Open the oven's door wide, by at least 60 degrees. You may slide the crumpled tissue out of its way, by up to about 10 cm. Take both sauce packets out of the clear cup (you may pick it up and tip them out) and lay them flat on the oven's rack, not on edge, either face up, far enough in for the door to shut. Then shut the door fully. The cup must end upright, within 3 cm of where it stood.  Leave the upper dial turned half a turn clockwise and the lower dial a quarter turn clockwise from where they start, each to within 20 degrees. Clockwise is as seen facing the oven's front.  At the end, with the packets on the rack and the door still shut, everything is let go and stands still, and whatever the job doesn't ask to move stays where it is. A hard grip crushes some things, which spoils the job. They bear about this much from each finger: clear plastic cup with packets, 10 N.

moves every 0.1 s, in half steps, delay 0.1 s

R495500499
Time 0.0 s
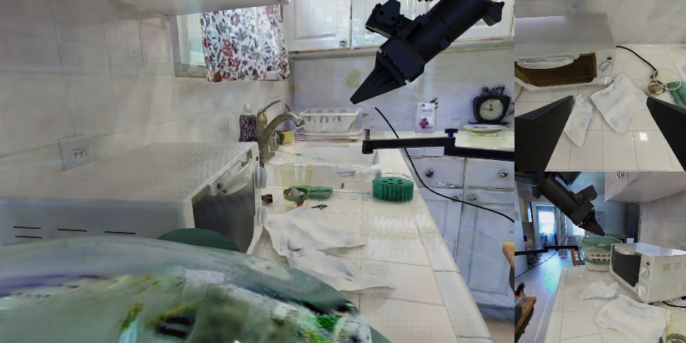C514 R540508391428564525534501594087

R478498490498498497500
R457496481495496491500
R439494471493494488500
R423500459492492486500
R414508448493492483500
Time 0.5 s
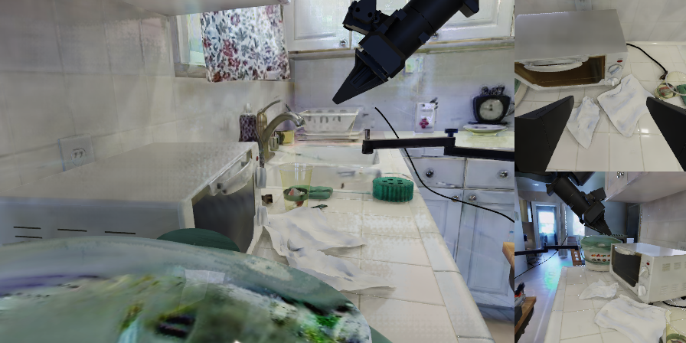C514 R533508387431569521531502595086

R408518438494492482500
R411526431496492481500
R417534426496492481500
R429536426497494483500
R443534434499494487500
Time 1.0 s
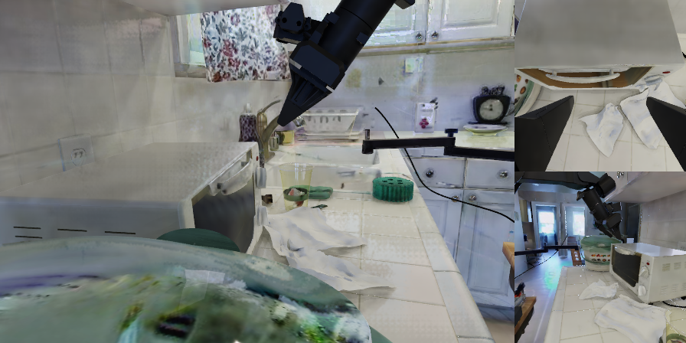C514 R509515370443581512524502597086

R461528449499496491500
R476518468
R489506485
R496498498
hold
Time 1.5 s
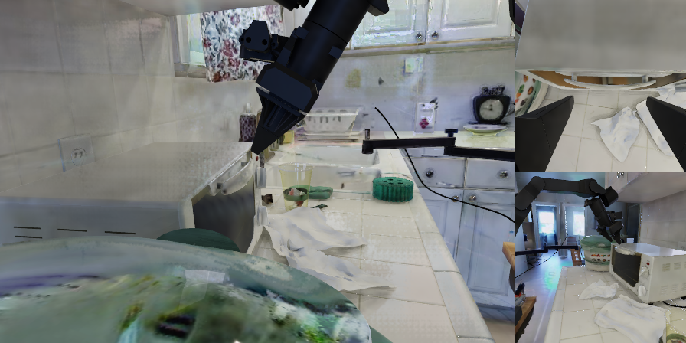C514 R502520361448585510522501598086

hold
hold
R490502503502500499460
R483504503502500499460
R480506505500500500460
R480506505500500500460
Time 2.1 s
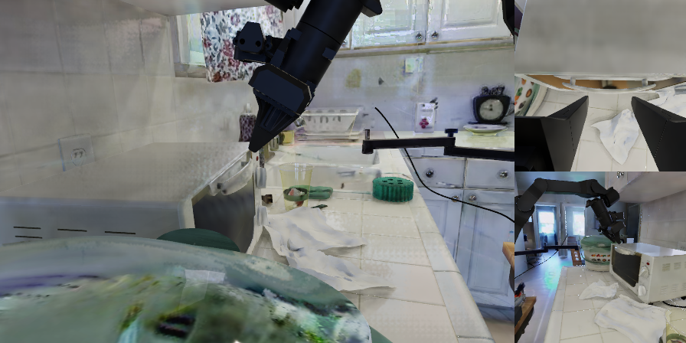C514 R500521361448585511522501598040

R480504505500500500471
R480504505501500502484
R481508504
R480510502
R487514501
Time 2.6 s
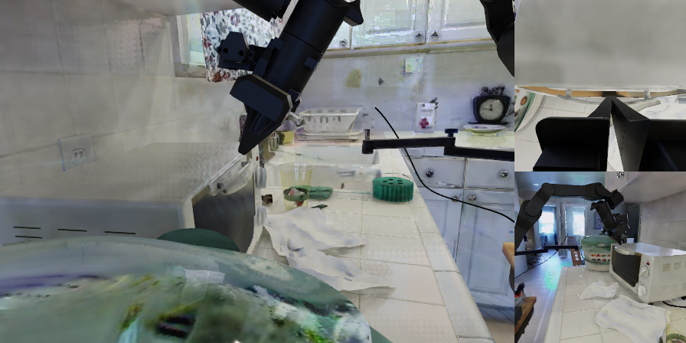C514 R495523363448585512522500597000

R491518501
R496518500
R497514499
R500510500
R500510500
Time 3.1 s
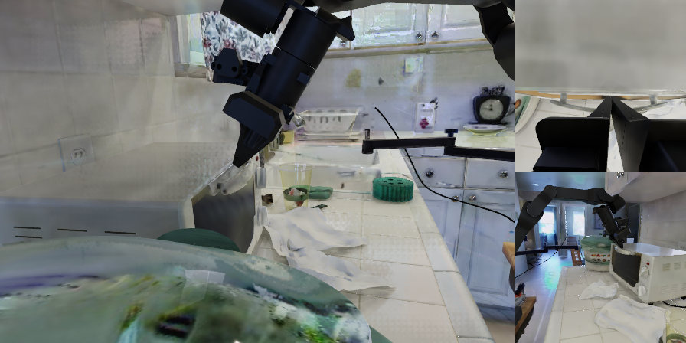C514 R493527363448585512523500597000

R508508498
R519508496
R526508497
R526508494
R529510494
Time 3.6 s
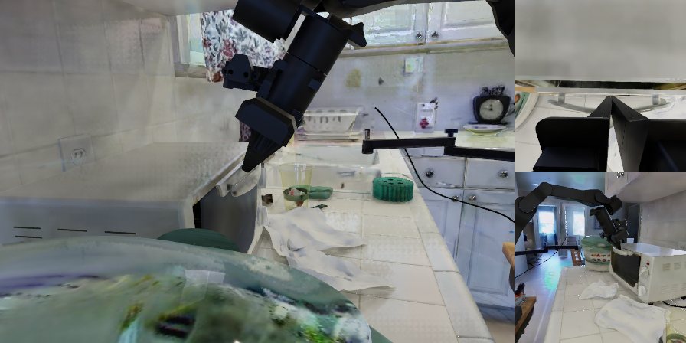C514 R496528362448584511522501598000

R526512494501500502500
R526514494500500504500
R526512494501500506500
R526514494501500506500
R525512495501498506500
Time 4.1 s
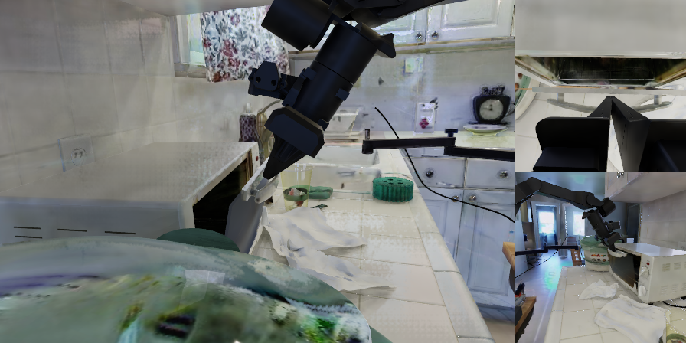C514 R504531361445582512522500598000

R523512496501500509500
R525514495501500509500
R525516495502500511500
R525516495502498511500
R523516496503498510500
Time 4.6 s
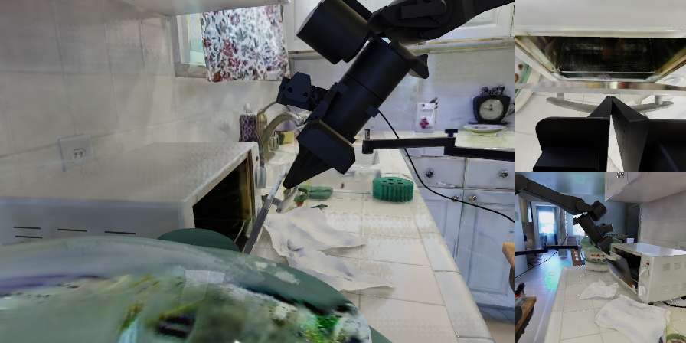C514 R510534359438578513521501598000

R520512495502500508500
R519516496502500508500
R520518495501500509500
R522518494502498511500
R520520495502498511500
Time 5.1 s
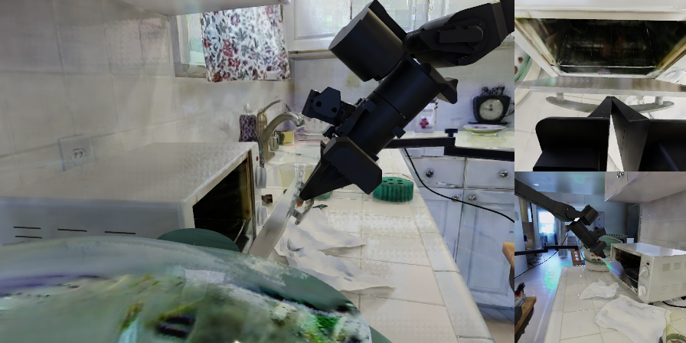C514 R515538358432572513520501598000

R520520495502498511500
R517514497502500508500
R517516497502500508500
R516518495502500511500
R519524496502500511500
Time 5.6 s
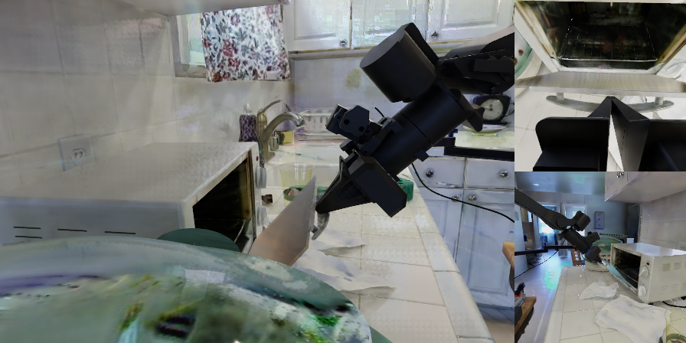C514 R520543357427566514520501598000

R518522494502498511500
R516520495502498511500
R514518496501500509500
R512518497502500508500
R512520497501500509500
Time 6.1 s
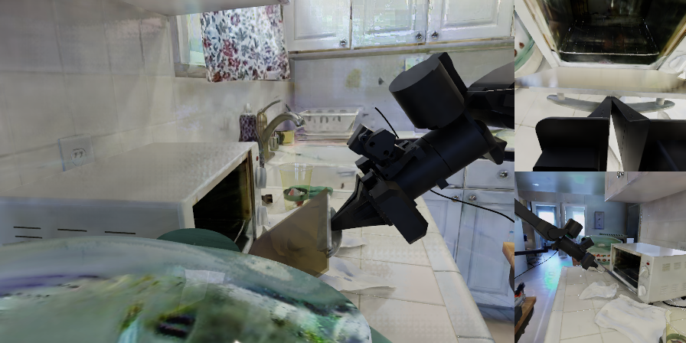C514 R524548356421560515519501598000

R513524499502498511500
R513524499502498511500
R514524496502498511500
R509516495501500506500
R508518498502500508500
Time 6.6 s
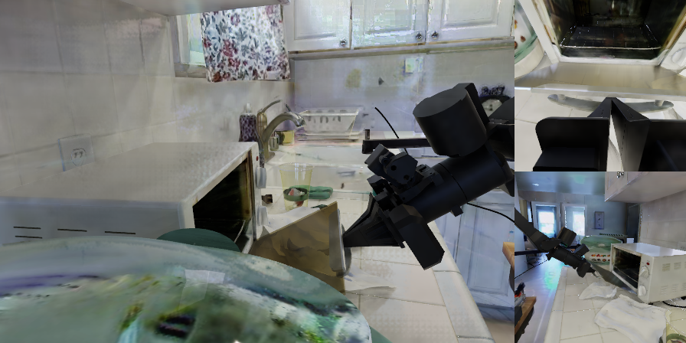C514 R527553356416553514518501598000

R508522498502500511500
R511526498502500511500
R509524499501498509500
R509526499501498509500
R508528498502500511500
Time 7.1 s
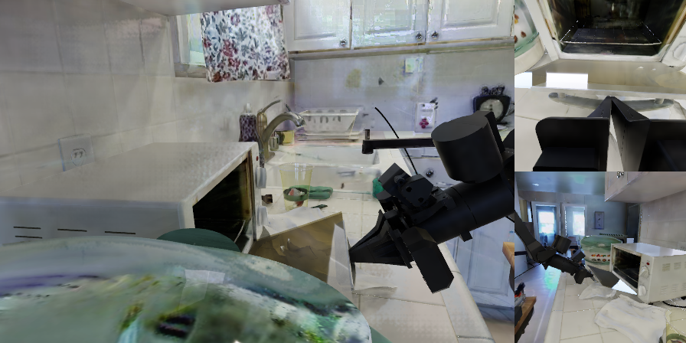C514 R530559355412545514517502599000

R508528498503500510500
R526502494
R545480490
R547448505499500498540
R541426522500500500540
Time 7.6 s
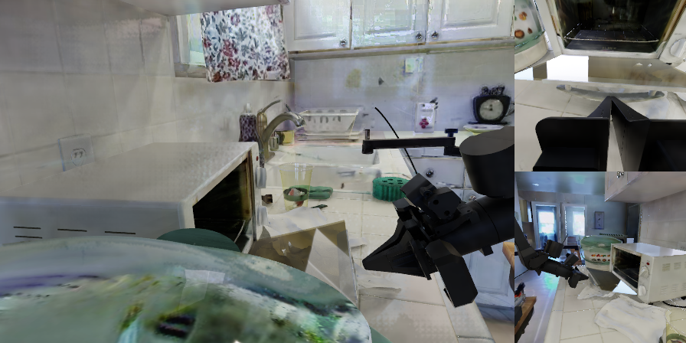C514 R536559354410541515517501599004

R531424554500500500540
R523428575500500500540
R510458550500500500538
R502482515501498502526
R499496498501500502505
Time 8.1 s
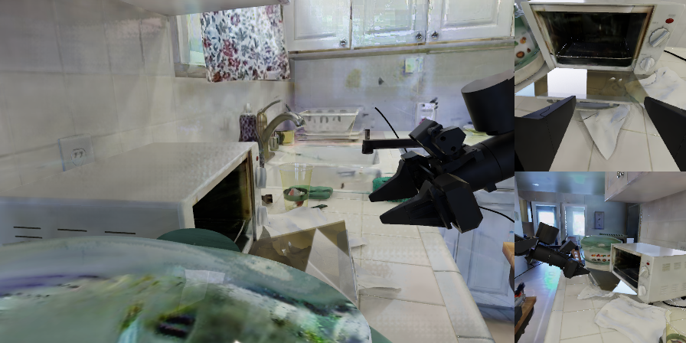C514 R542545365410541515517501599084

hold
hold
hold
hold
R499500510499502498500
R495502535499508494500
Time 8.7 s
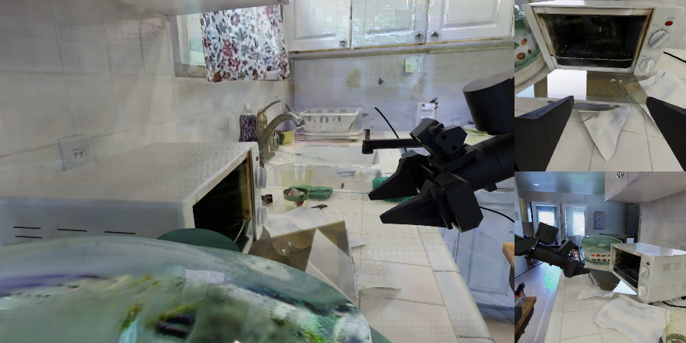C514 R541544366410541515517501598086

R492504570498520489500
R492506602498528485500
R500506627496534481500
R513508650495540480500
R530510658492544479500
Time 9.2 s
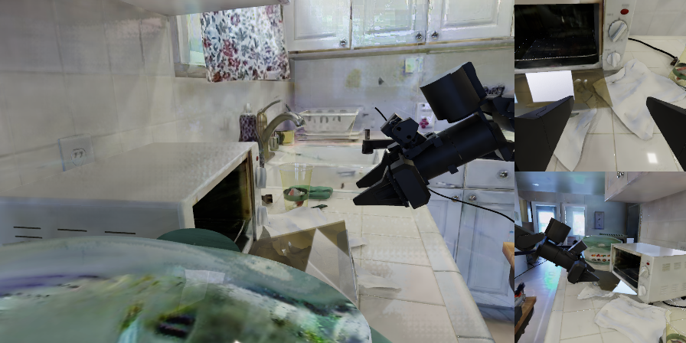C514 R541545388421551532538501592086

R547510663491544480500
R560510655487542482500
R569510638486538487500
R568510613488532491500
R558510584490524492500
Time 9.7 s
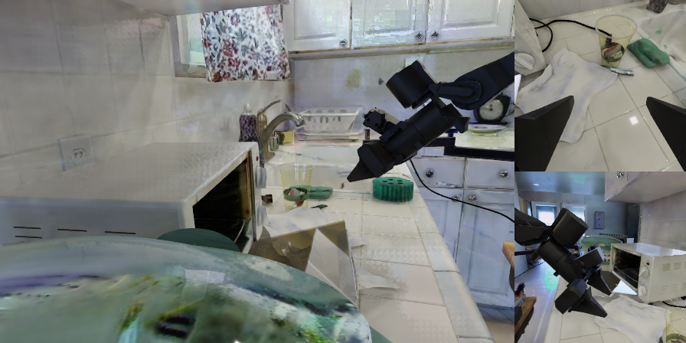C514 R556548425445566551569501573086

R537506548494514494500
R514502520497506499500
R502500503
hold
hold
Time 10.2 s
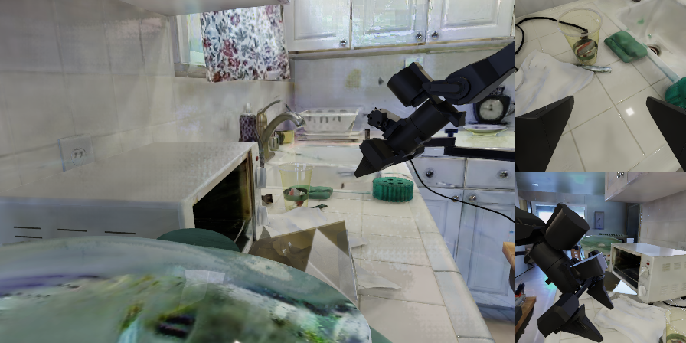C514 R562549434451569553575502566086

hold
R497502502
R488504507503498501500
R476510514506498503500
R464514521510496508500
R454516525512496512500
R451522527512496512500
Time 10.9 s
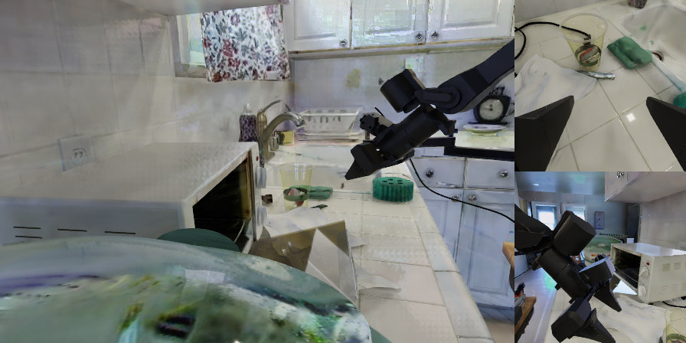C514 R558550436448566555574501568086

R447522524513496514500
R448526521514496513500
R450526518515496514500
R453524511514496515500
R458524508513496514500
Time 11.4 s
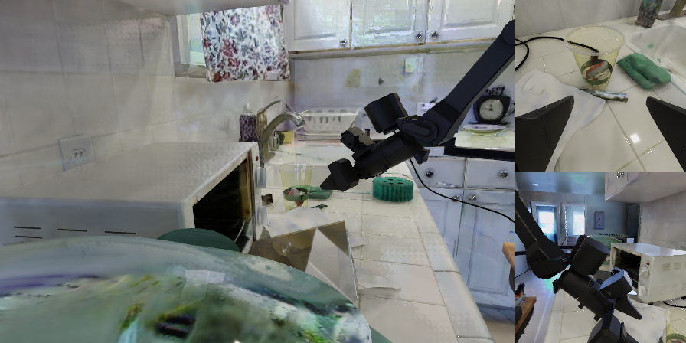C514 R544557442439551560571502571086

R465524504511496510500
R473520502510496508500
R481514499507498508500
R488508500503500505500
R496506500
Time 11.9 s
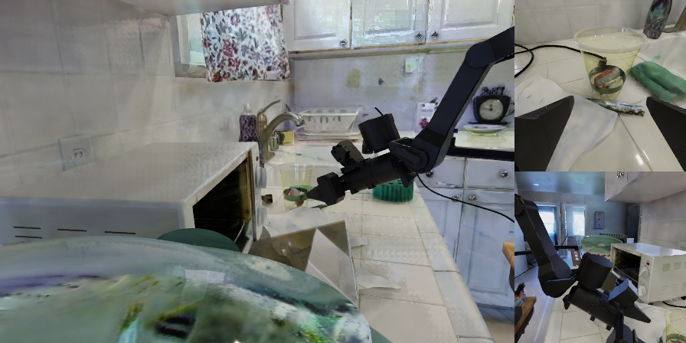C514 R537562443433541562568502573086

hold
hold
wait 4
R492502507501500502500
R484504516505500504500
R477504520506498506500
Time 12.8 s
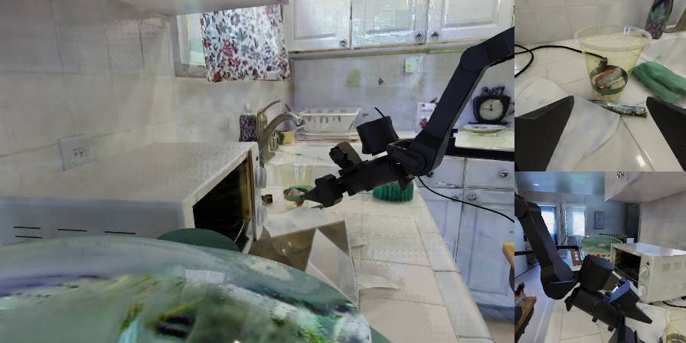C514 R535563444432540562568502573086

R479506519505498504500
R479506519505500504500
R483502515
R486502515
R481498518
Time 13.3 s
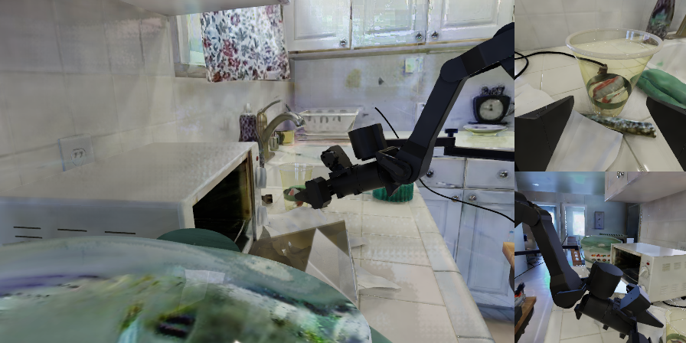C514 R530564449431535563568502573086

R477500520501500502500
R476498519
R478500518
R483500515
R486500513503500501495
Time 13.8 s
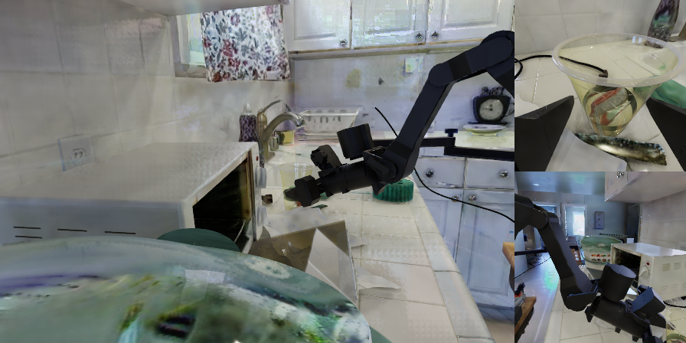C514 R525564454431534563568502573086

R487500514501500502495
R491498508500498500495
R497498502500500500495
R500500500500500500495
R500500500500500500495
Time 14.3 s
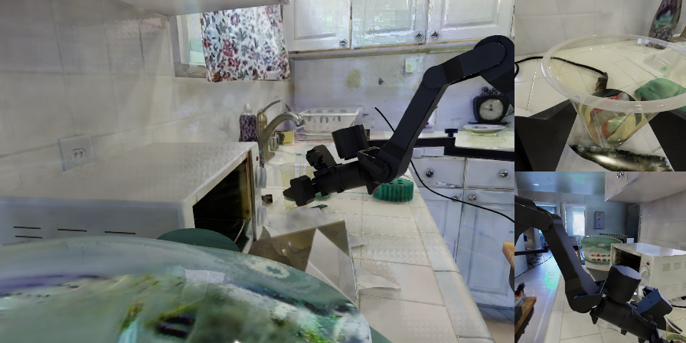C514 R523564456431534564568502573073

R500502500500500500495
R500500500500500500495
R500500500500500500495
R500500500500500500495
R502486499500500500509
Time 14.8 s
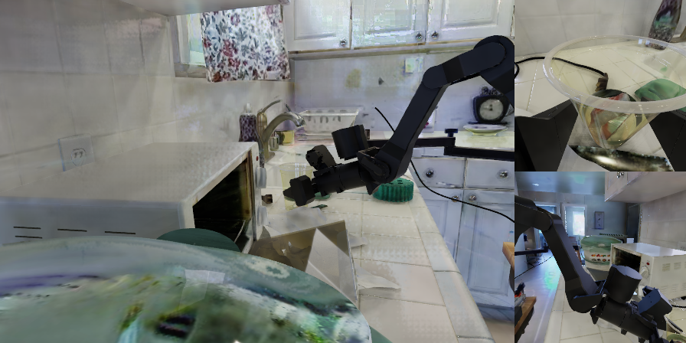C514 R523564456431534564568502573070

R500470500
R512434488
R523406480
R518434483469514530500
R506478494435530559500
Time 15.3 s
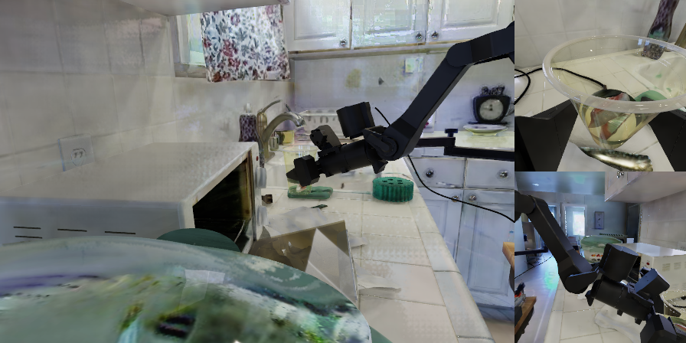C514 R525552454431534564568502573070

R501502497416536575500
R499500498418536574500
R500498500418536574500
R500500500418536574500
R500498500452522544500
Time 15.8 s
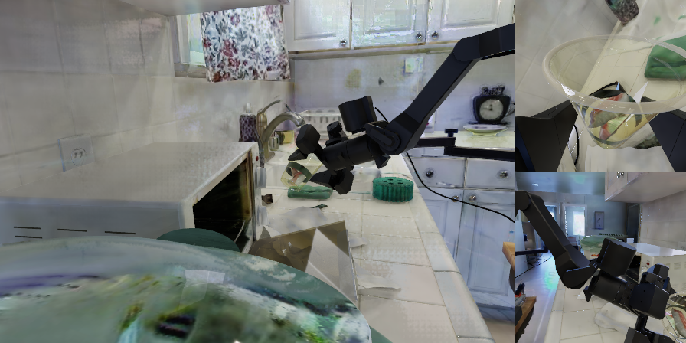C514 R526552452432535564557580516070

R499500498484508516500
hold
hold
hold
R503502501497500499500
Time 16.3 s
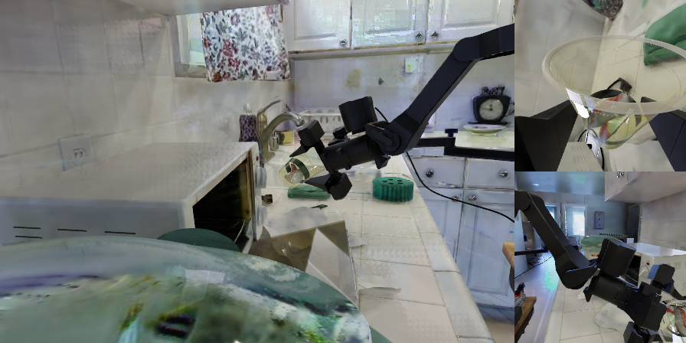C514 R526552452432535564546589501070

R506508503492502498500
R510512508483506498500
R519522512474512499500
R523522512468516500500
R531528510462520499500
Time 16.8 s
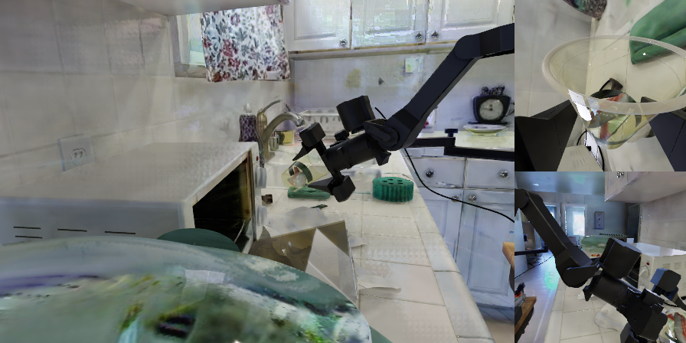C514 R529555453436545562547587486070

R538530510458524499500
R543530507455526498500
R548528502454530497500
R552524497454532497500
R554520494456534496500
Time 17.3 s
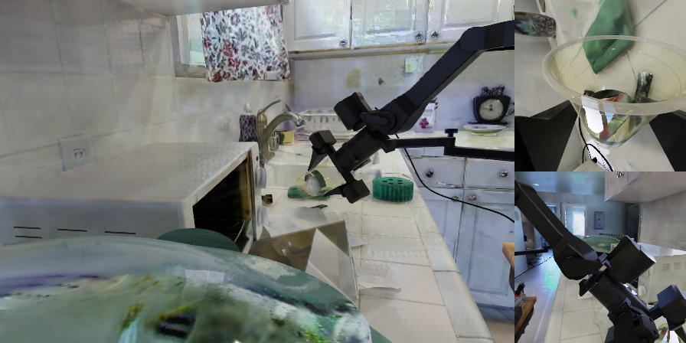C514 R539562453451568554541573445070

R556518488458534495500
R555514487460534495500
R550510482465532495500
R544504484470528497500
R536500486476524495500
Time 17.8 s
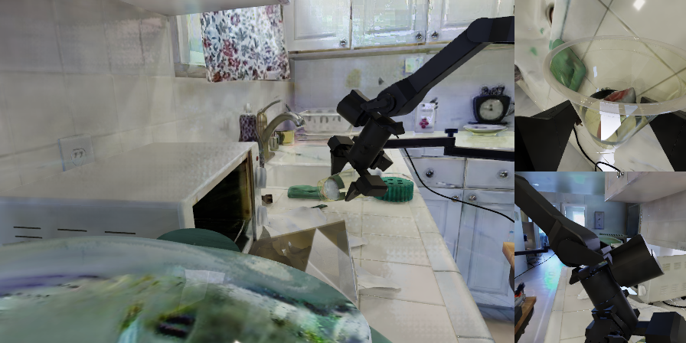C514 R551565449468585541524549416070

R528500488482518497500
R517500493490510499500
R507500496
hold
hold
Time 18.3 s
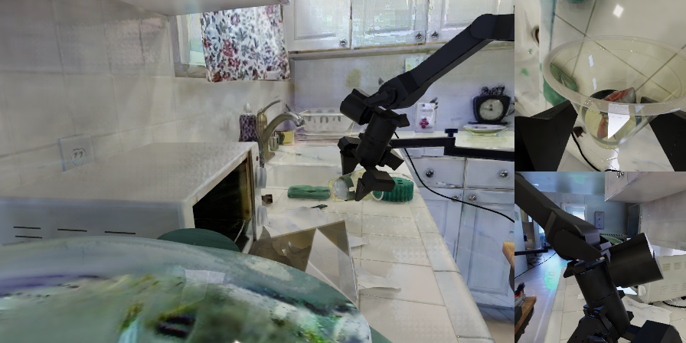C514 R557565447475591534513538408070

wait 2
R498498501489534513500
R500500500478568527500
R500498500473586537500
R500502500475584536500
R500500500474584534500
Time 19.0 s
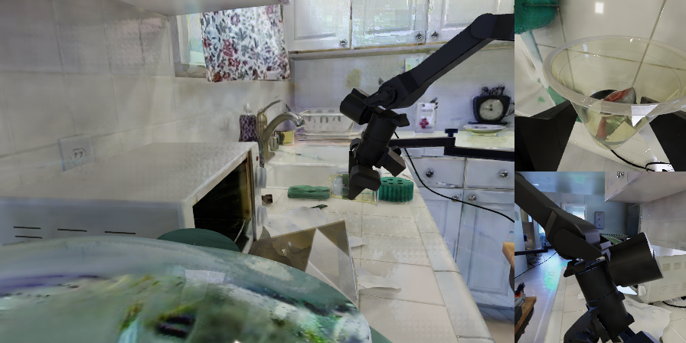C514 R556565446475591533473526407070

R500500500474584534500
R496494509490550527500
R492490514508516518500
R490488518517498513500
R491486519517500513500
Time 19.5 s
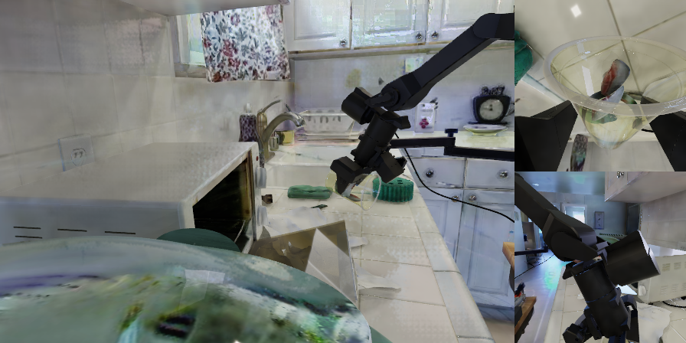C514 R554563448470588538427504432070

R490488518515502510500
R489490516512502509500
R493494511509500507500
R494496510507500505500
R493494511506500503500
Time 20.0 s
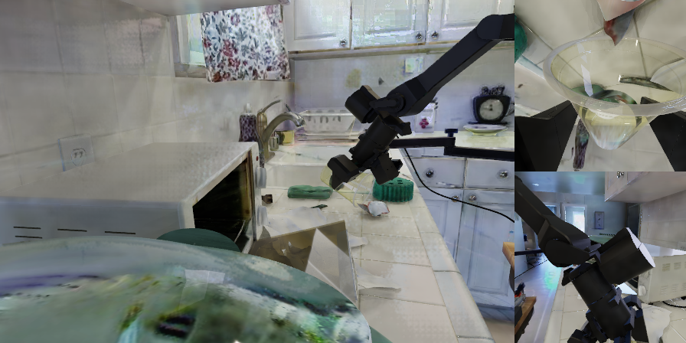C514 R551561452463580547426506433070

R494494513505500504500
R493496511505500504500
R493496509
R495496507504500502500
R495498507
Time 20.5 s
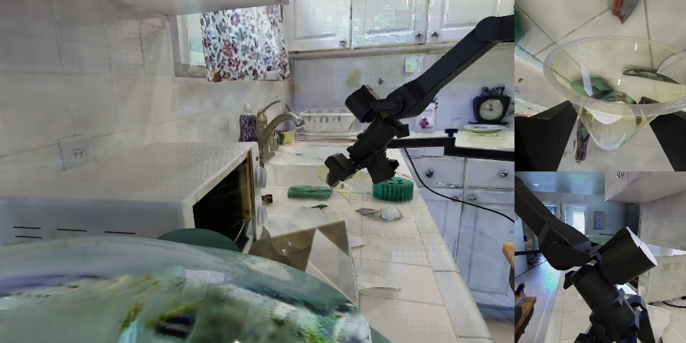C514 R550560455461577550426506433070

R494498506504500502500
R496496509504500502500
R497498506504500502500
R496498505
R495496507504500502500
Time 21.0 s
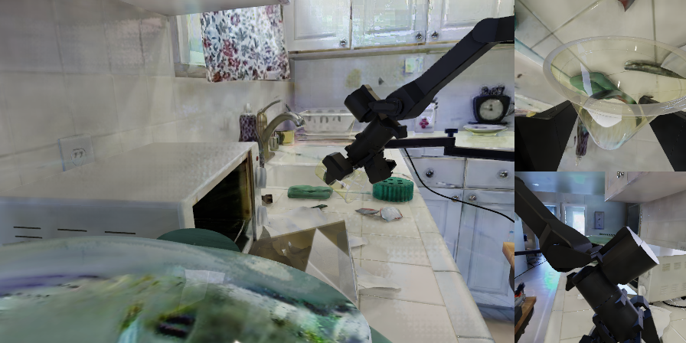C514 R548559457459575553426507433070

R495496507504500502500
R495496507504500502500
R495498507504500502500
R495498507
R499498505
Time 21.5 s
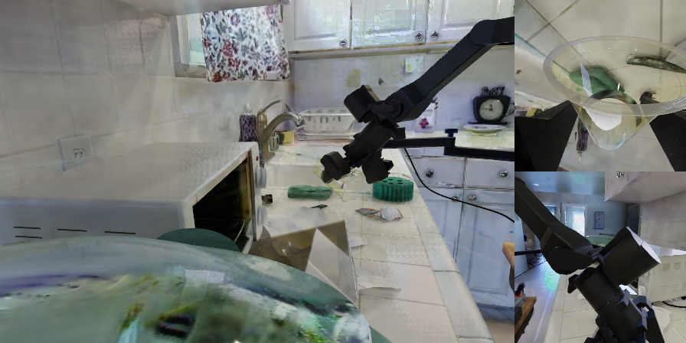C514 R547559458457572555426507433070

hold
hold
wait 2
R500480500509490492500
R500458500515480482500
R499468498531452458500
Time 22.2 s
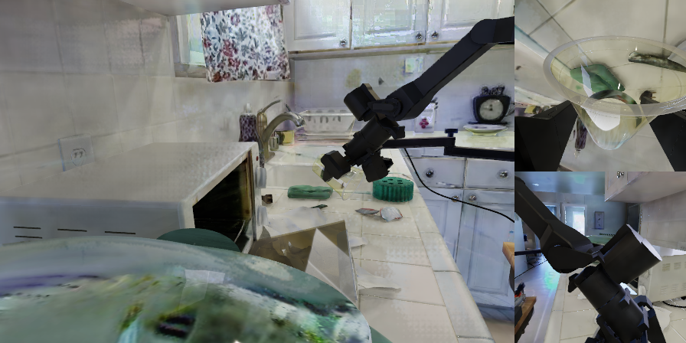C514 R547557459457572555429511430070

R500488500546432440500
R500502500552420430500
R500502500552422430500
R500502500552422430500
R502502499551422433500
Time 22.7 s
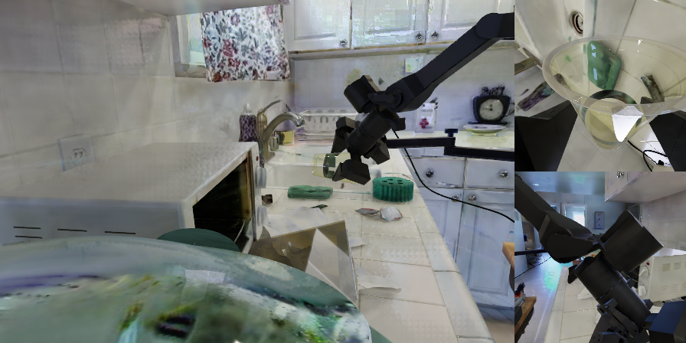C514 R548554459458571556489558419070

R500502500550422431500
R500500500552422430500
R500500500552422430500
R502500499551422433500
R500502500551422433500
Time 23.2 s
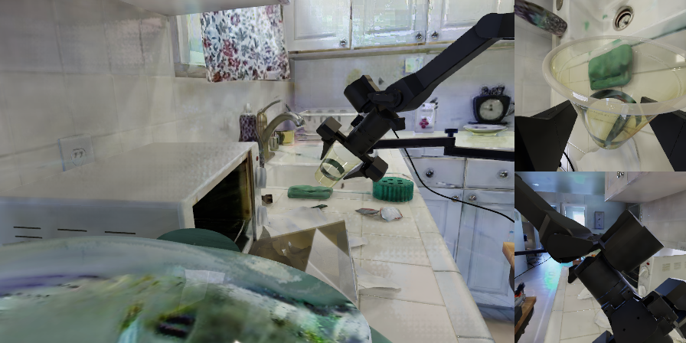C514 R550554460458570558571565472070

R500504500552422430500
R500500500531454458500
R500500500510484485500
hold
hold
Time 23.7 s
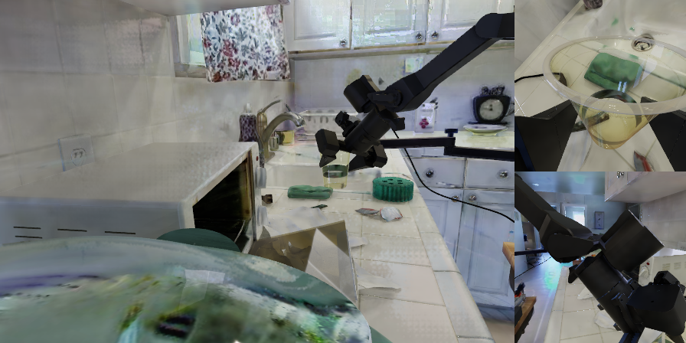C514 R550553462458570558591530530070

hold
hold
R498502501501500502500
R484504500507494500500
R469508502514486501500
R454512501523480500500
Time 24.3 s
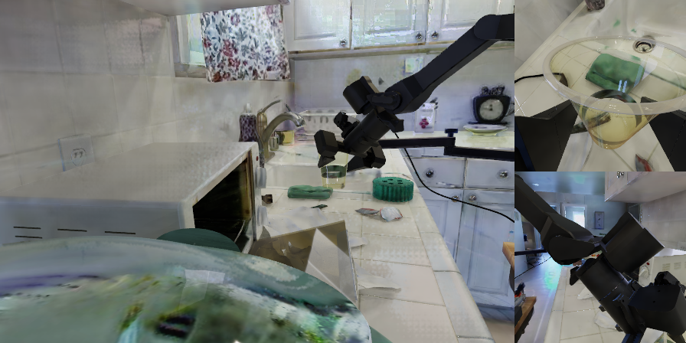C514 R548554462456568559590530533070

R445512497529476502500
R440512493532476500500
R439510487535474500500
R442510483535474500500
R447506480535476500500
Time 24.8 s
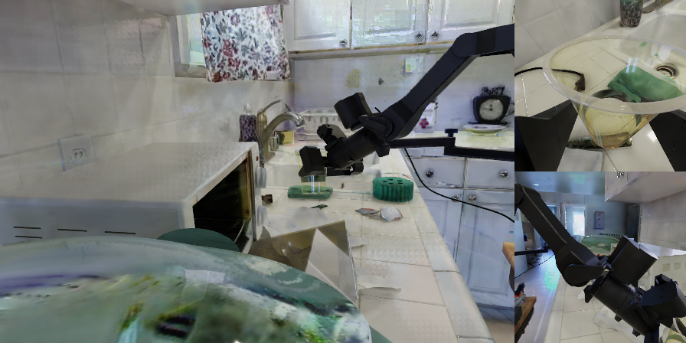C514 R535557461444553563581520555070

R454502476533480501500
R464502477529484502500
R474500483522488501500
R487500489513492499500
R495500496504498500500
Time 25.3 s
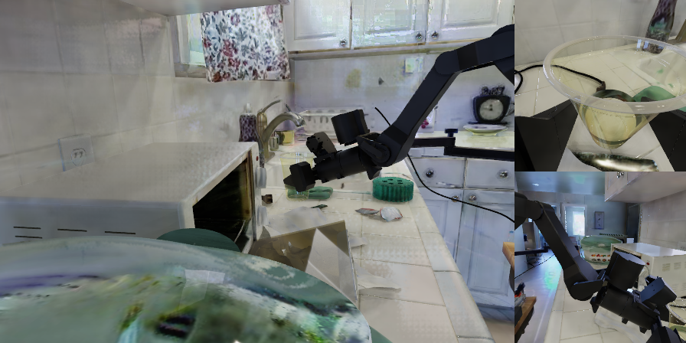C514 R524557456431535564569503572070

hold
hold
hold
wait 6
R499512498
R500526500
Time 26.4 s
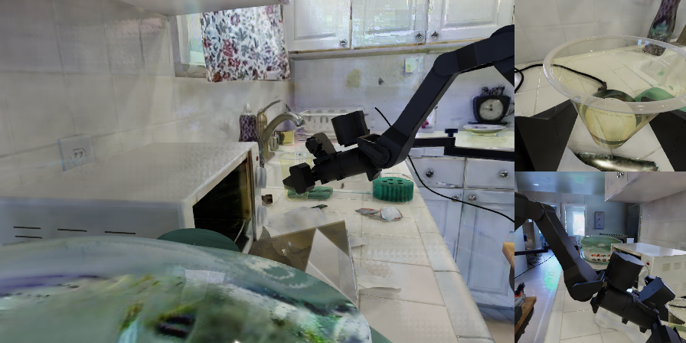C514 R523557456431534564568502573070

R500532500501498502500
R500528500
R500522500
R499514498
R500508500
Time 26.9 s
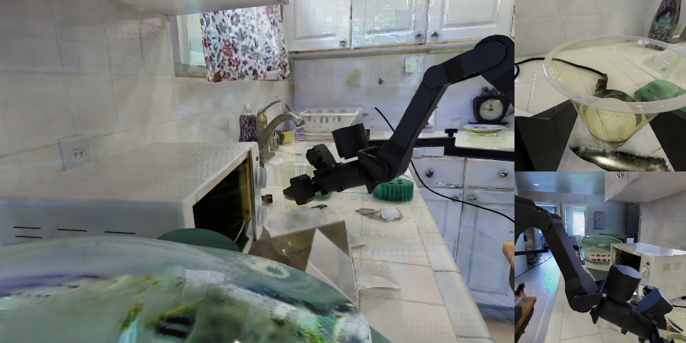C514 R523564456430533564568502573070

R502504499500500500516
R503502501499500498516
R500502500499500498509
hold
hold
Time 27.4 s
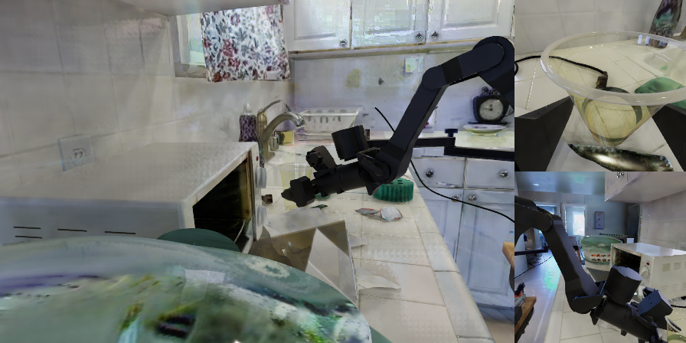C514 R523565456431534563568502573086

hold
hold
R527480475
R555458452
R542470464
R515488489
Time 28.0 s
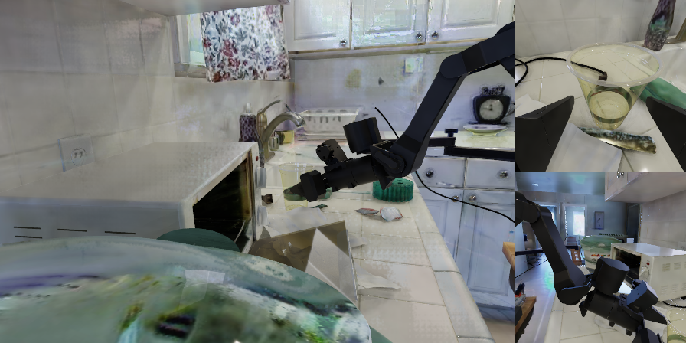C514 R529560450431534563568502573086

hold
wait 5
R509498499499502498500
R535496493496504493500
R573498485491506489500
R604502476486508485500
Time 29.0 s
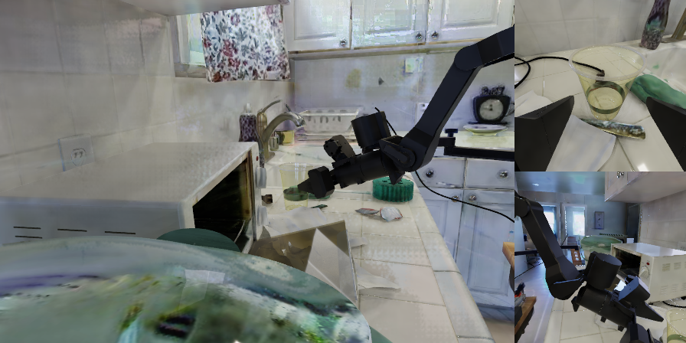C514 R535558449433537564569502572086

R621508462482510481500
R628516450479512480500
R625526441480510482500
R609530441482508485500
R585528450487508489500
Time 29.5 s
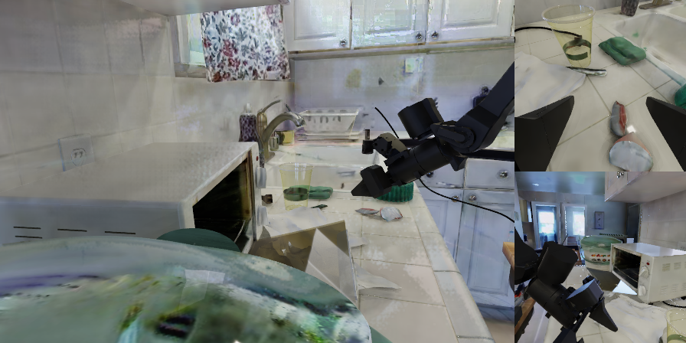C514 R565561437445556562576502565086

R551518468491506493500
R521508485
R505500497
hold
hold
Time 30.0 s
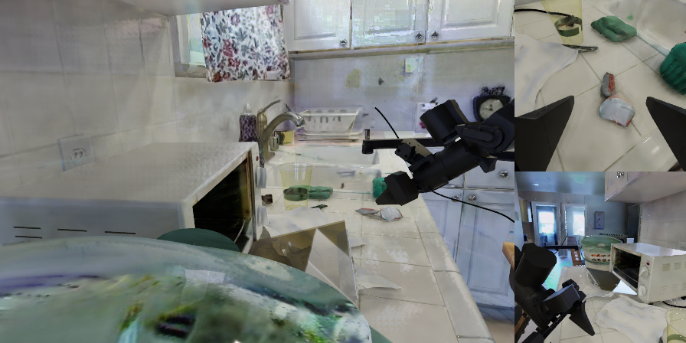C514 R574564431450561561578502562086

hold
R501502502500506500482
R502506503500514500482
R504510502499520498494
R504510502497520499508
R504506502498512501500
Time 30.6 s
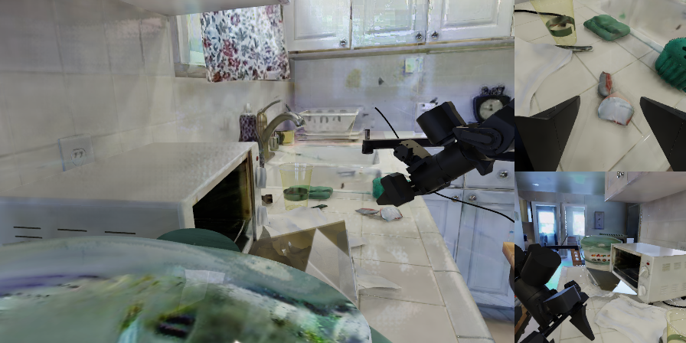C514 R574565432456562565583501555069

R504506502500512500500
R504508502500516500500
R504510502500518500500
R505510504498518501500
R502506503498512501500
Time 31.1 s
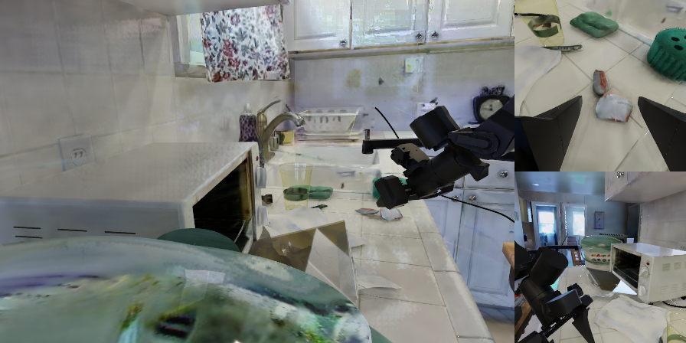C514 R575566432465562570590501544066

R504506502499514498500
R504508502499516498500
R505508504500520500500
R505508504498520501500
R504504502500512500500
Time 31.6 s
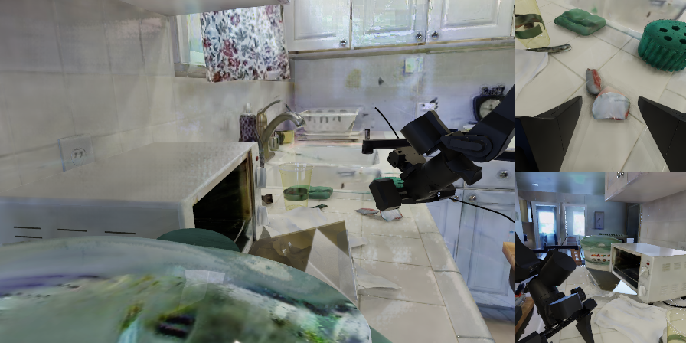C514 R576568433475563574595501531066

R501506502
R501508502
R500512500
R500510500
R502508499
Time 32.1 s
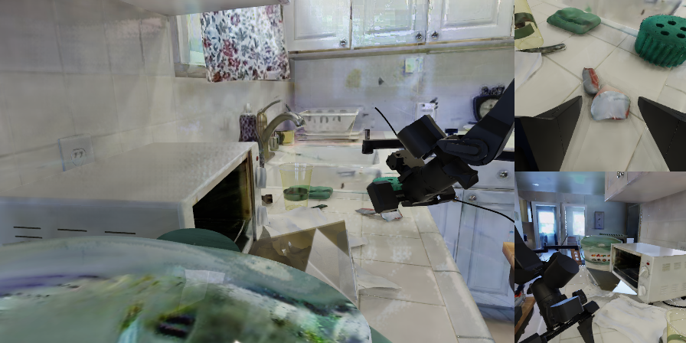C514 R577570433478563575596501528066

R502508499
R502510499
R500510500
R500510500
R500508500
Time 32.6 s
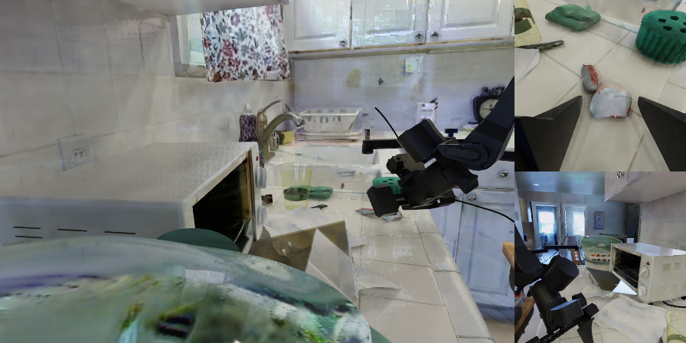C514 R577572433478563575596501528066

R500508500
R502510499
R500510500
R502510499
R500508500
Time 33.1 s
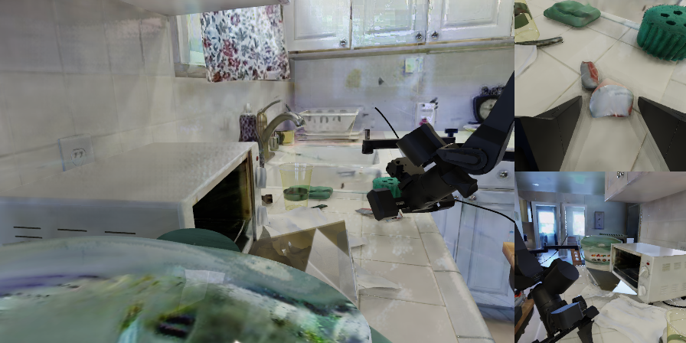C514 R577573433478563575596501528066

R502510499
R500506500
R500508500
R500500500
R500500500
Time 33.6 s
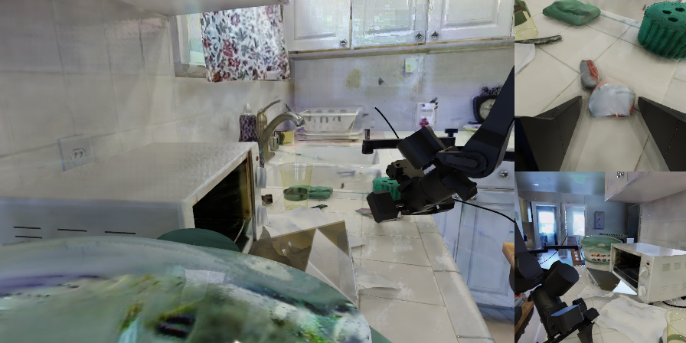C514 R577575433477562575596501528066

hold
hold
hold
R500504500
R500504500500500500495
R502504499500500500495
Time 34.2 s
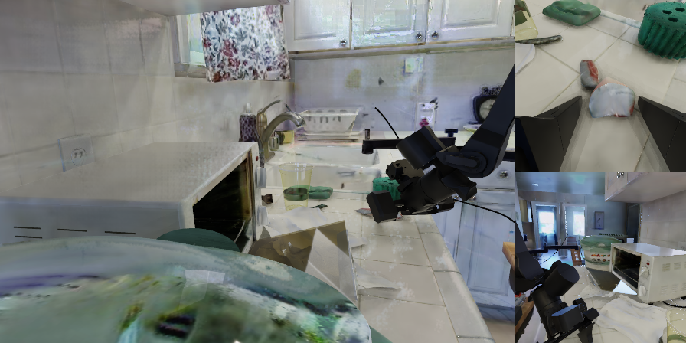C514 R577575433477562575596501528066

R501504497500500500495
R502502499500500500495
R502502499499500498495
R502502499499500498495
R500502500500500500495
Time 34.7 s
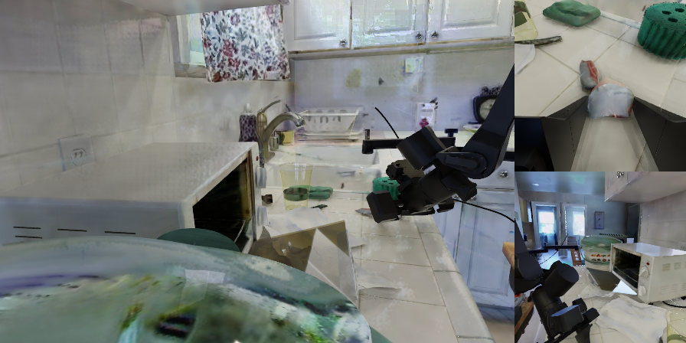C514 R577575433478562575596501528052

R500502500500500500495
R502502499500500500495
R502502499499500498495
R502502499499500498495
R500488500500500500495
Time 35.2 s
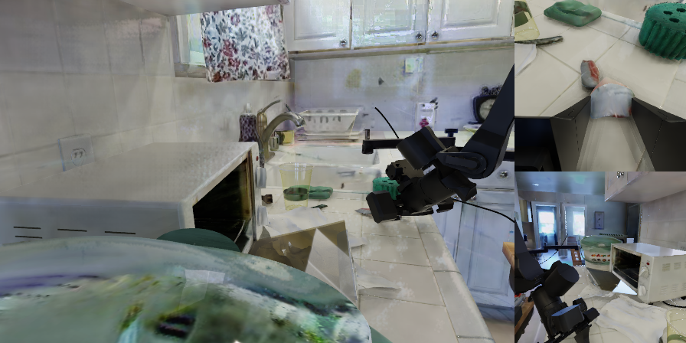C514 R576575433477562575596502528044

R502478499500500500495
R490440492503496501495
R479404487506490503509
R462396471513480506500
R452404461517474509500
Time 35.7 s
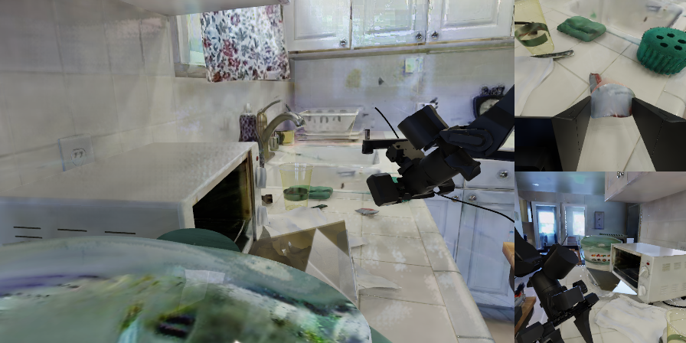C514 R574562431473560575595501533043

R466444474510482506500
R489478493504494502500
hold
hold
R497496499
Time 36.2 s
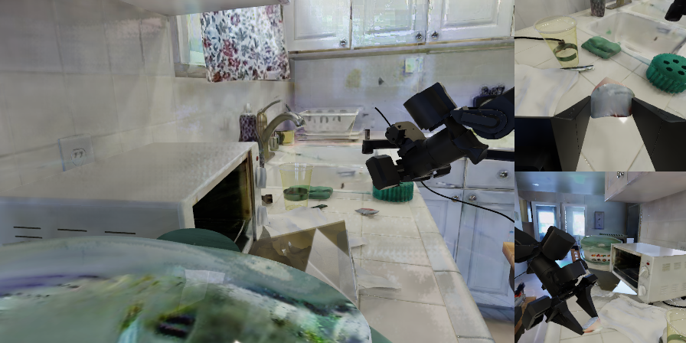C514 R569553427464555576591501542043

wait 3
R481498495501494502500
R430492479503478505500
R367486451504460511500
R317480413506442518500
R291484369505432520500
R292486330506428522500
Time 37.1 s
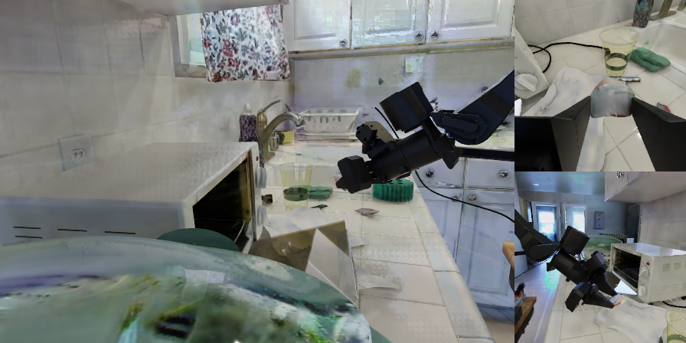C514 R540550415438548562574507567043

R316496304505430520500
R354498303504436519500
R397502328502448515500
R443504387501468509500
R479502452500488504500
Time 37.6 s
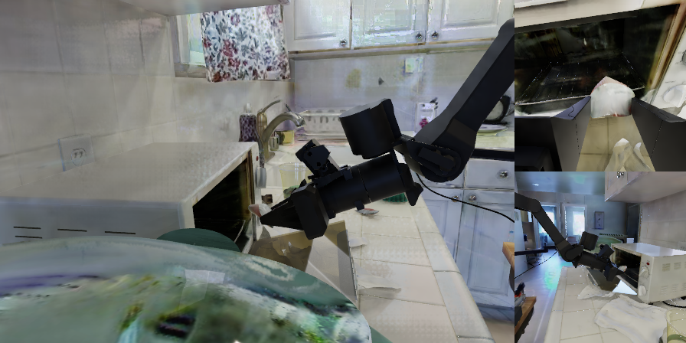C514 R502550372409535521527513595043

R496502493
hold
hold
hold
R488502503
R476502507
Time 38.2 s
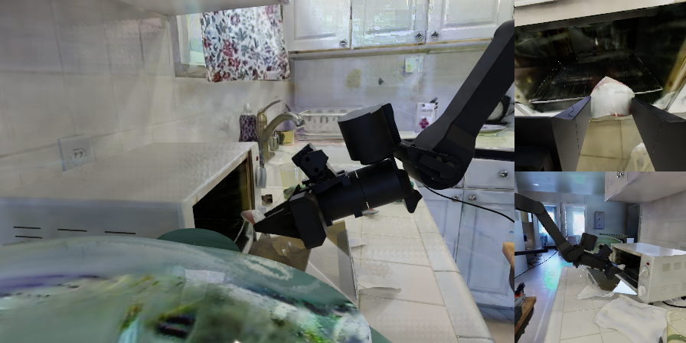C514 R500551369408534519524513596043

R471504506
R471506503499498498500
R470504504
R475504505
R475504505
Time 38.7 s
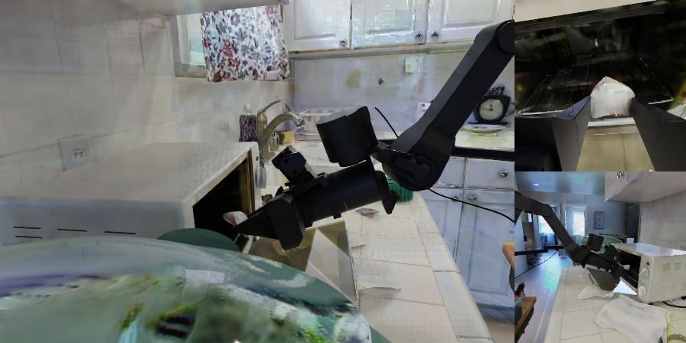C514 R493552371408534518524514596043

R473504505
R470502504
R470502504
R470502504
R478504506
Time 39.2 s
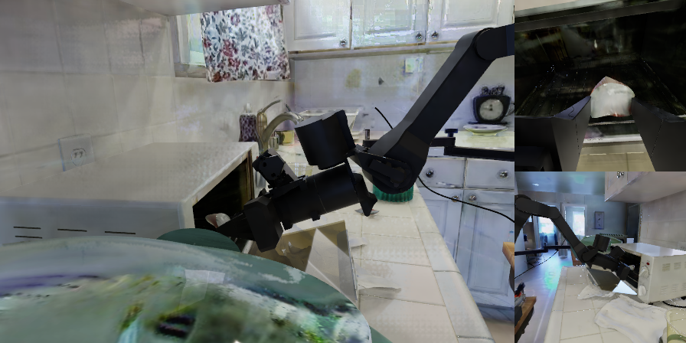C514 R486553372408535518524514596043

R480508505
R476510502
R477512500
R489508502500500500518
R497502502498500501518
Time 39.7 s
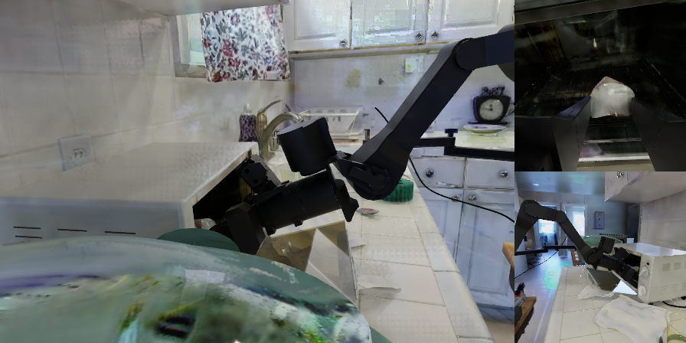C514 R481555373408535518524514596047

R500500500500500500509
hold
hold
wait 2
R529482494
R558464489
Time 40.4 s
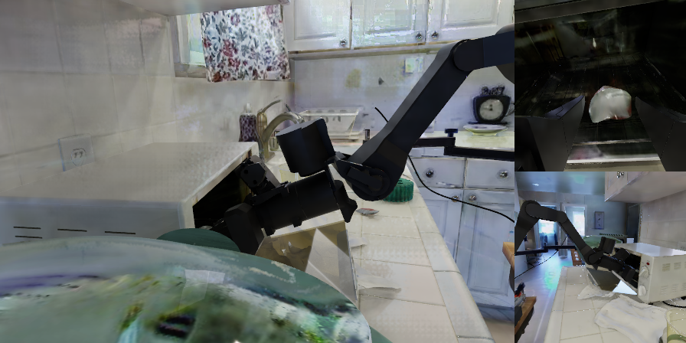C514 R481555373408535518524514596060

R583450484499500498526
R594444482500500500526
R594438482500500500513
R589430482
R551456489
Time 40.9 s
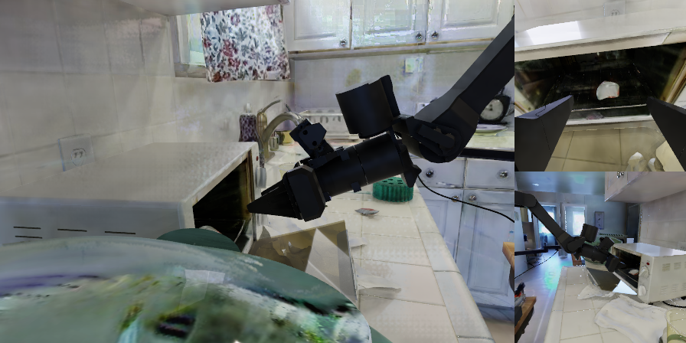C514 R502540369408534518524513596087

R517488497
hold
hold
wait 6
R504508514501502497500
R512520553500512493500
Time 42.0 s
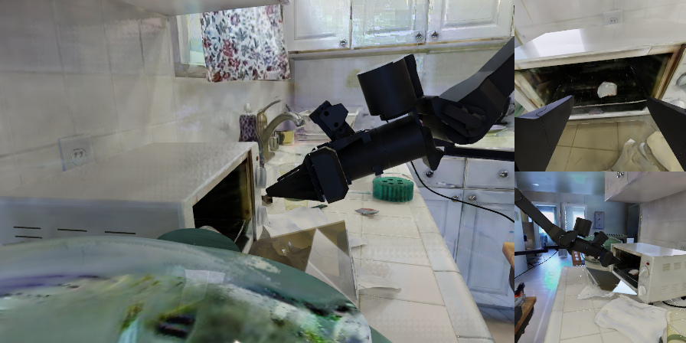C514 R506537369408534519524513596086

R531538605501524490500
R556556648501536486500
R582570672499544482500
R606574681498550480500
R627574674497552479500
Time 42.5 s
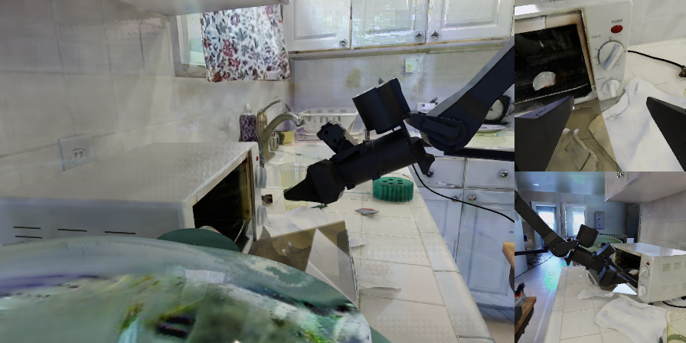C514 R520549400421544542551510586086

R644572655495552480500
R646566627494548482500
R633556596494540485500
R606542566494530490500
R566526538496518493500
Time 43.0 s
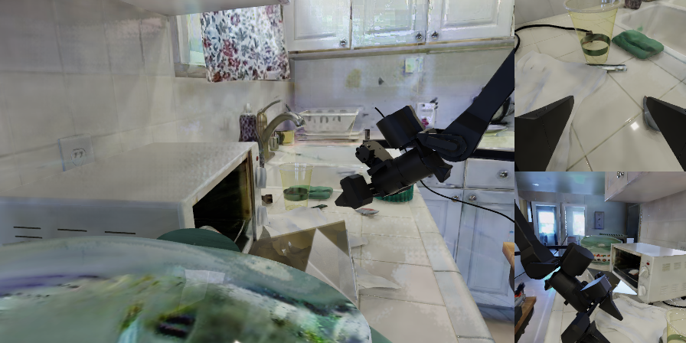C514 R555564432451557566582503558086

R526508513498506497500
hold
hold
hold
hold
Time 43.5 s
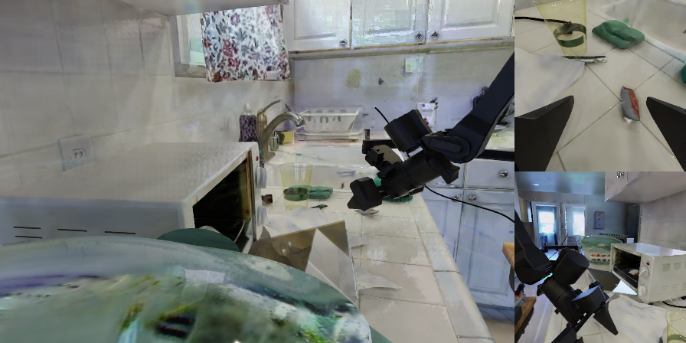C514 R561566434456559568585502553086

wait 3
R512500512500502500500
R536502534502506499500
R544500539502506499500
R526500520
R504502502
hold
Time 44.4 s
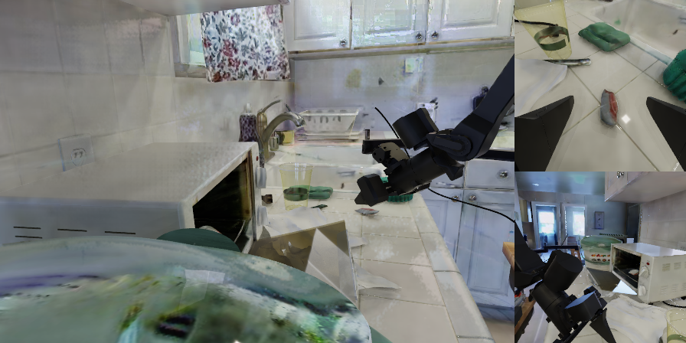C514 R567566440458559569586501551086

hold
hold
R501502502500502500460
R500508504500502500460
R500508504500502500470
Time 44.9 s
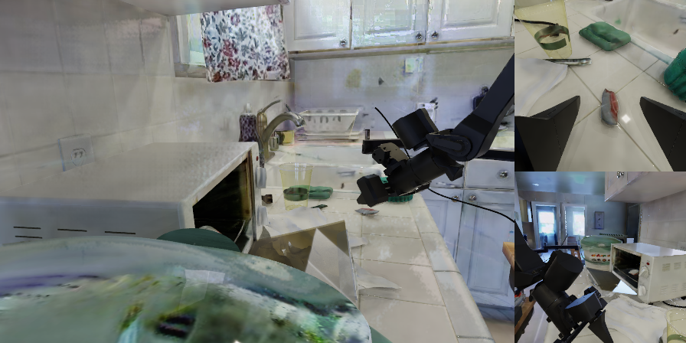C514 R566566440458559569586501551071

R499508505499500503492
R499508505499500503509
R500508504
R501508502
R500510500
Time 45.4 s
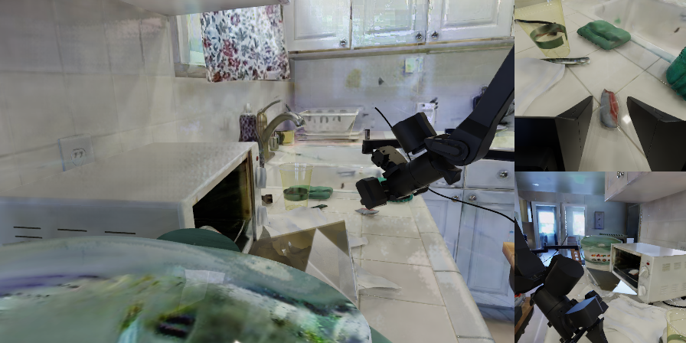C514 R566568441458558569586502551040

R500510500
R501510502
R500508500
R500506500
R500508500
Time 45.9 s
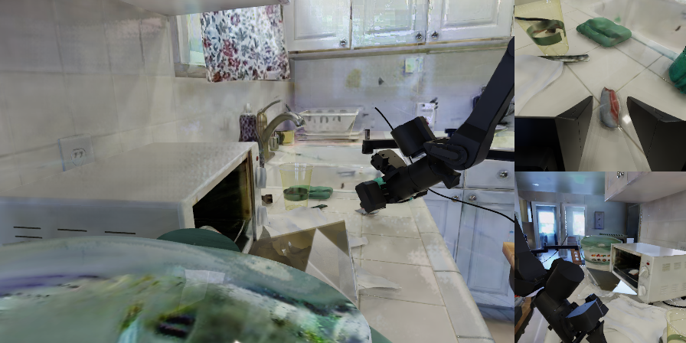C514 R566570441458558569586502551040

R502510499
R500510500
R500506500
R500506500
R500508500
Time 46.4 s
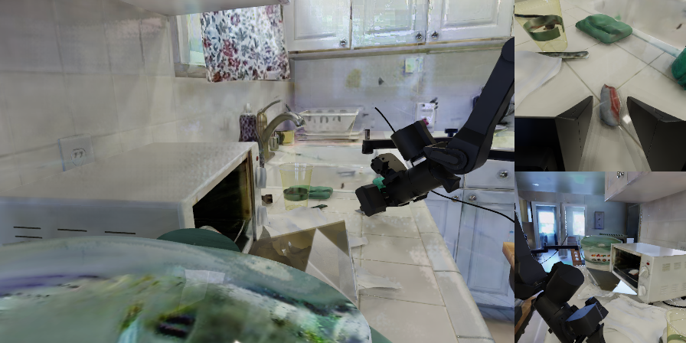C514 R566572441458558569586502551040

R500510500
R500508500
R500508500
R500510500
R500506500
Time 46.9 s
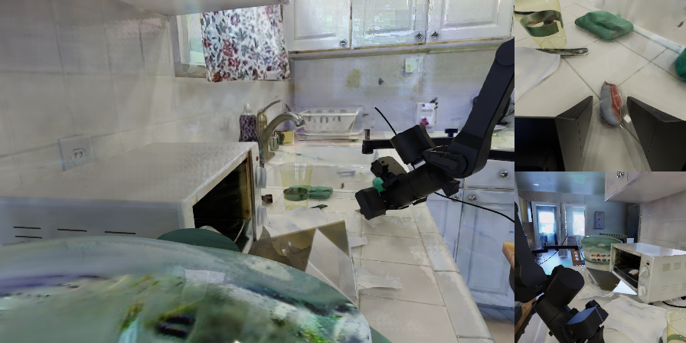C514 R566574441458558569586502551040

R500506500
R502510499
R500500500
R500500500
hold
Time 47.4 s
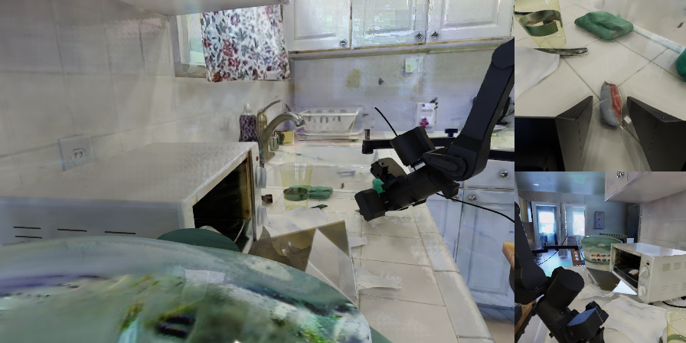C514 R566575441458558570586502551040

R502500499
R501498497
hold
hold
R500502500
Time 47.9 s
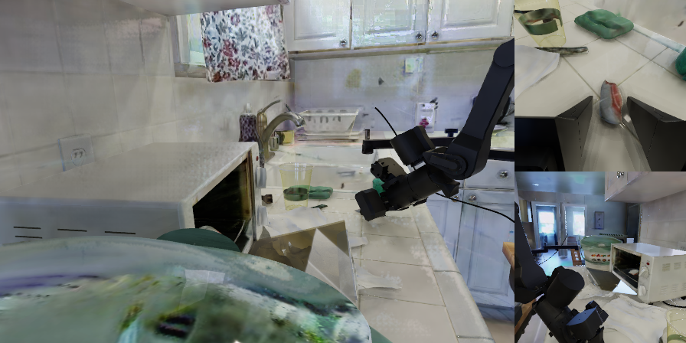C514 R566575441458559569586502551040

R500504500
R500502500501500502495
R500502500500500500495
R502502499500500500495
R499500498500500500495
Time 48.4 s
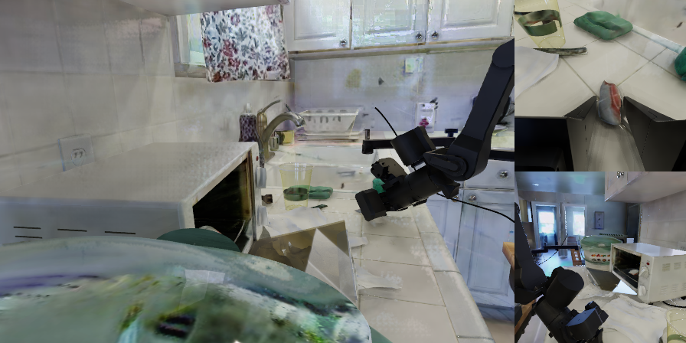C514 R566575441458558570586502550033

R503502501500500500495
R500502500500500500495
R500500500500500500495
R500500500500500500495
R500500500500500500495
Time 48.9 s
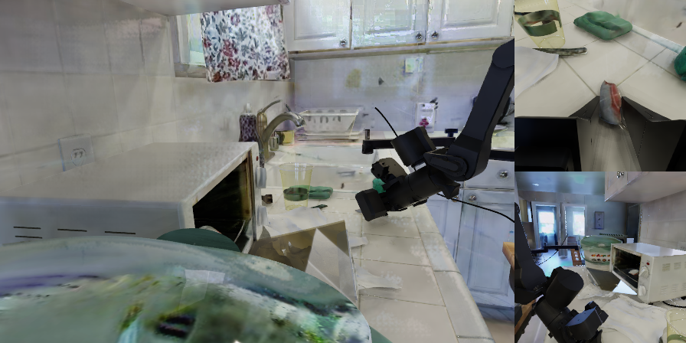C514 R566575441458558570587502550024

R500500500500500500495
R500500500500500500495
R500486500500500500509
R500476500
R488438491506496503500
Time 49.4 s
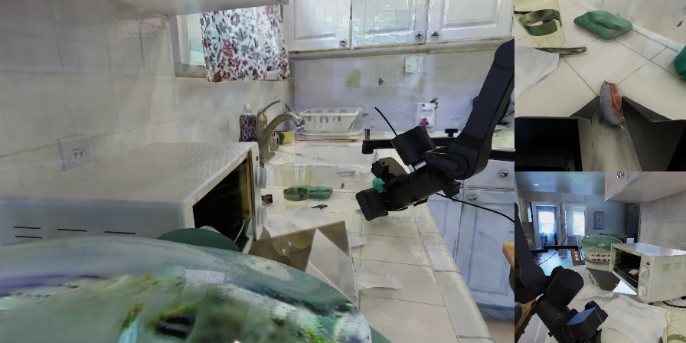C514 R567574441458559569586502550023

R475402482511492507500
R459396466519484512500
R451404457523482516500
R467444471516488511500
R490478492505496504500
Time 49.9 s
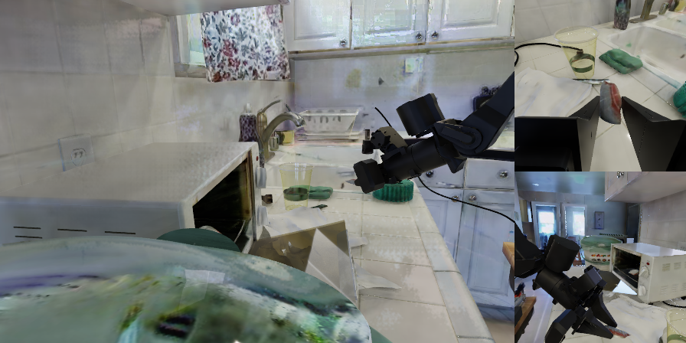C514 R558554434446546571580503559024

hold
hold
R498496501
hold
hold
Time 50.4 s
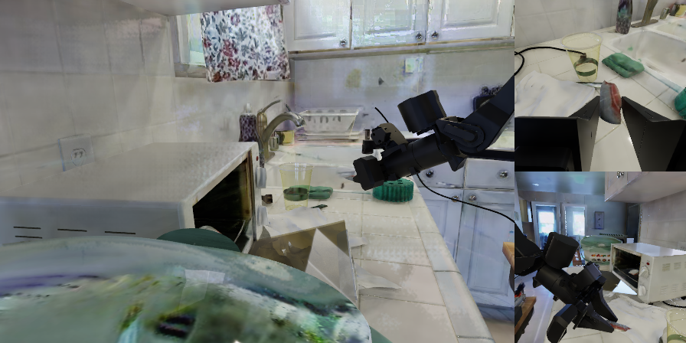C514 R558553434445545571580503560024

hold
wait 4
R487498494500498500500
R458496476503488501500
R420494447505472504500
R388492415506460506500
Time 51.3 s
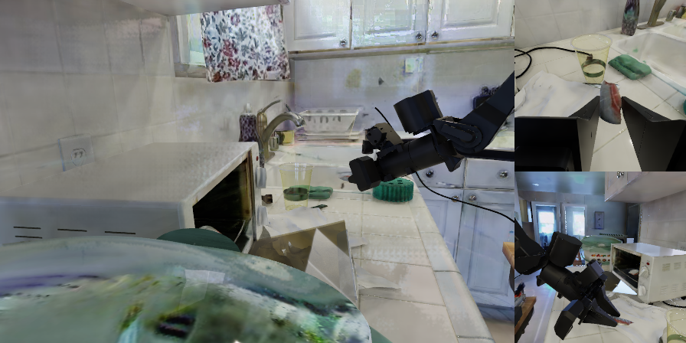C514 R552552431441544568576503565024

R367492383506450506500
R358492352505444509500
R363492325506438510500
R378492307504438511500
R402496300503442510500
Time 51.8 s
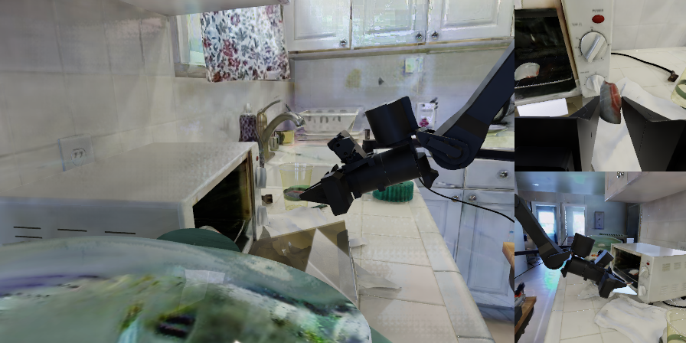C514 R519550397414536535539503592024

R426498307502446508500
R451498325502454508500
R470500365501464506500
R485498419500480504500
R495500468501492502500
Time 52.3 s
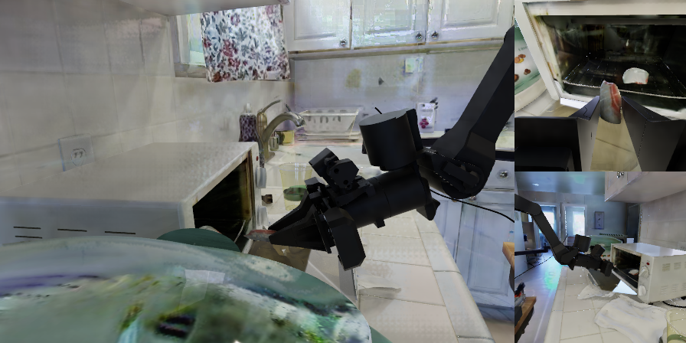C514 R503550358405530500501503600024

R500502493
hold
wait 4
R488502500
R477502500
R469500499
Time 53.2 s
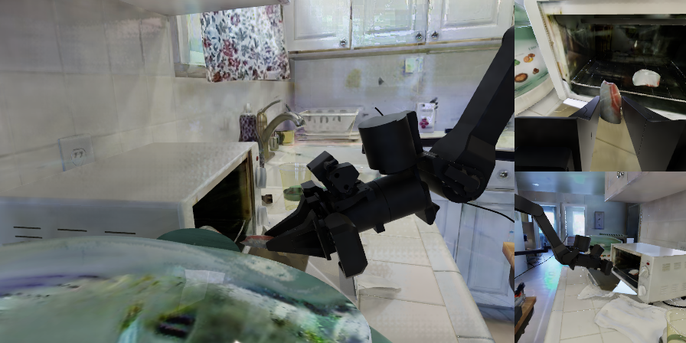C514 R501551354404529497497502600024

R468502498
R470502497
R469502499
R469502499
R477500500
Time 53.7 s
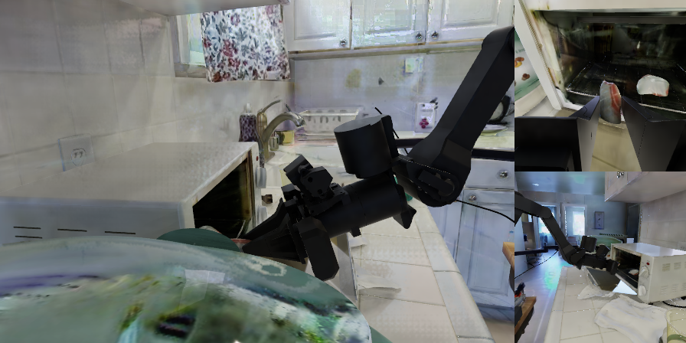C514 R494552354404529497498502600024

R478502499
R475502496
R470500497
R469502499
R469500499
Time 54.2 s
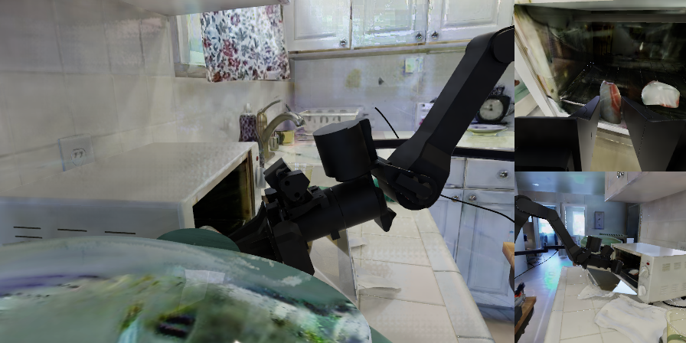C514 R487552353404530497498502600024

R469502499498500501500
R469502499
R477500497
R478504499
R474506499
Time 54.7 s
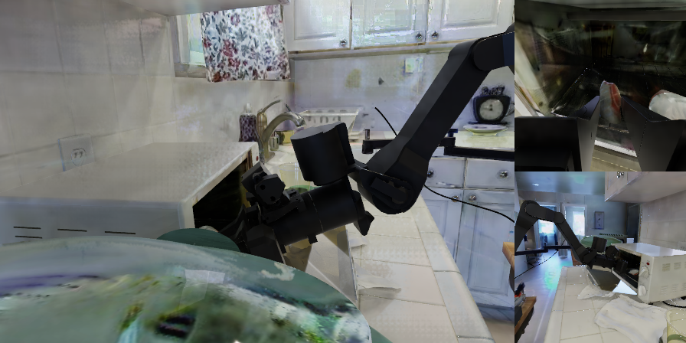C514 R481553353404529497498503600024

R471510498
R473508497
R483504498
R494502501500500500518
R498498501501500502518
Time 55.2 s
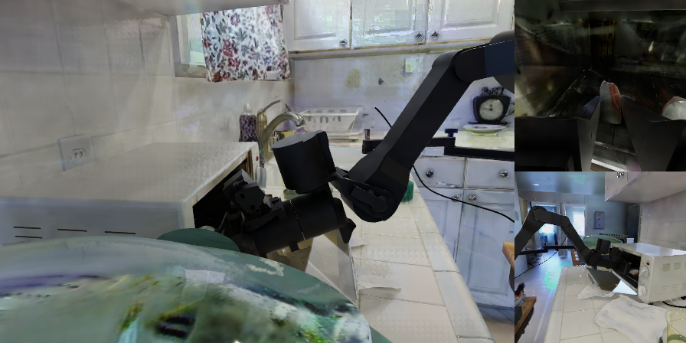C514 R475556353404529497498503600028

R498498501501500502509
hold
hold
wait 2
R510492501
R521486500
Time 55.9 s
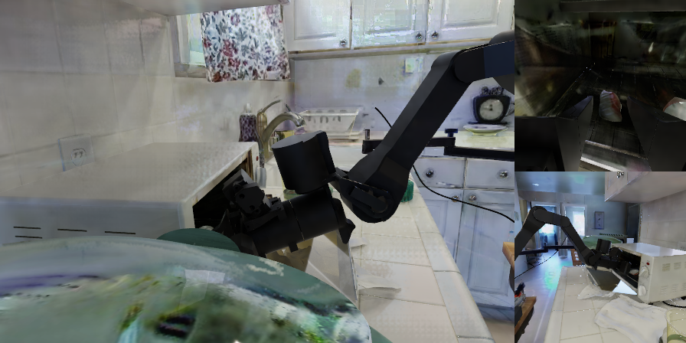C514 R475555353404529497498503600040

R527486503
R526488501
R526488501
R526488501
R515494503
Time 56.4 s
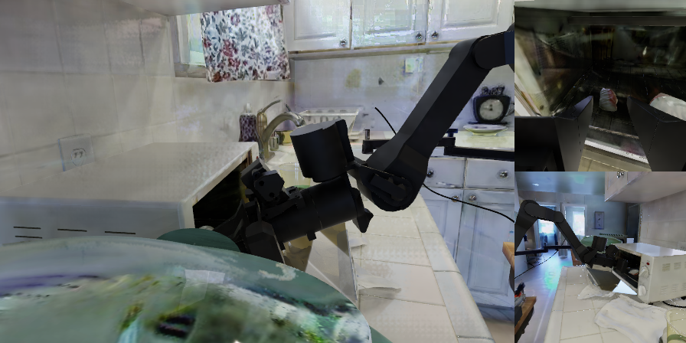C514 R481552353404529497498503600040

R545478502
R580452502
R559464502
R520490502
R501504502
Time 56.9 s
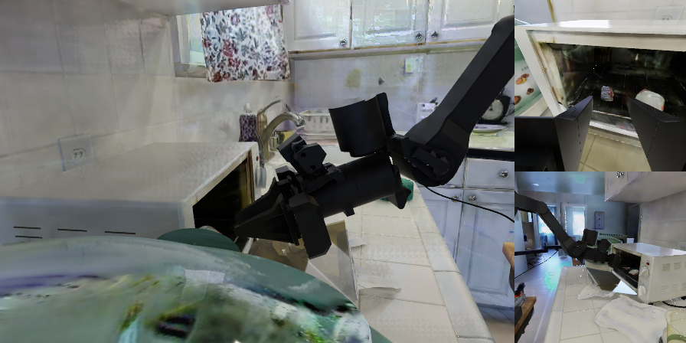C514 R492544353404528497498503600040

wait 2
R507504505499502498500
R526502520
R548500542499506498500
R571500558501512497500
R592506567501514497500
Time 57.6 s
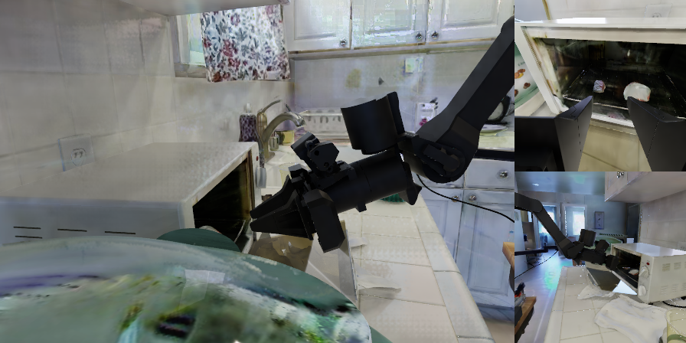C514 R499545359404530500501503600040

R606512570501514497500
R615520570501516497500
R618524559501516497500
R616530548501516497500
R607532537499514498500
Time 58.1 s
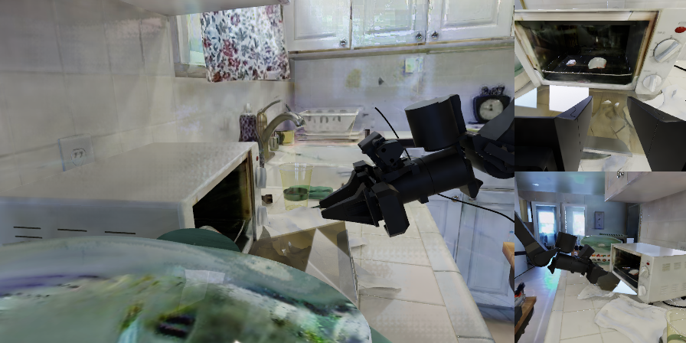C514 R524548374406532512513503599040

R591530528499512498500
R568526518499508498500
R541516511
R515504503
hold
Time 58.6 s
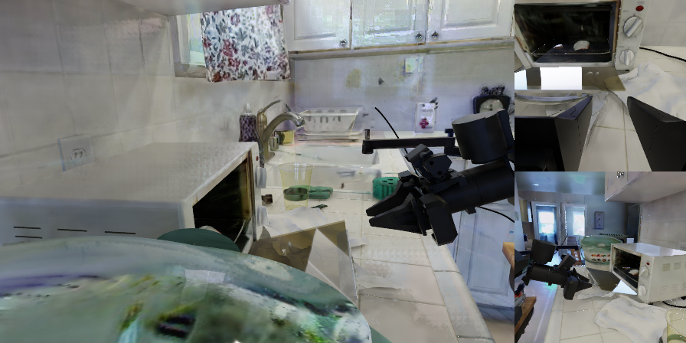C514 R544554380408533520522503598040

hold
hold
hold
R499512503503502501460
R498522504503502501460
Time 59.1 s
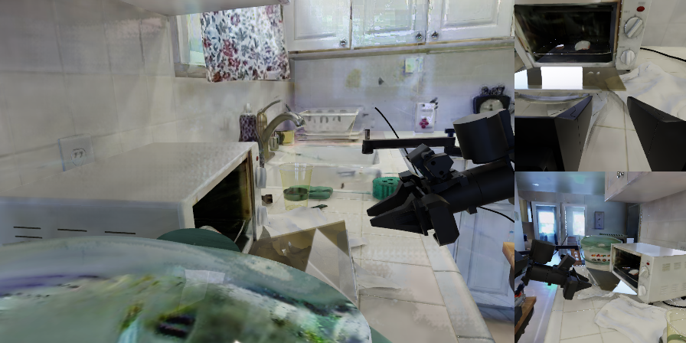C514 R545554380408533519521503598033

R499526503502500499475
R499528503
R489524504
R480520505
R484510505
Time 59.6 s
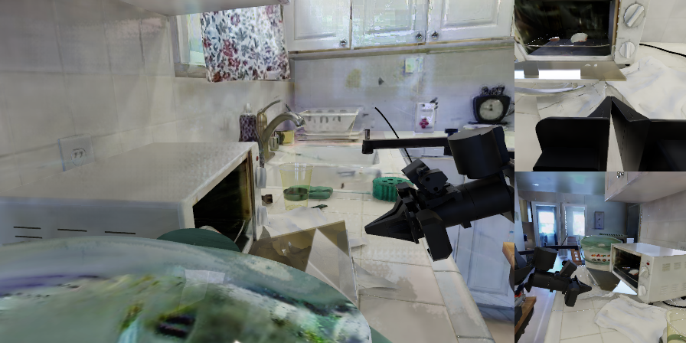C514 R543560381408533520522502597000

R484508505
R477508504
R484506505
R483504503501502502500
R480504505
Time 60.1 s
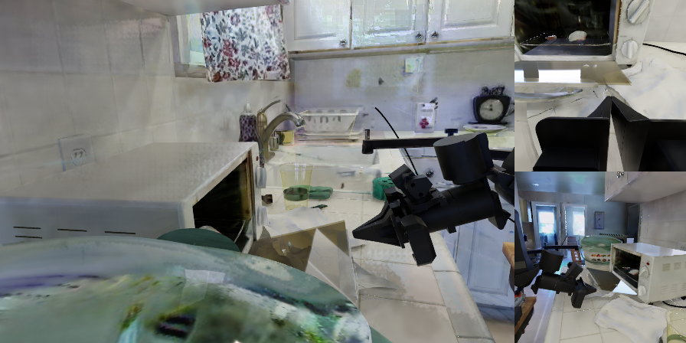C514 R539562382408533520522502598000

R477502504
R481500507
R487492501
R494486501499500503500
R497482499
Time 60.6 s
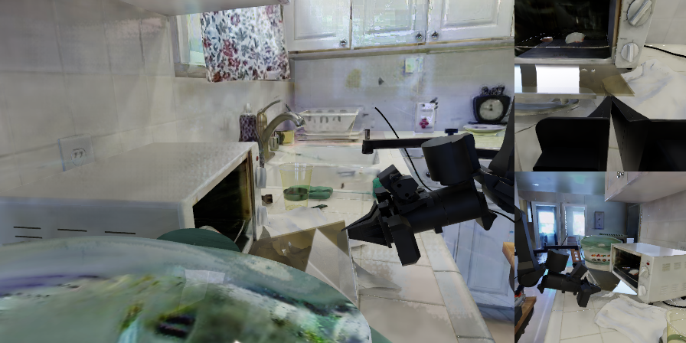C514 R535562383408532521523501597000

R496478500
R494472501
R494470501
R491464501
R488460503
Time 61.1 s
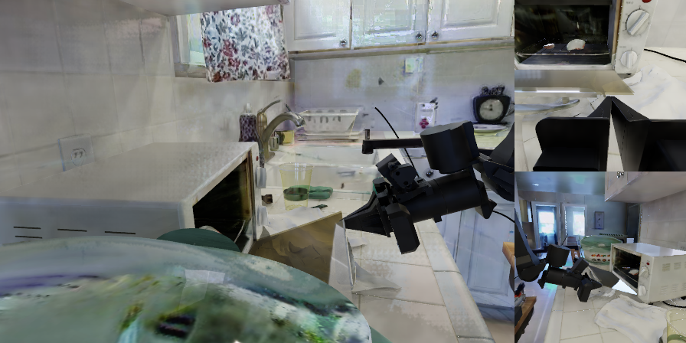C514 R534557383408532521523502597000

R483456503
R480452505500500504500
R474450506
R466448506
R460450507
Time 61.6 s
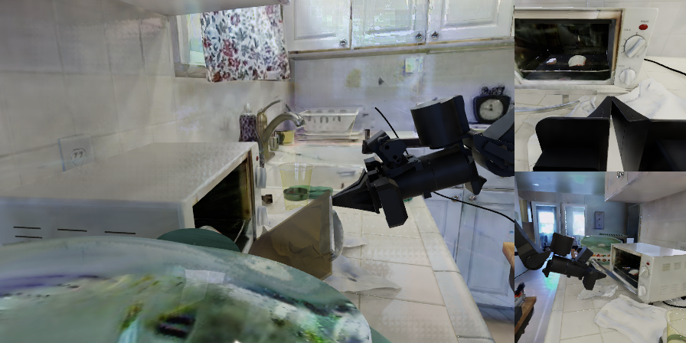C514 R529547384407531521523502597000

R457452509
R453460511502500503500
R452464512
R458474508
R467484508
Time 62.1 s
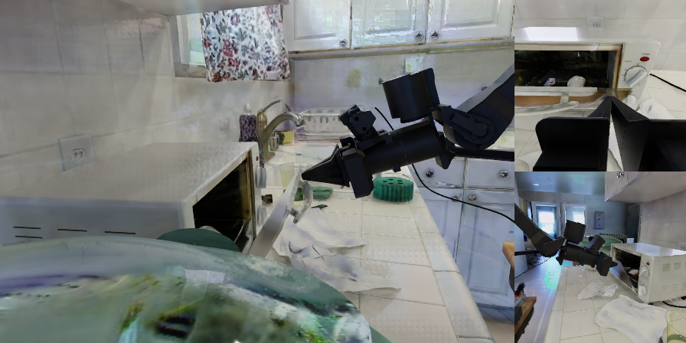C514 R518537386407529521522502597000

R474488506499500503500
R475490505
R475490505
R475494505
R475494505
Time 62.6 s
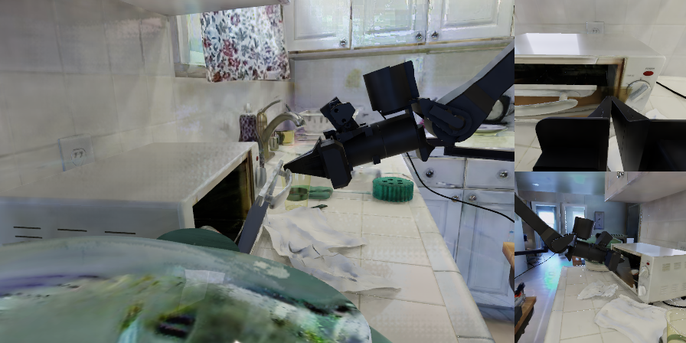C514 R511534388406528521522502597000

R479496503
R482496506
R484496505
R486498504
R486498504
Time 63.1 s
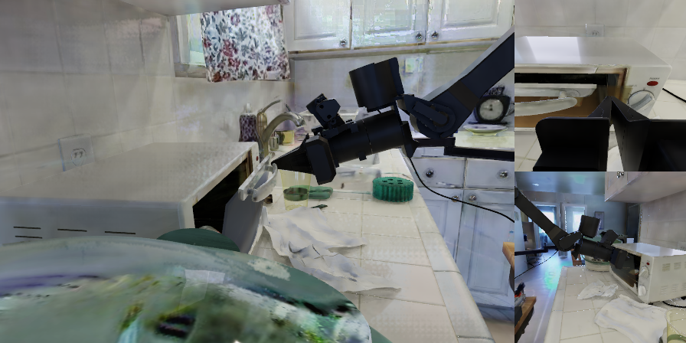C514 R506533389406528521522502597000

R486498504
R487500501
R489498502
R490498503
R492500502501500502500
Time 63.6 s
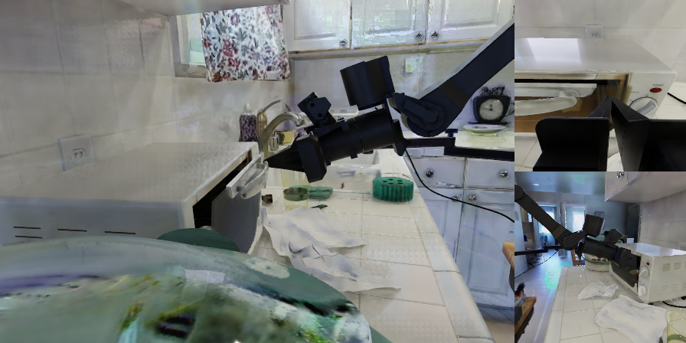C514 R503532389406528521522502597000

R491500501
R491500501
R489500502
R490500503
R492500502
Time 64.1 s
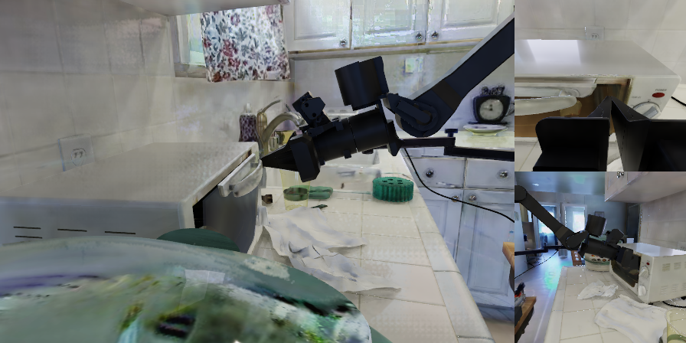C514 R501532390406527521522502597000

R490500503
R490500503
R492498502
R496500500
hold
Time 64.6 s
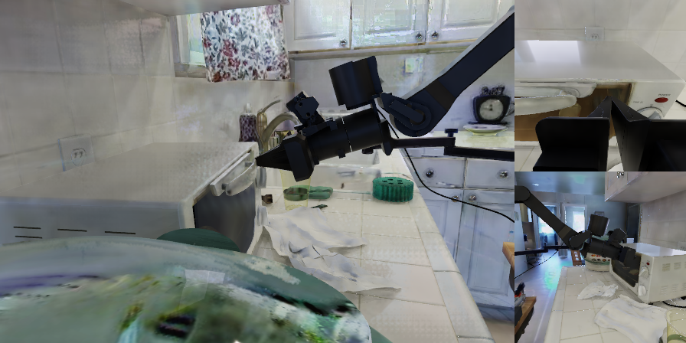C514 R499532390406528521522502597000

hold
hold
R497500502
R495500503
R494502501
R494500501
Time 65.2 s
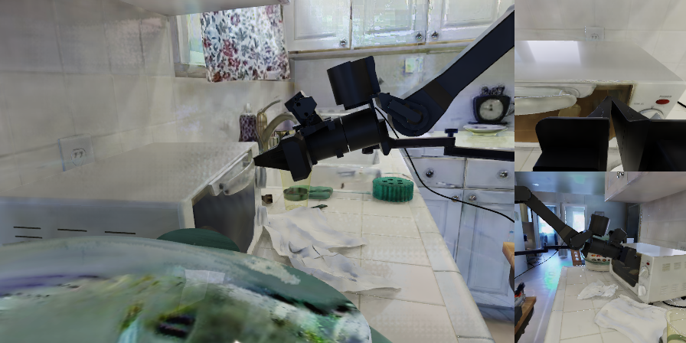C514 R498532391406528521522502597000

R494500501
R495500503
R500500500
R500500500
hold
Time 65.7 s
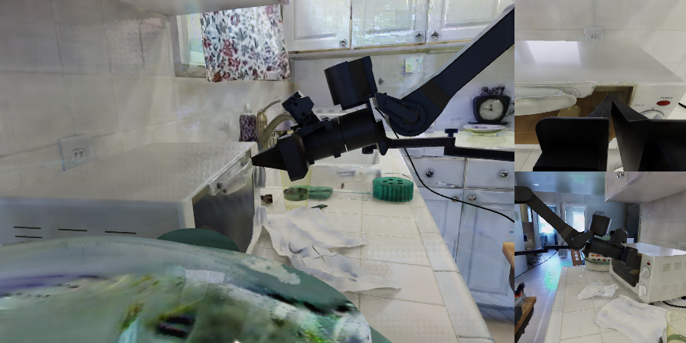C514 R498532391406528521522502597000

hold
R501506502
R506528510
R515554517499500503500
R528572523500500504500
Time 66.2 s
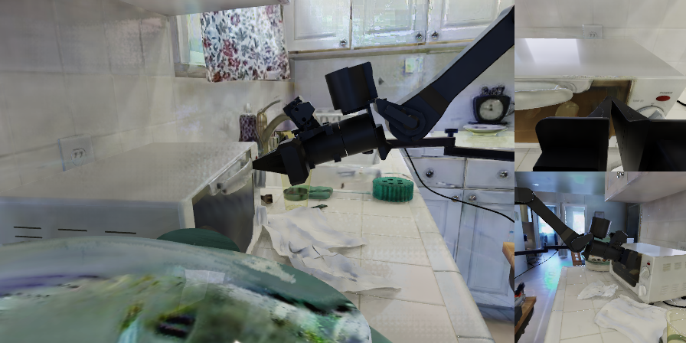C514 R498533392406527521523502597000

R535578521500498504500
R542574520500498504500
R546566515500498504500
R541550511
R526528505
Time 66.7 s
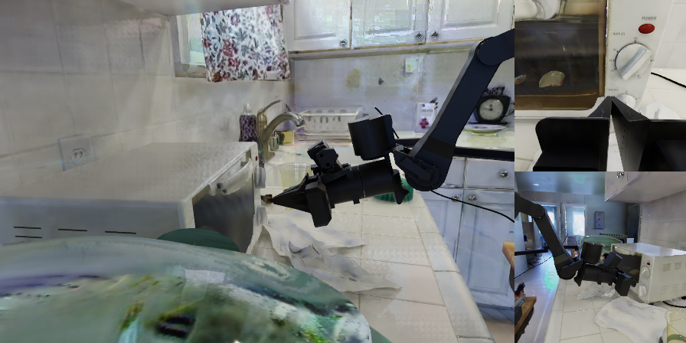C514 R507551397405523521522503597000

R512510500
hold
hold
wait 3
R489504504
R479508508
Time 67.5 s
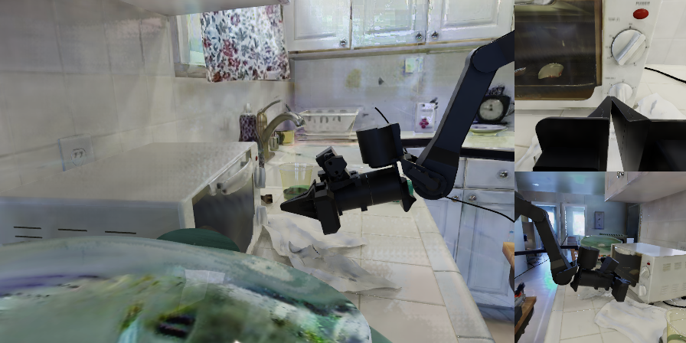C514 R510555397405523521522503598000

R470508508
R472508507
R472508507
R482506506
R486500513
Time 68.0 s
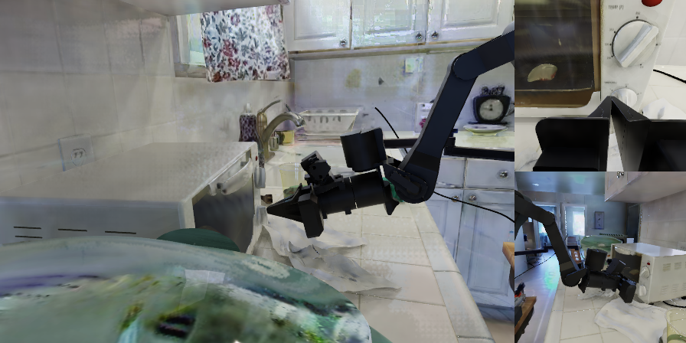C514 R504556399405523520521503598000

R489500516
R493496520
R500498521
R503498521
R504500523501500502500
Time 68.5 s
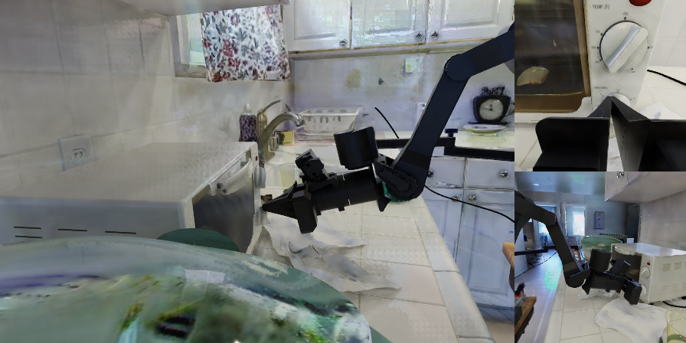C514 R503556403405523520521503598000

R504498523
R503502521
R502506515
R502506511
R500502504
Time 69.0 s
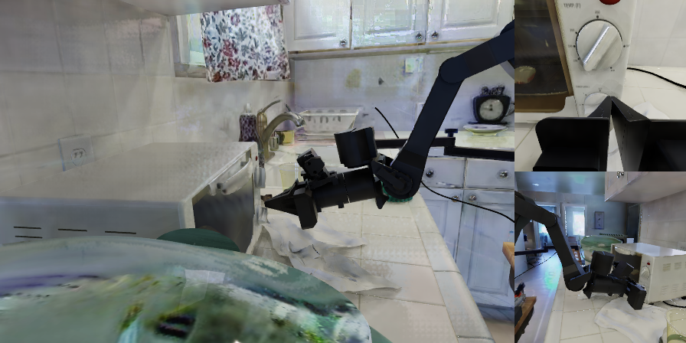C514 R504557408405522520522503598000

hold
R517488497
R535478493
R541472483500502500540
R537472476500500500540
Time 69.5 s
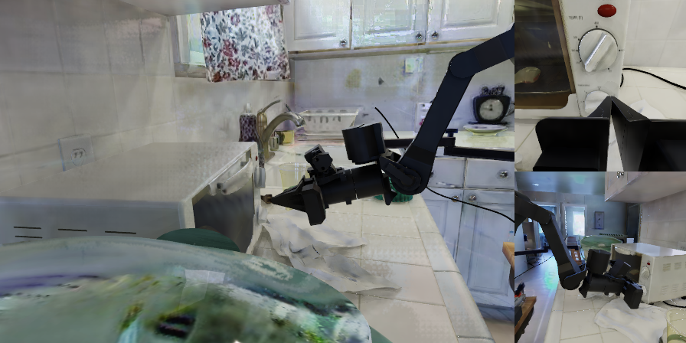C514 R508554407405522520522503598004

R521484481500500500540
R507494496500500500532
R500498500500500500514
R500498500500500500506
hold
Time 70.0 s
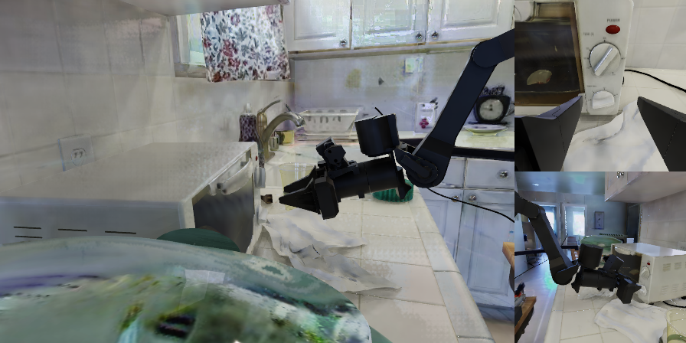C514 R512551405405522521522503598063

hold
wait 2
R498500501503500501500
R496496498512498500500
R495494499523496500500
R493490500535494500500
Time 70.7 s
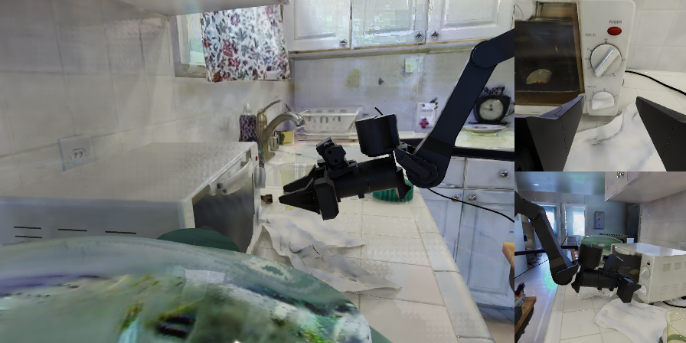C514 R511550405404521521521498598062

R493486500542492501500
R493484500549492501500
R492482498552494502500
R492482498555494503500
R493484500557496502500
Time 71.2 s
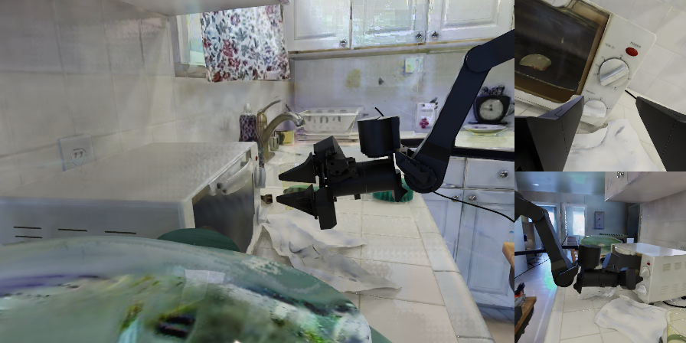C514 R509546404403512520514460591062

R493484500556496500500
R495484499551498500500
R495488496547498501500
R496490498539500500500
R497492499529500502500
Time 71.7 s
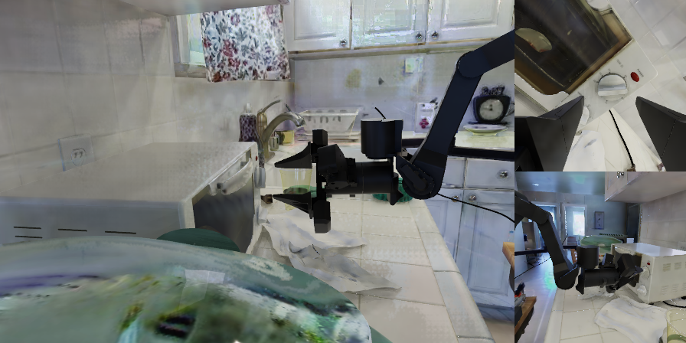C514 R508542403402503519511427568062

R497494499517500502500
R500498500507500500500
hold
hold
hold
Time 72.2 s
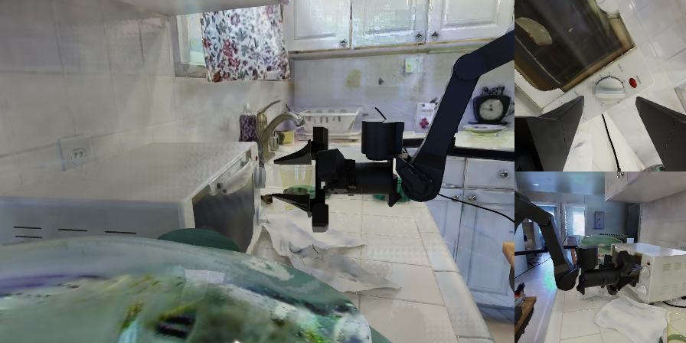C514 R507541403402500519511419557062

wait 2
R496498500500500500495
R492500502500500500495
R490498503500500500495
R490500503
R489498502
R489498502
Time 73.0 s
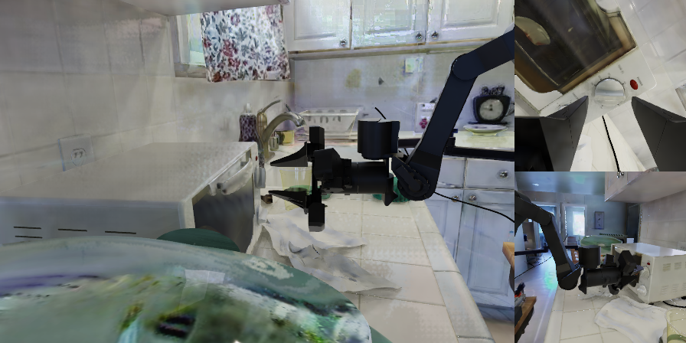C514 R506540403402500518511419557052

R489498502
R490500503
R492500502
R492498502
R489498502
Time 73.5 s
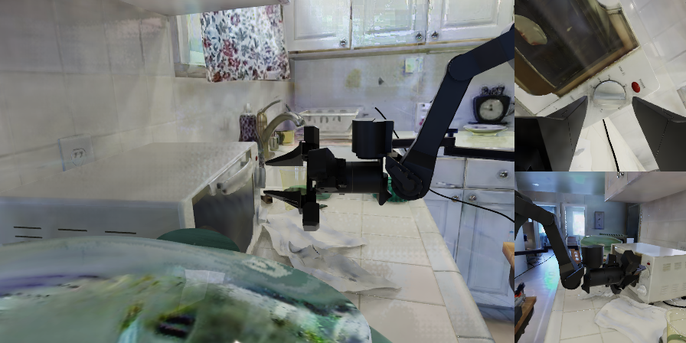C514 R504540403402500518511419557053

R490498503
R494500501500500500495
R498500501500500500495
R498500501501500502492
R500500500500500500492
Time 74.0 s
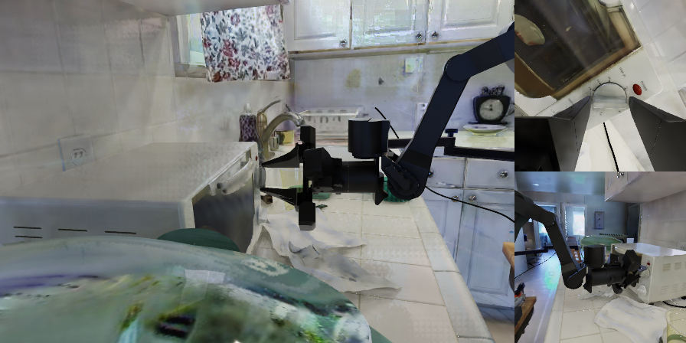C514 R502540404402500518511419557046

R500500500500500500495
R500498500500500500492
R498498501501500502495
R500500500500500500495
R500498500457500509492
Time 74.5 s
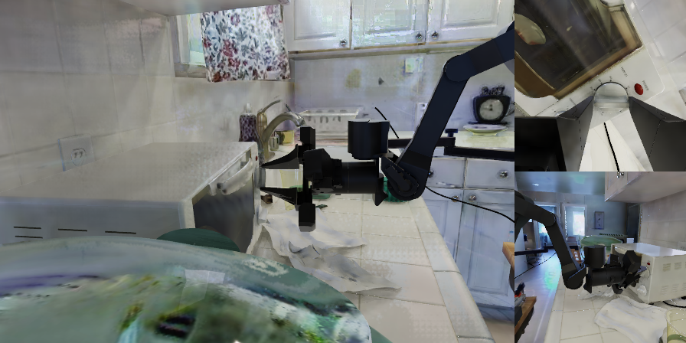C514 R502541404402500518510419557039

R500498500412498517495
R500500500389498523495
R501498502390498522495
R500502500389496521506
R501500502389498521500
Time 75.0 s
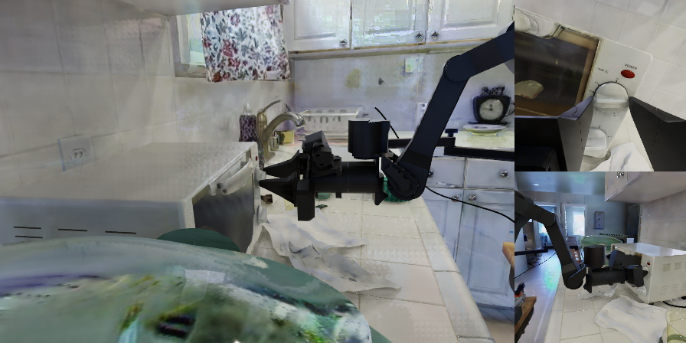C514 R502541405402500520519473594038

R500500500390498522500
R500502500390498522500
R499504498389496521500
R499502498389496521500
R500500500390498522500
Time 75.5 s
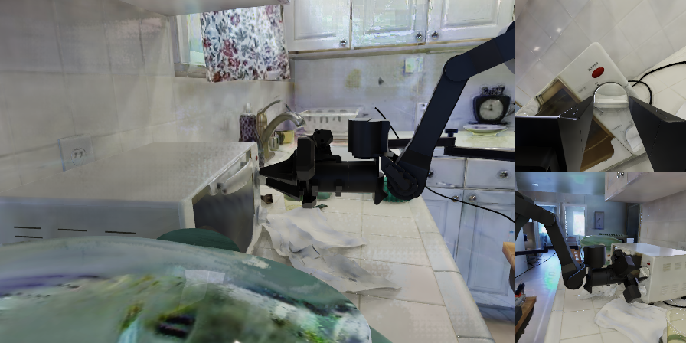C514 R502543405402501521515572568038

R499502498390496522500
R498502497390496522500
R498500497389496521500
R501500497389496521500
R500500496390496522500
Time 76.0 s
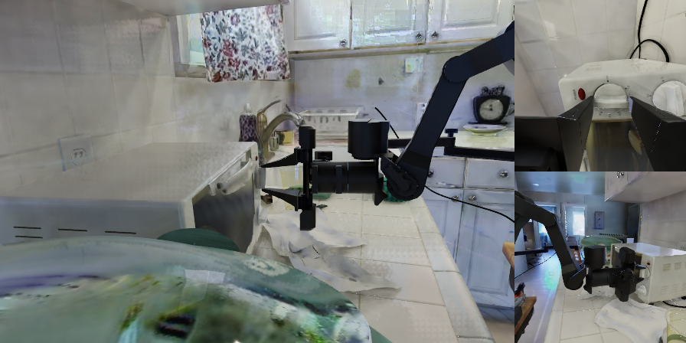C514 R502545404402503522498598478038

R498500497434496513500
R499500494478498506500
R498498497
R500498496
R500498496
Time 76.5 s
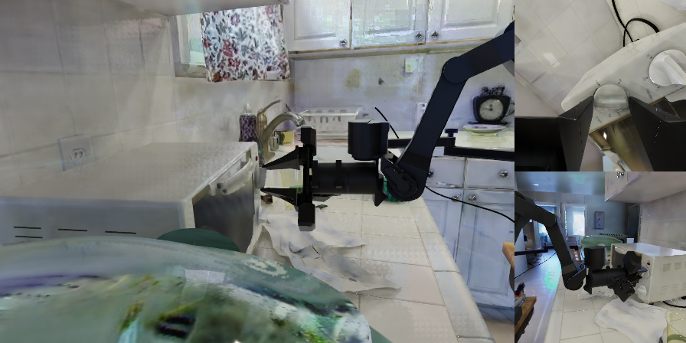C514 R502545403402503522490582443038

R498498497
R498500497
R500500496
hold
R498500497500498500529
R499500498500498500529
R500498500500500500518
R503502505
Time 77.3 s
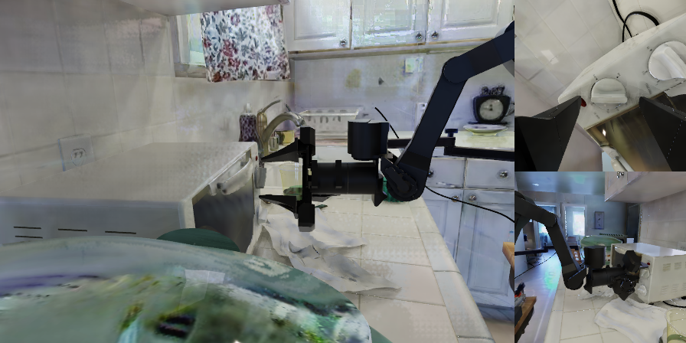C514 R501544401402502519491582443069

hold
hold
hold
R520488495
R543474491
R569458487
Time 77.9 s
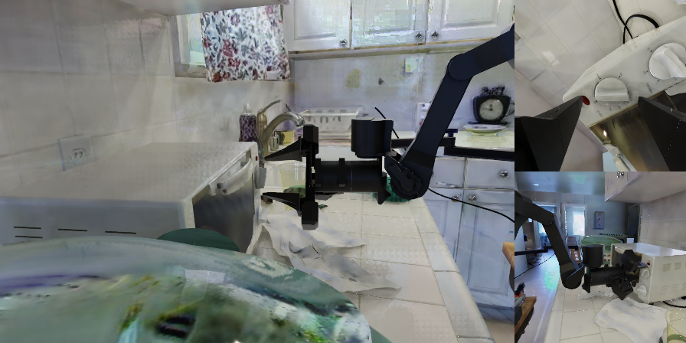C514 R504543401402503520490582443066

R585448483
R556466488
R519490496
hold
hold
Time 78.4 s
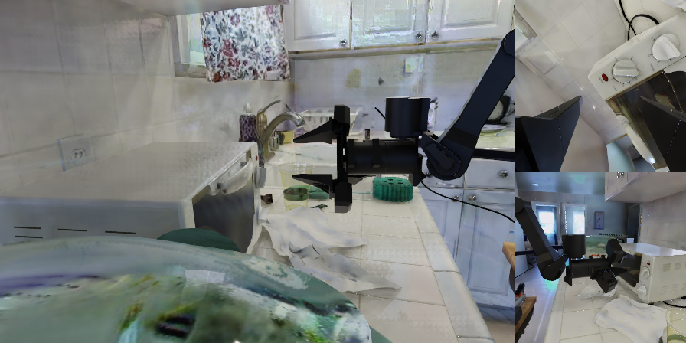C514 R516535399402503520490582443066

hold
hold
hold
hold
hold
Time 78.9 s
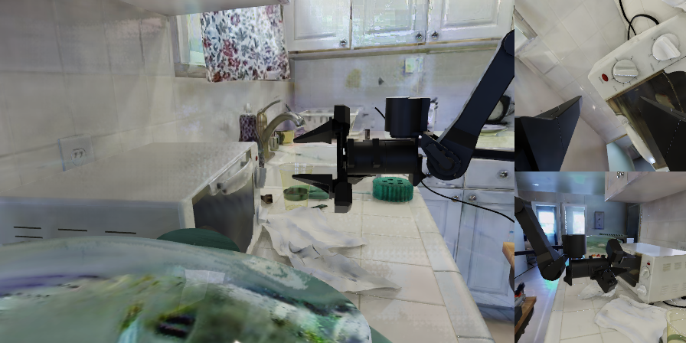C514 R516535399402502520490582443066

hold
hold
hold
hold
hold
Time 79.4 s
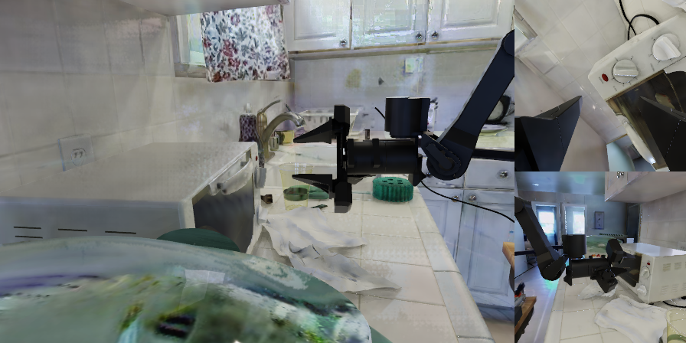C514 R516535399402502520490582443066

done
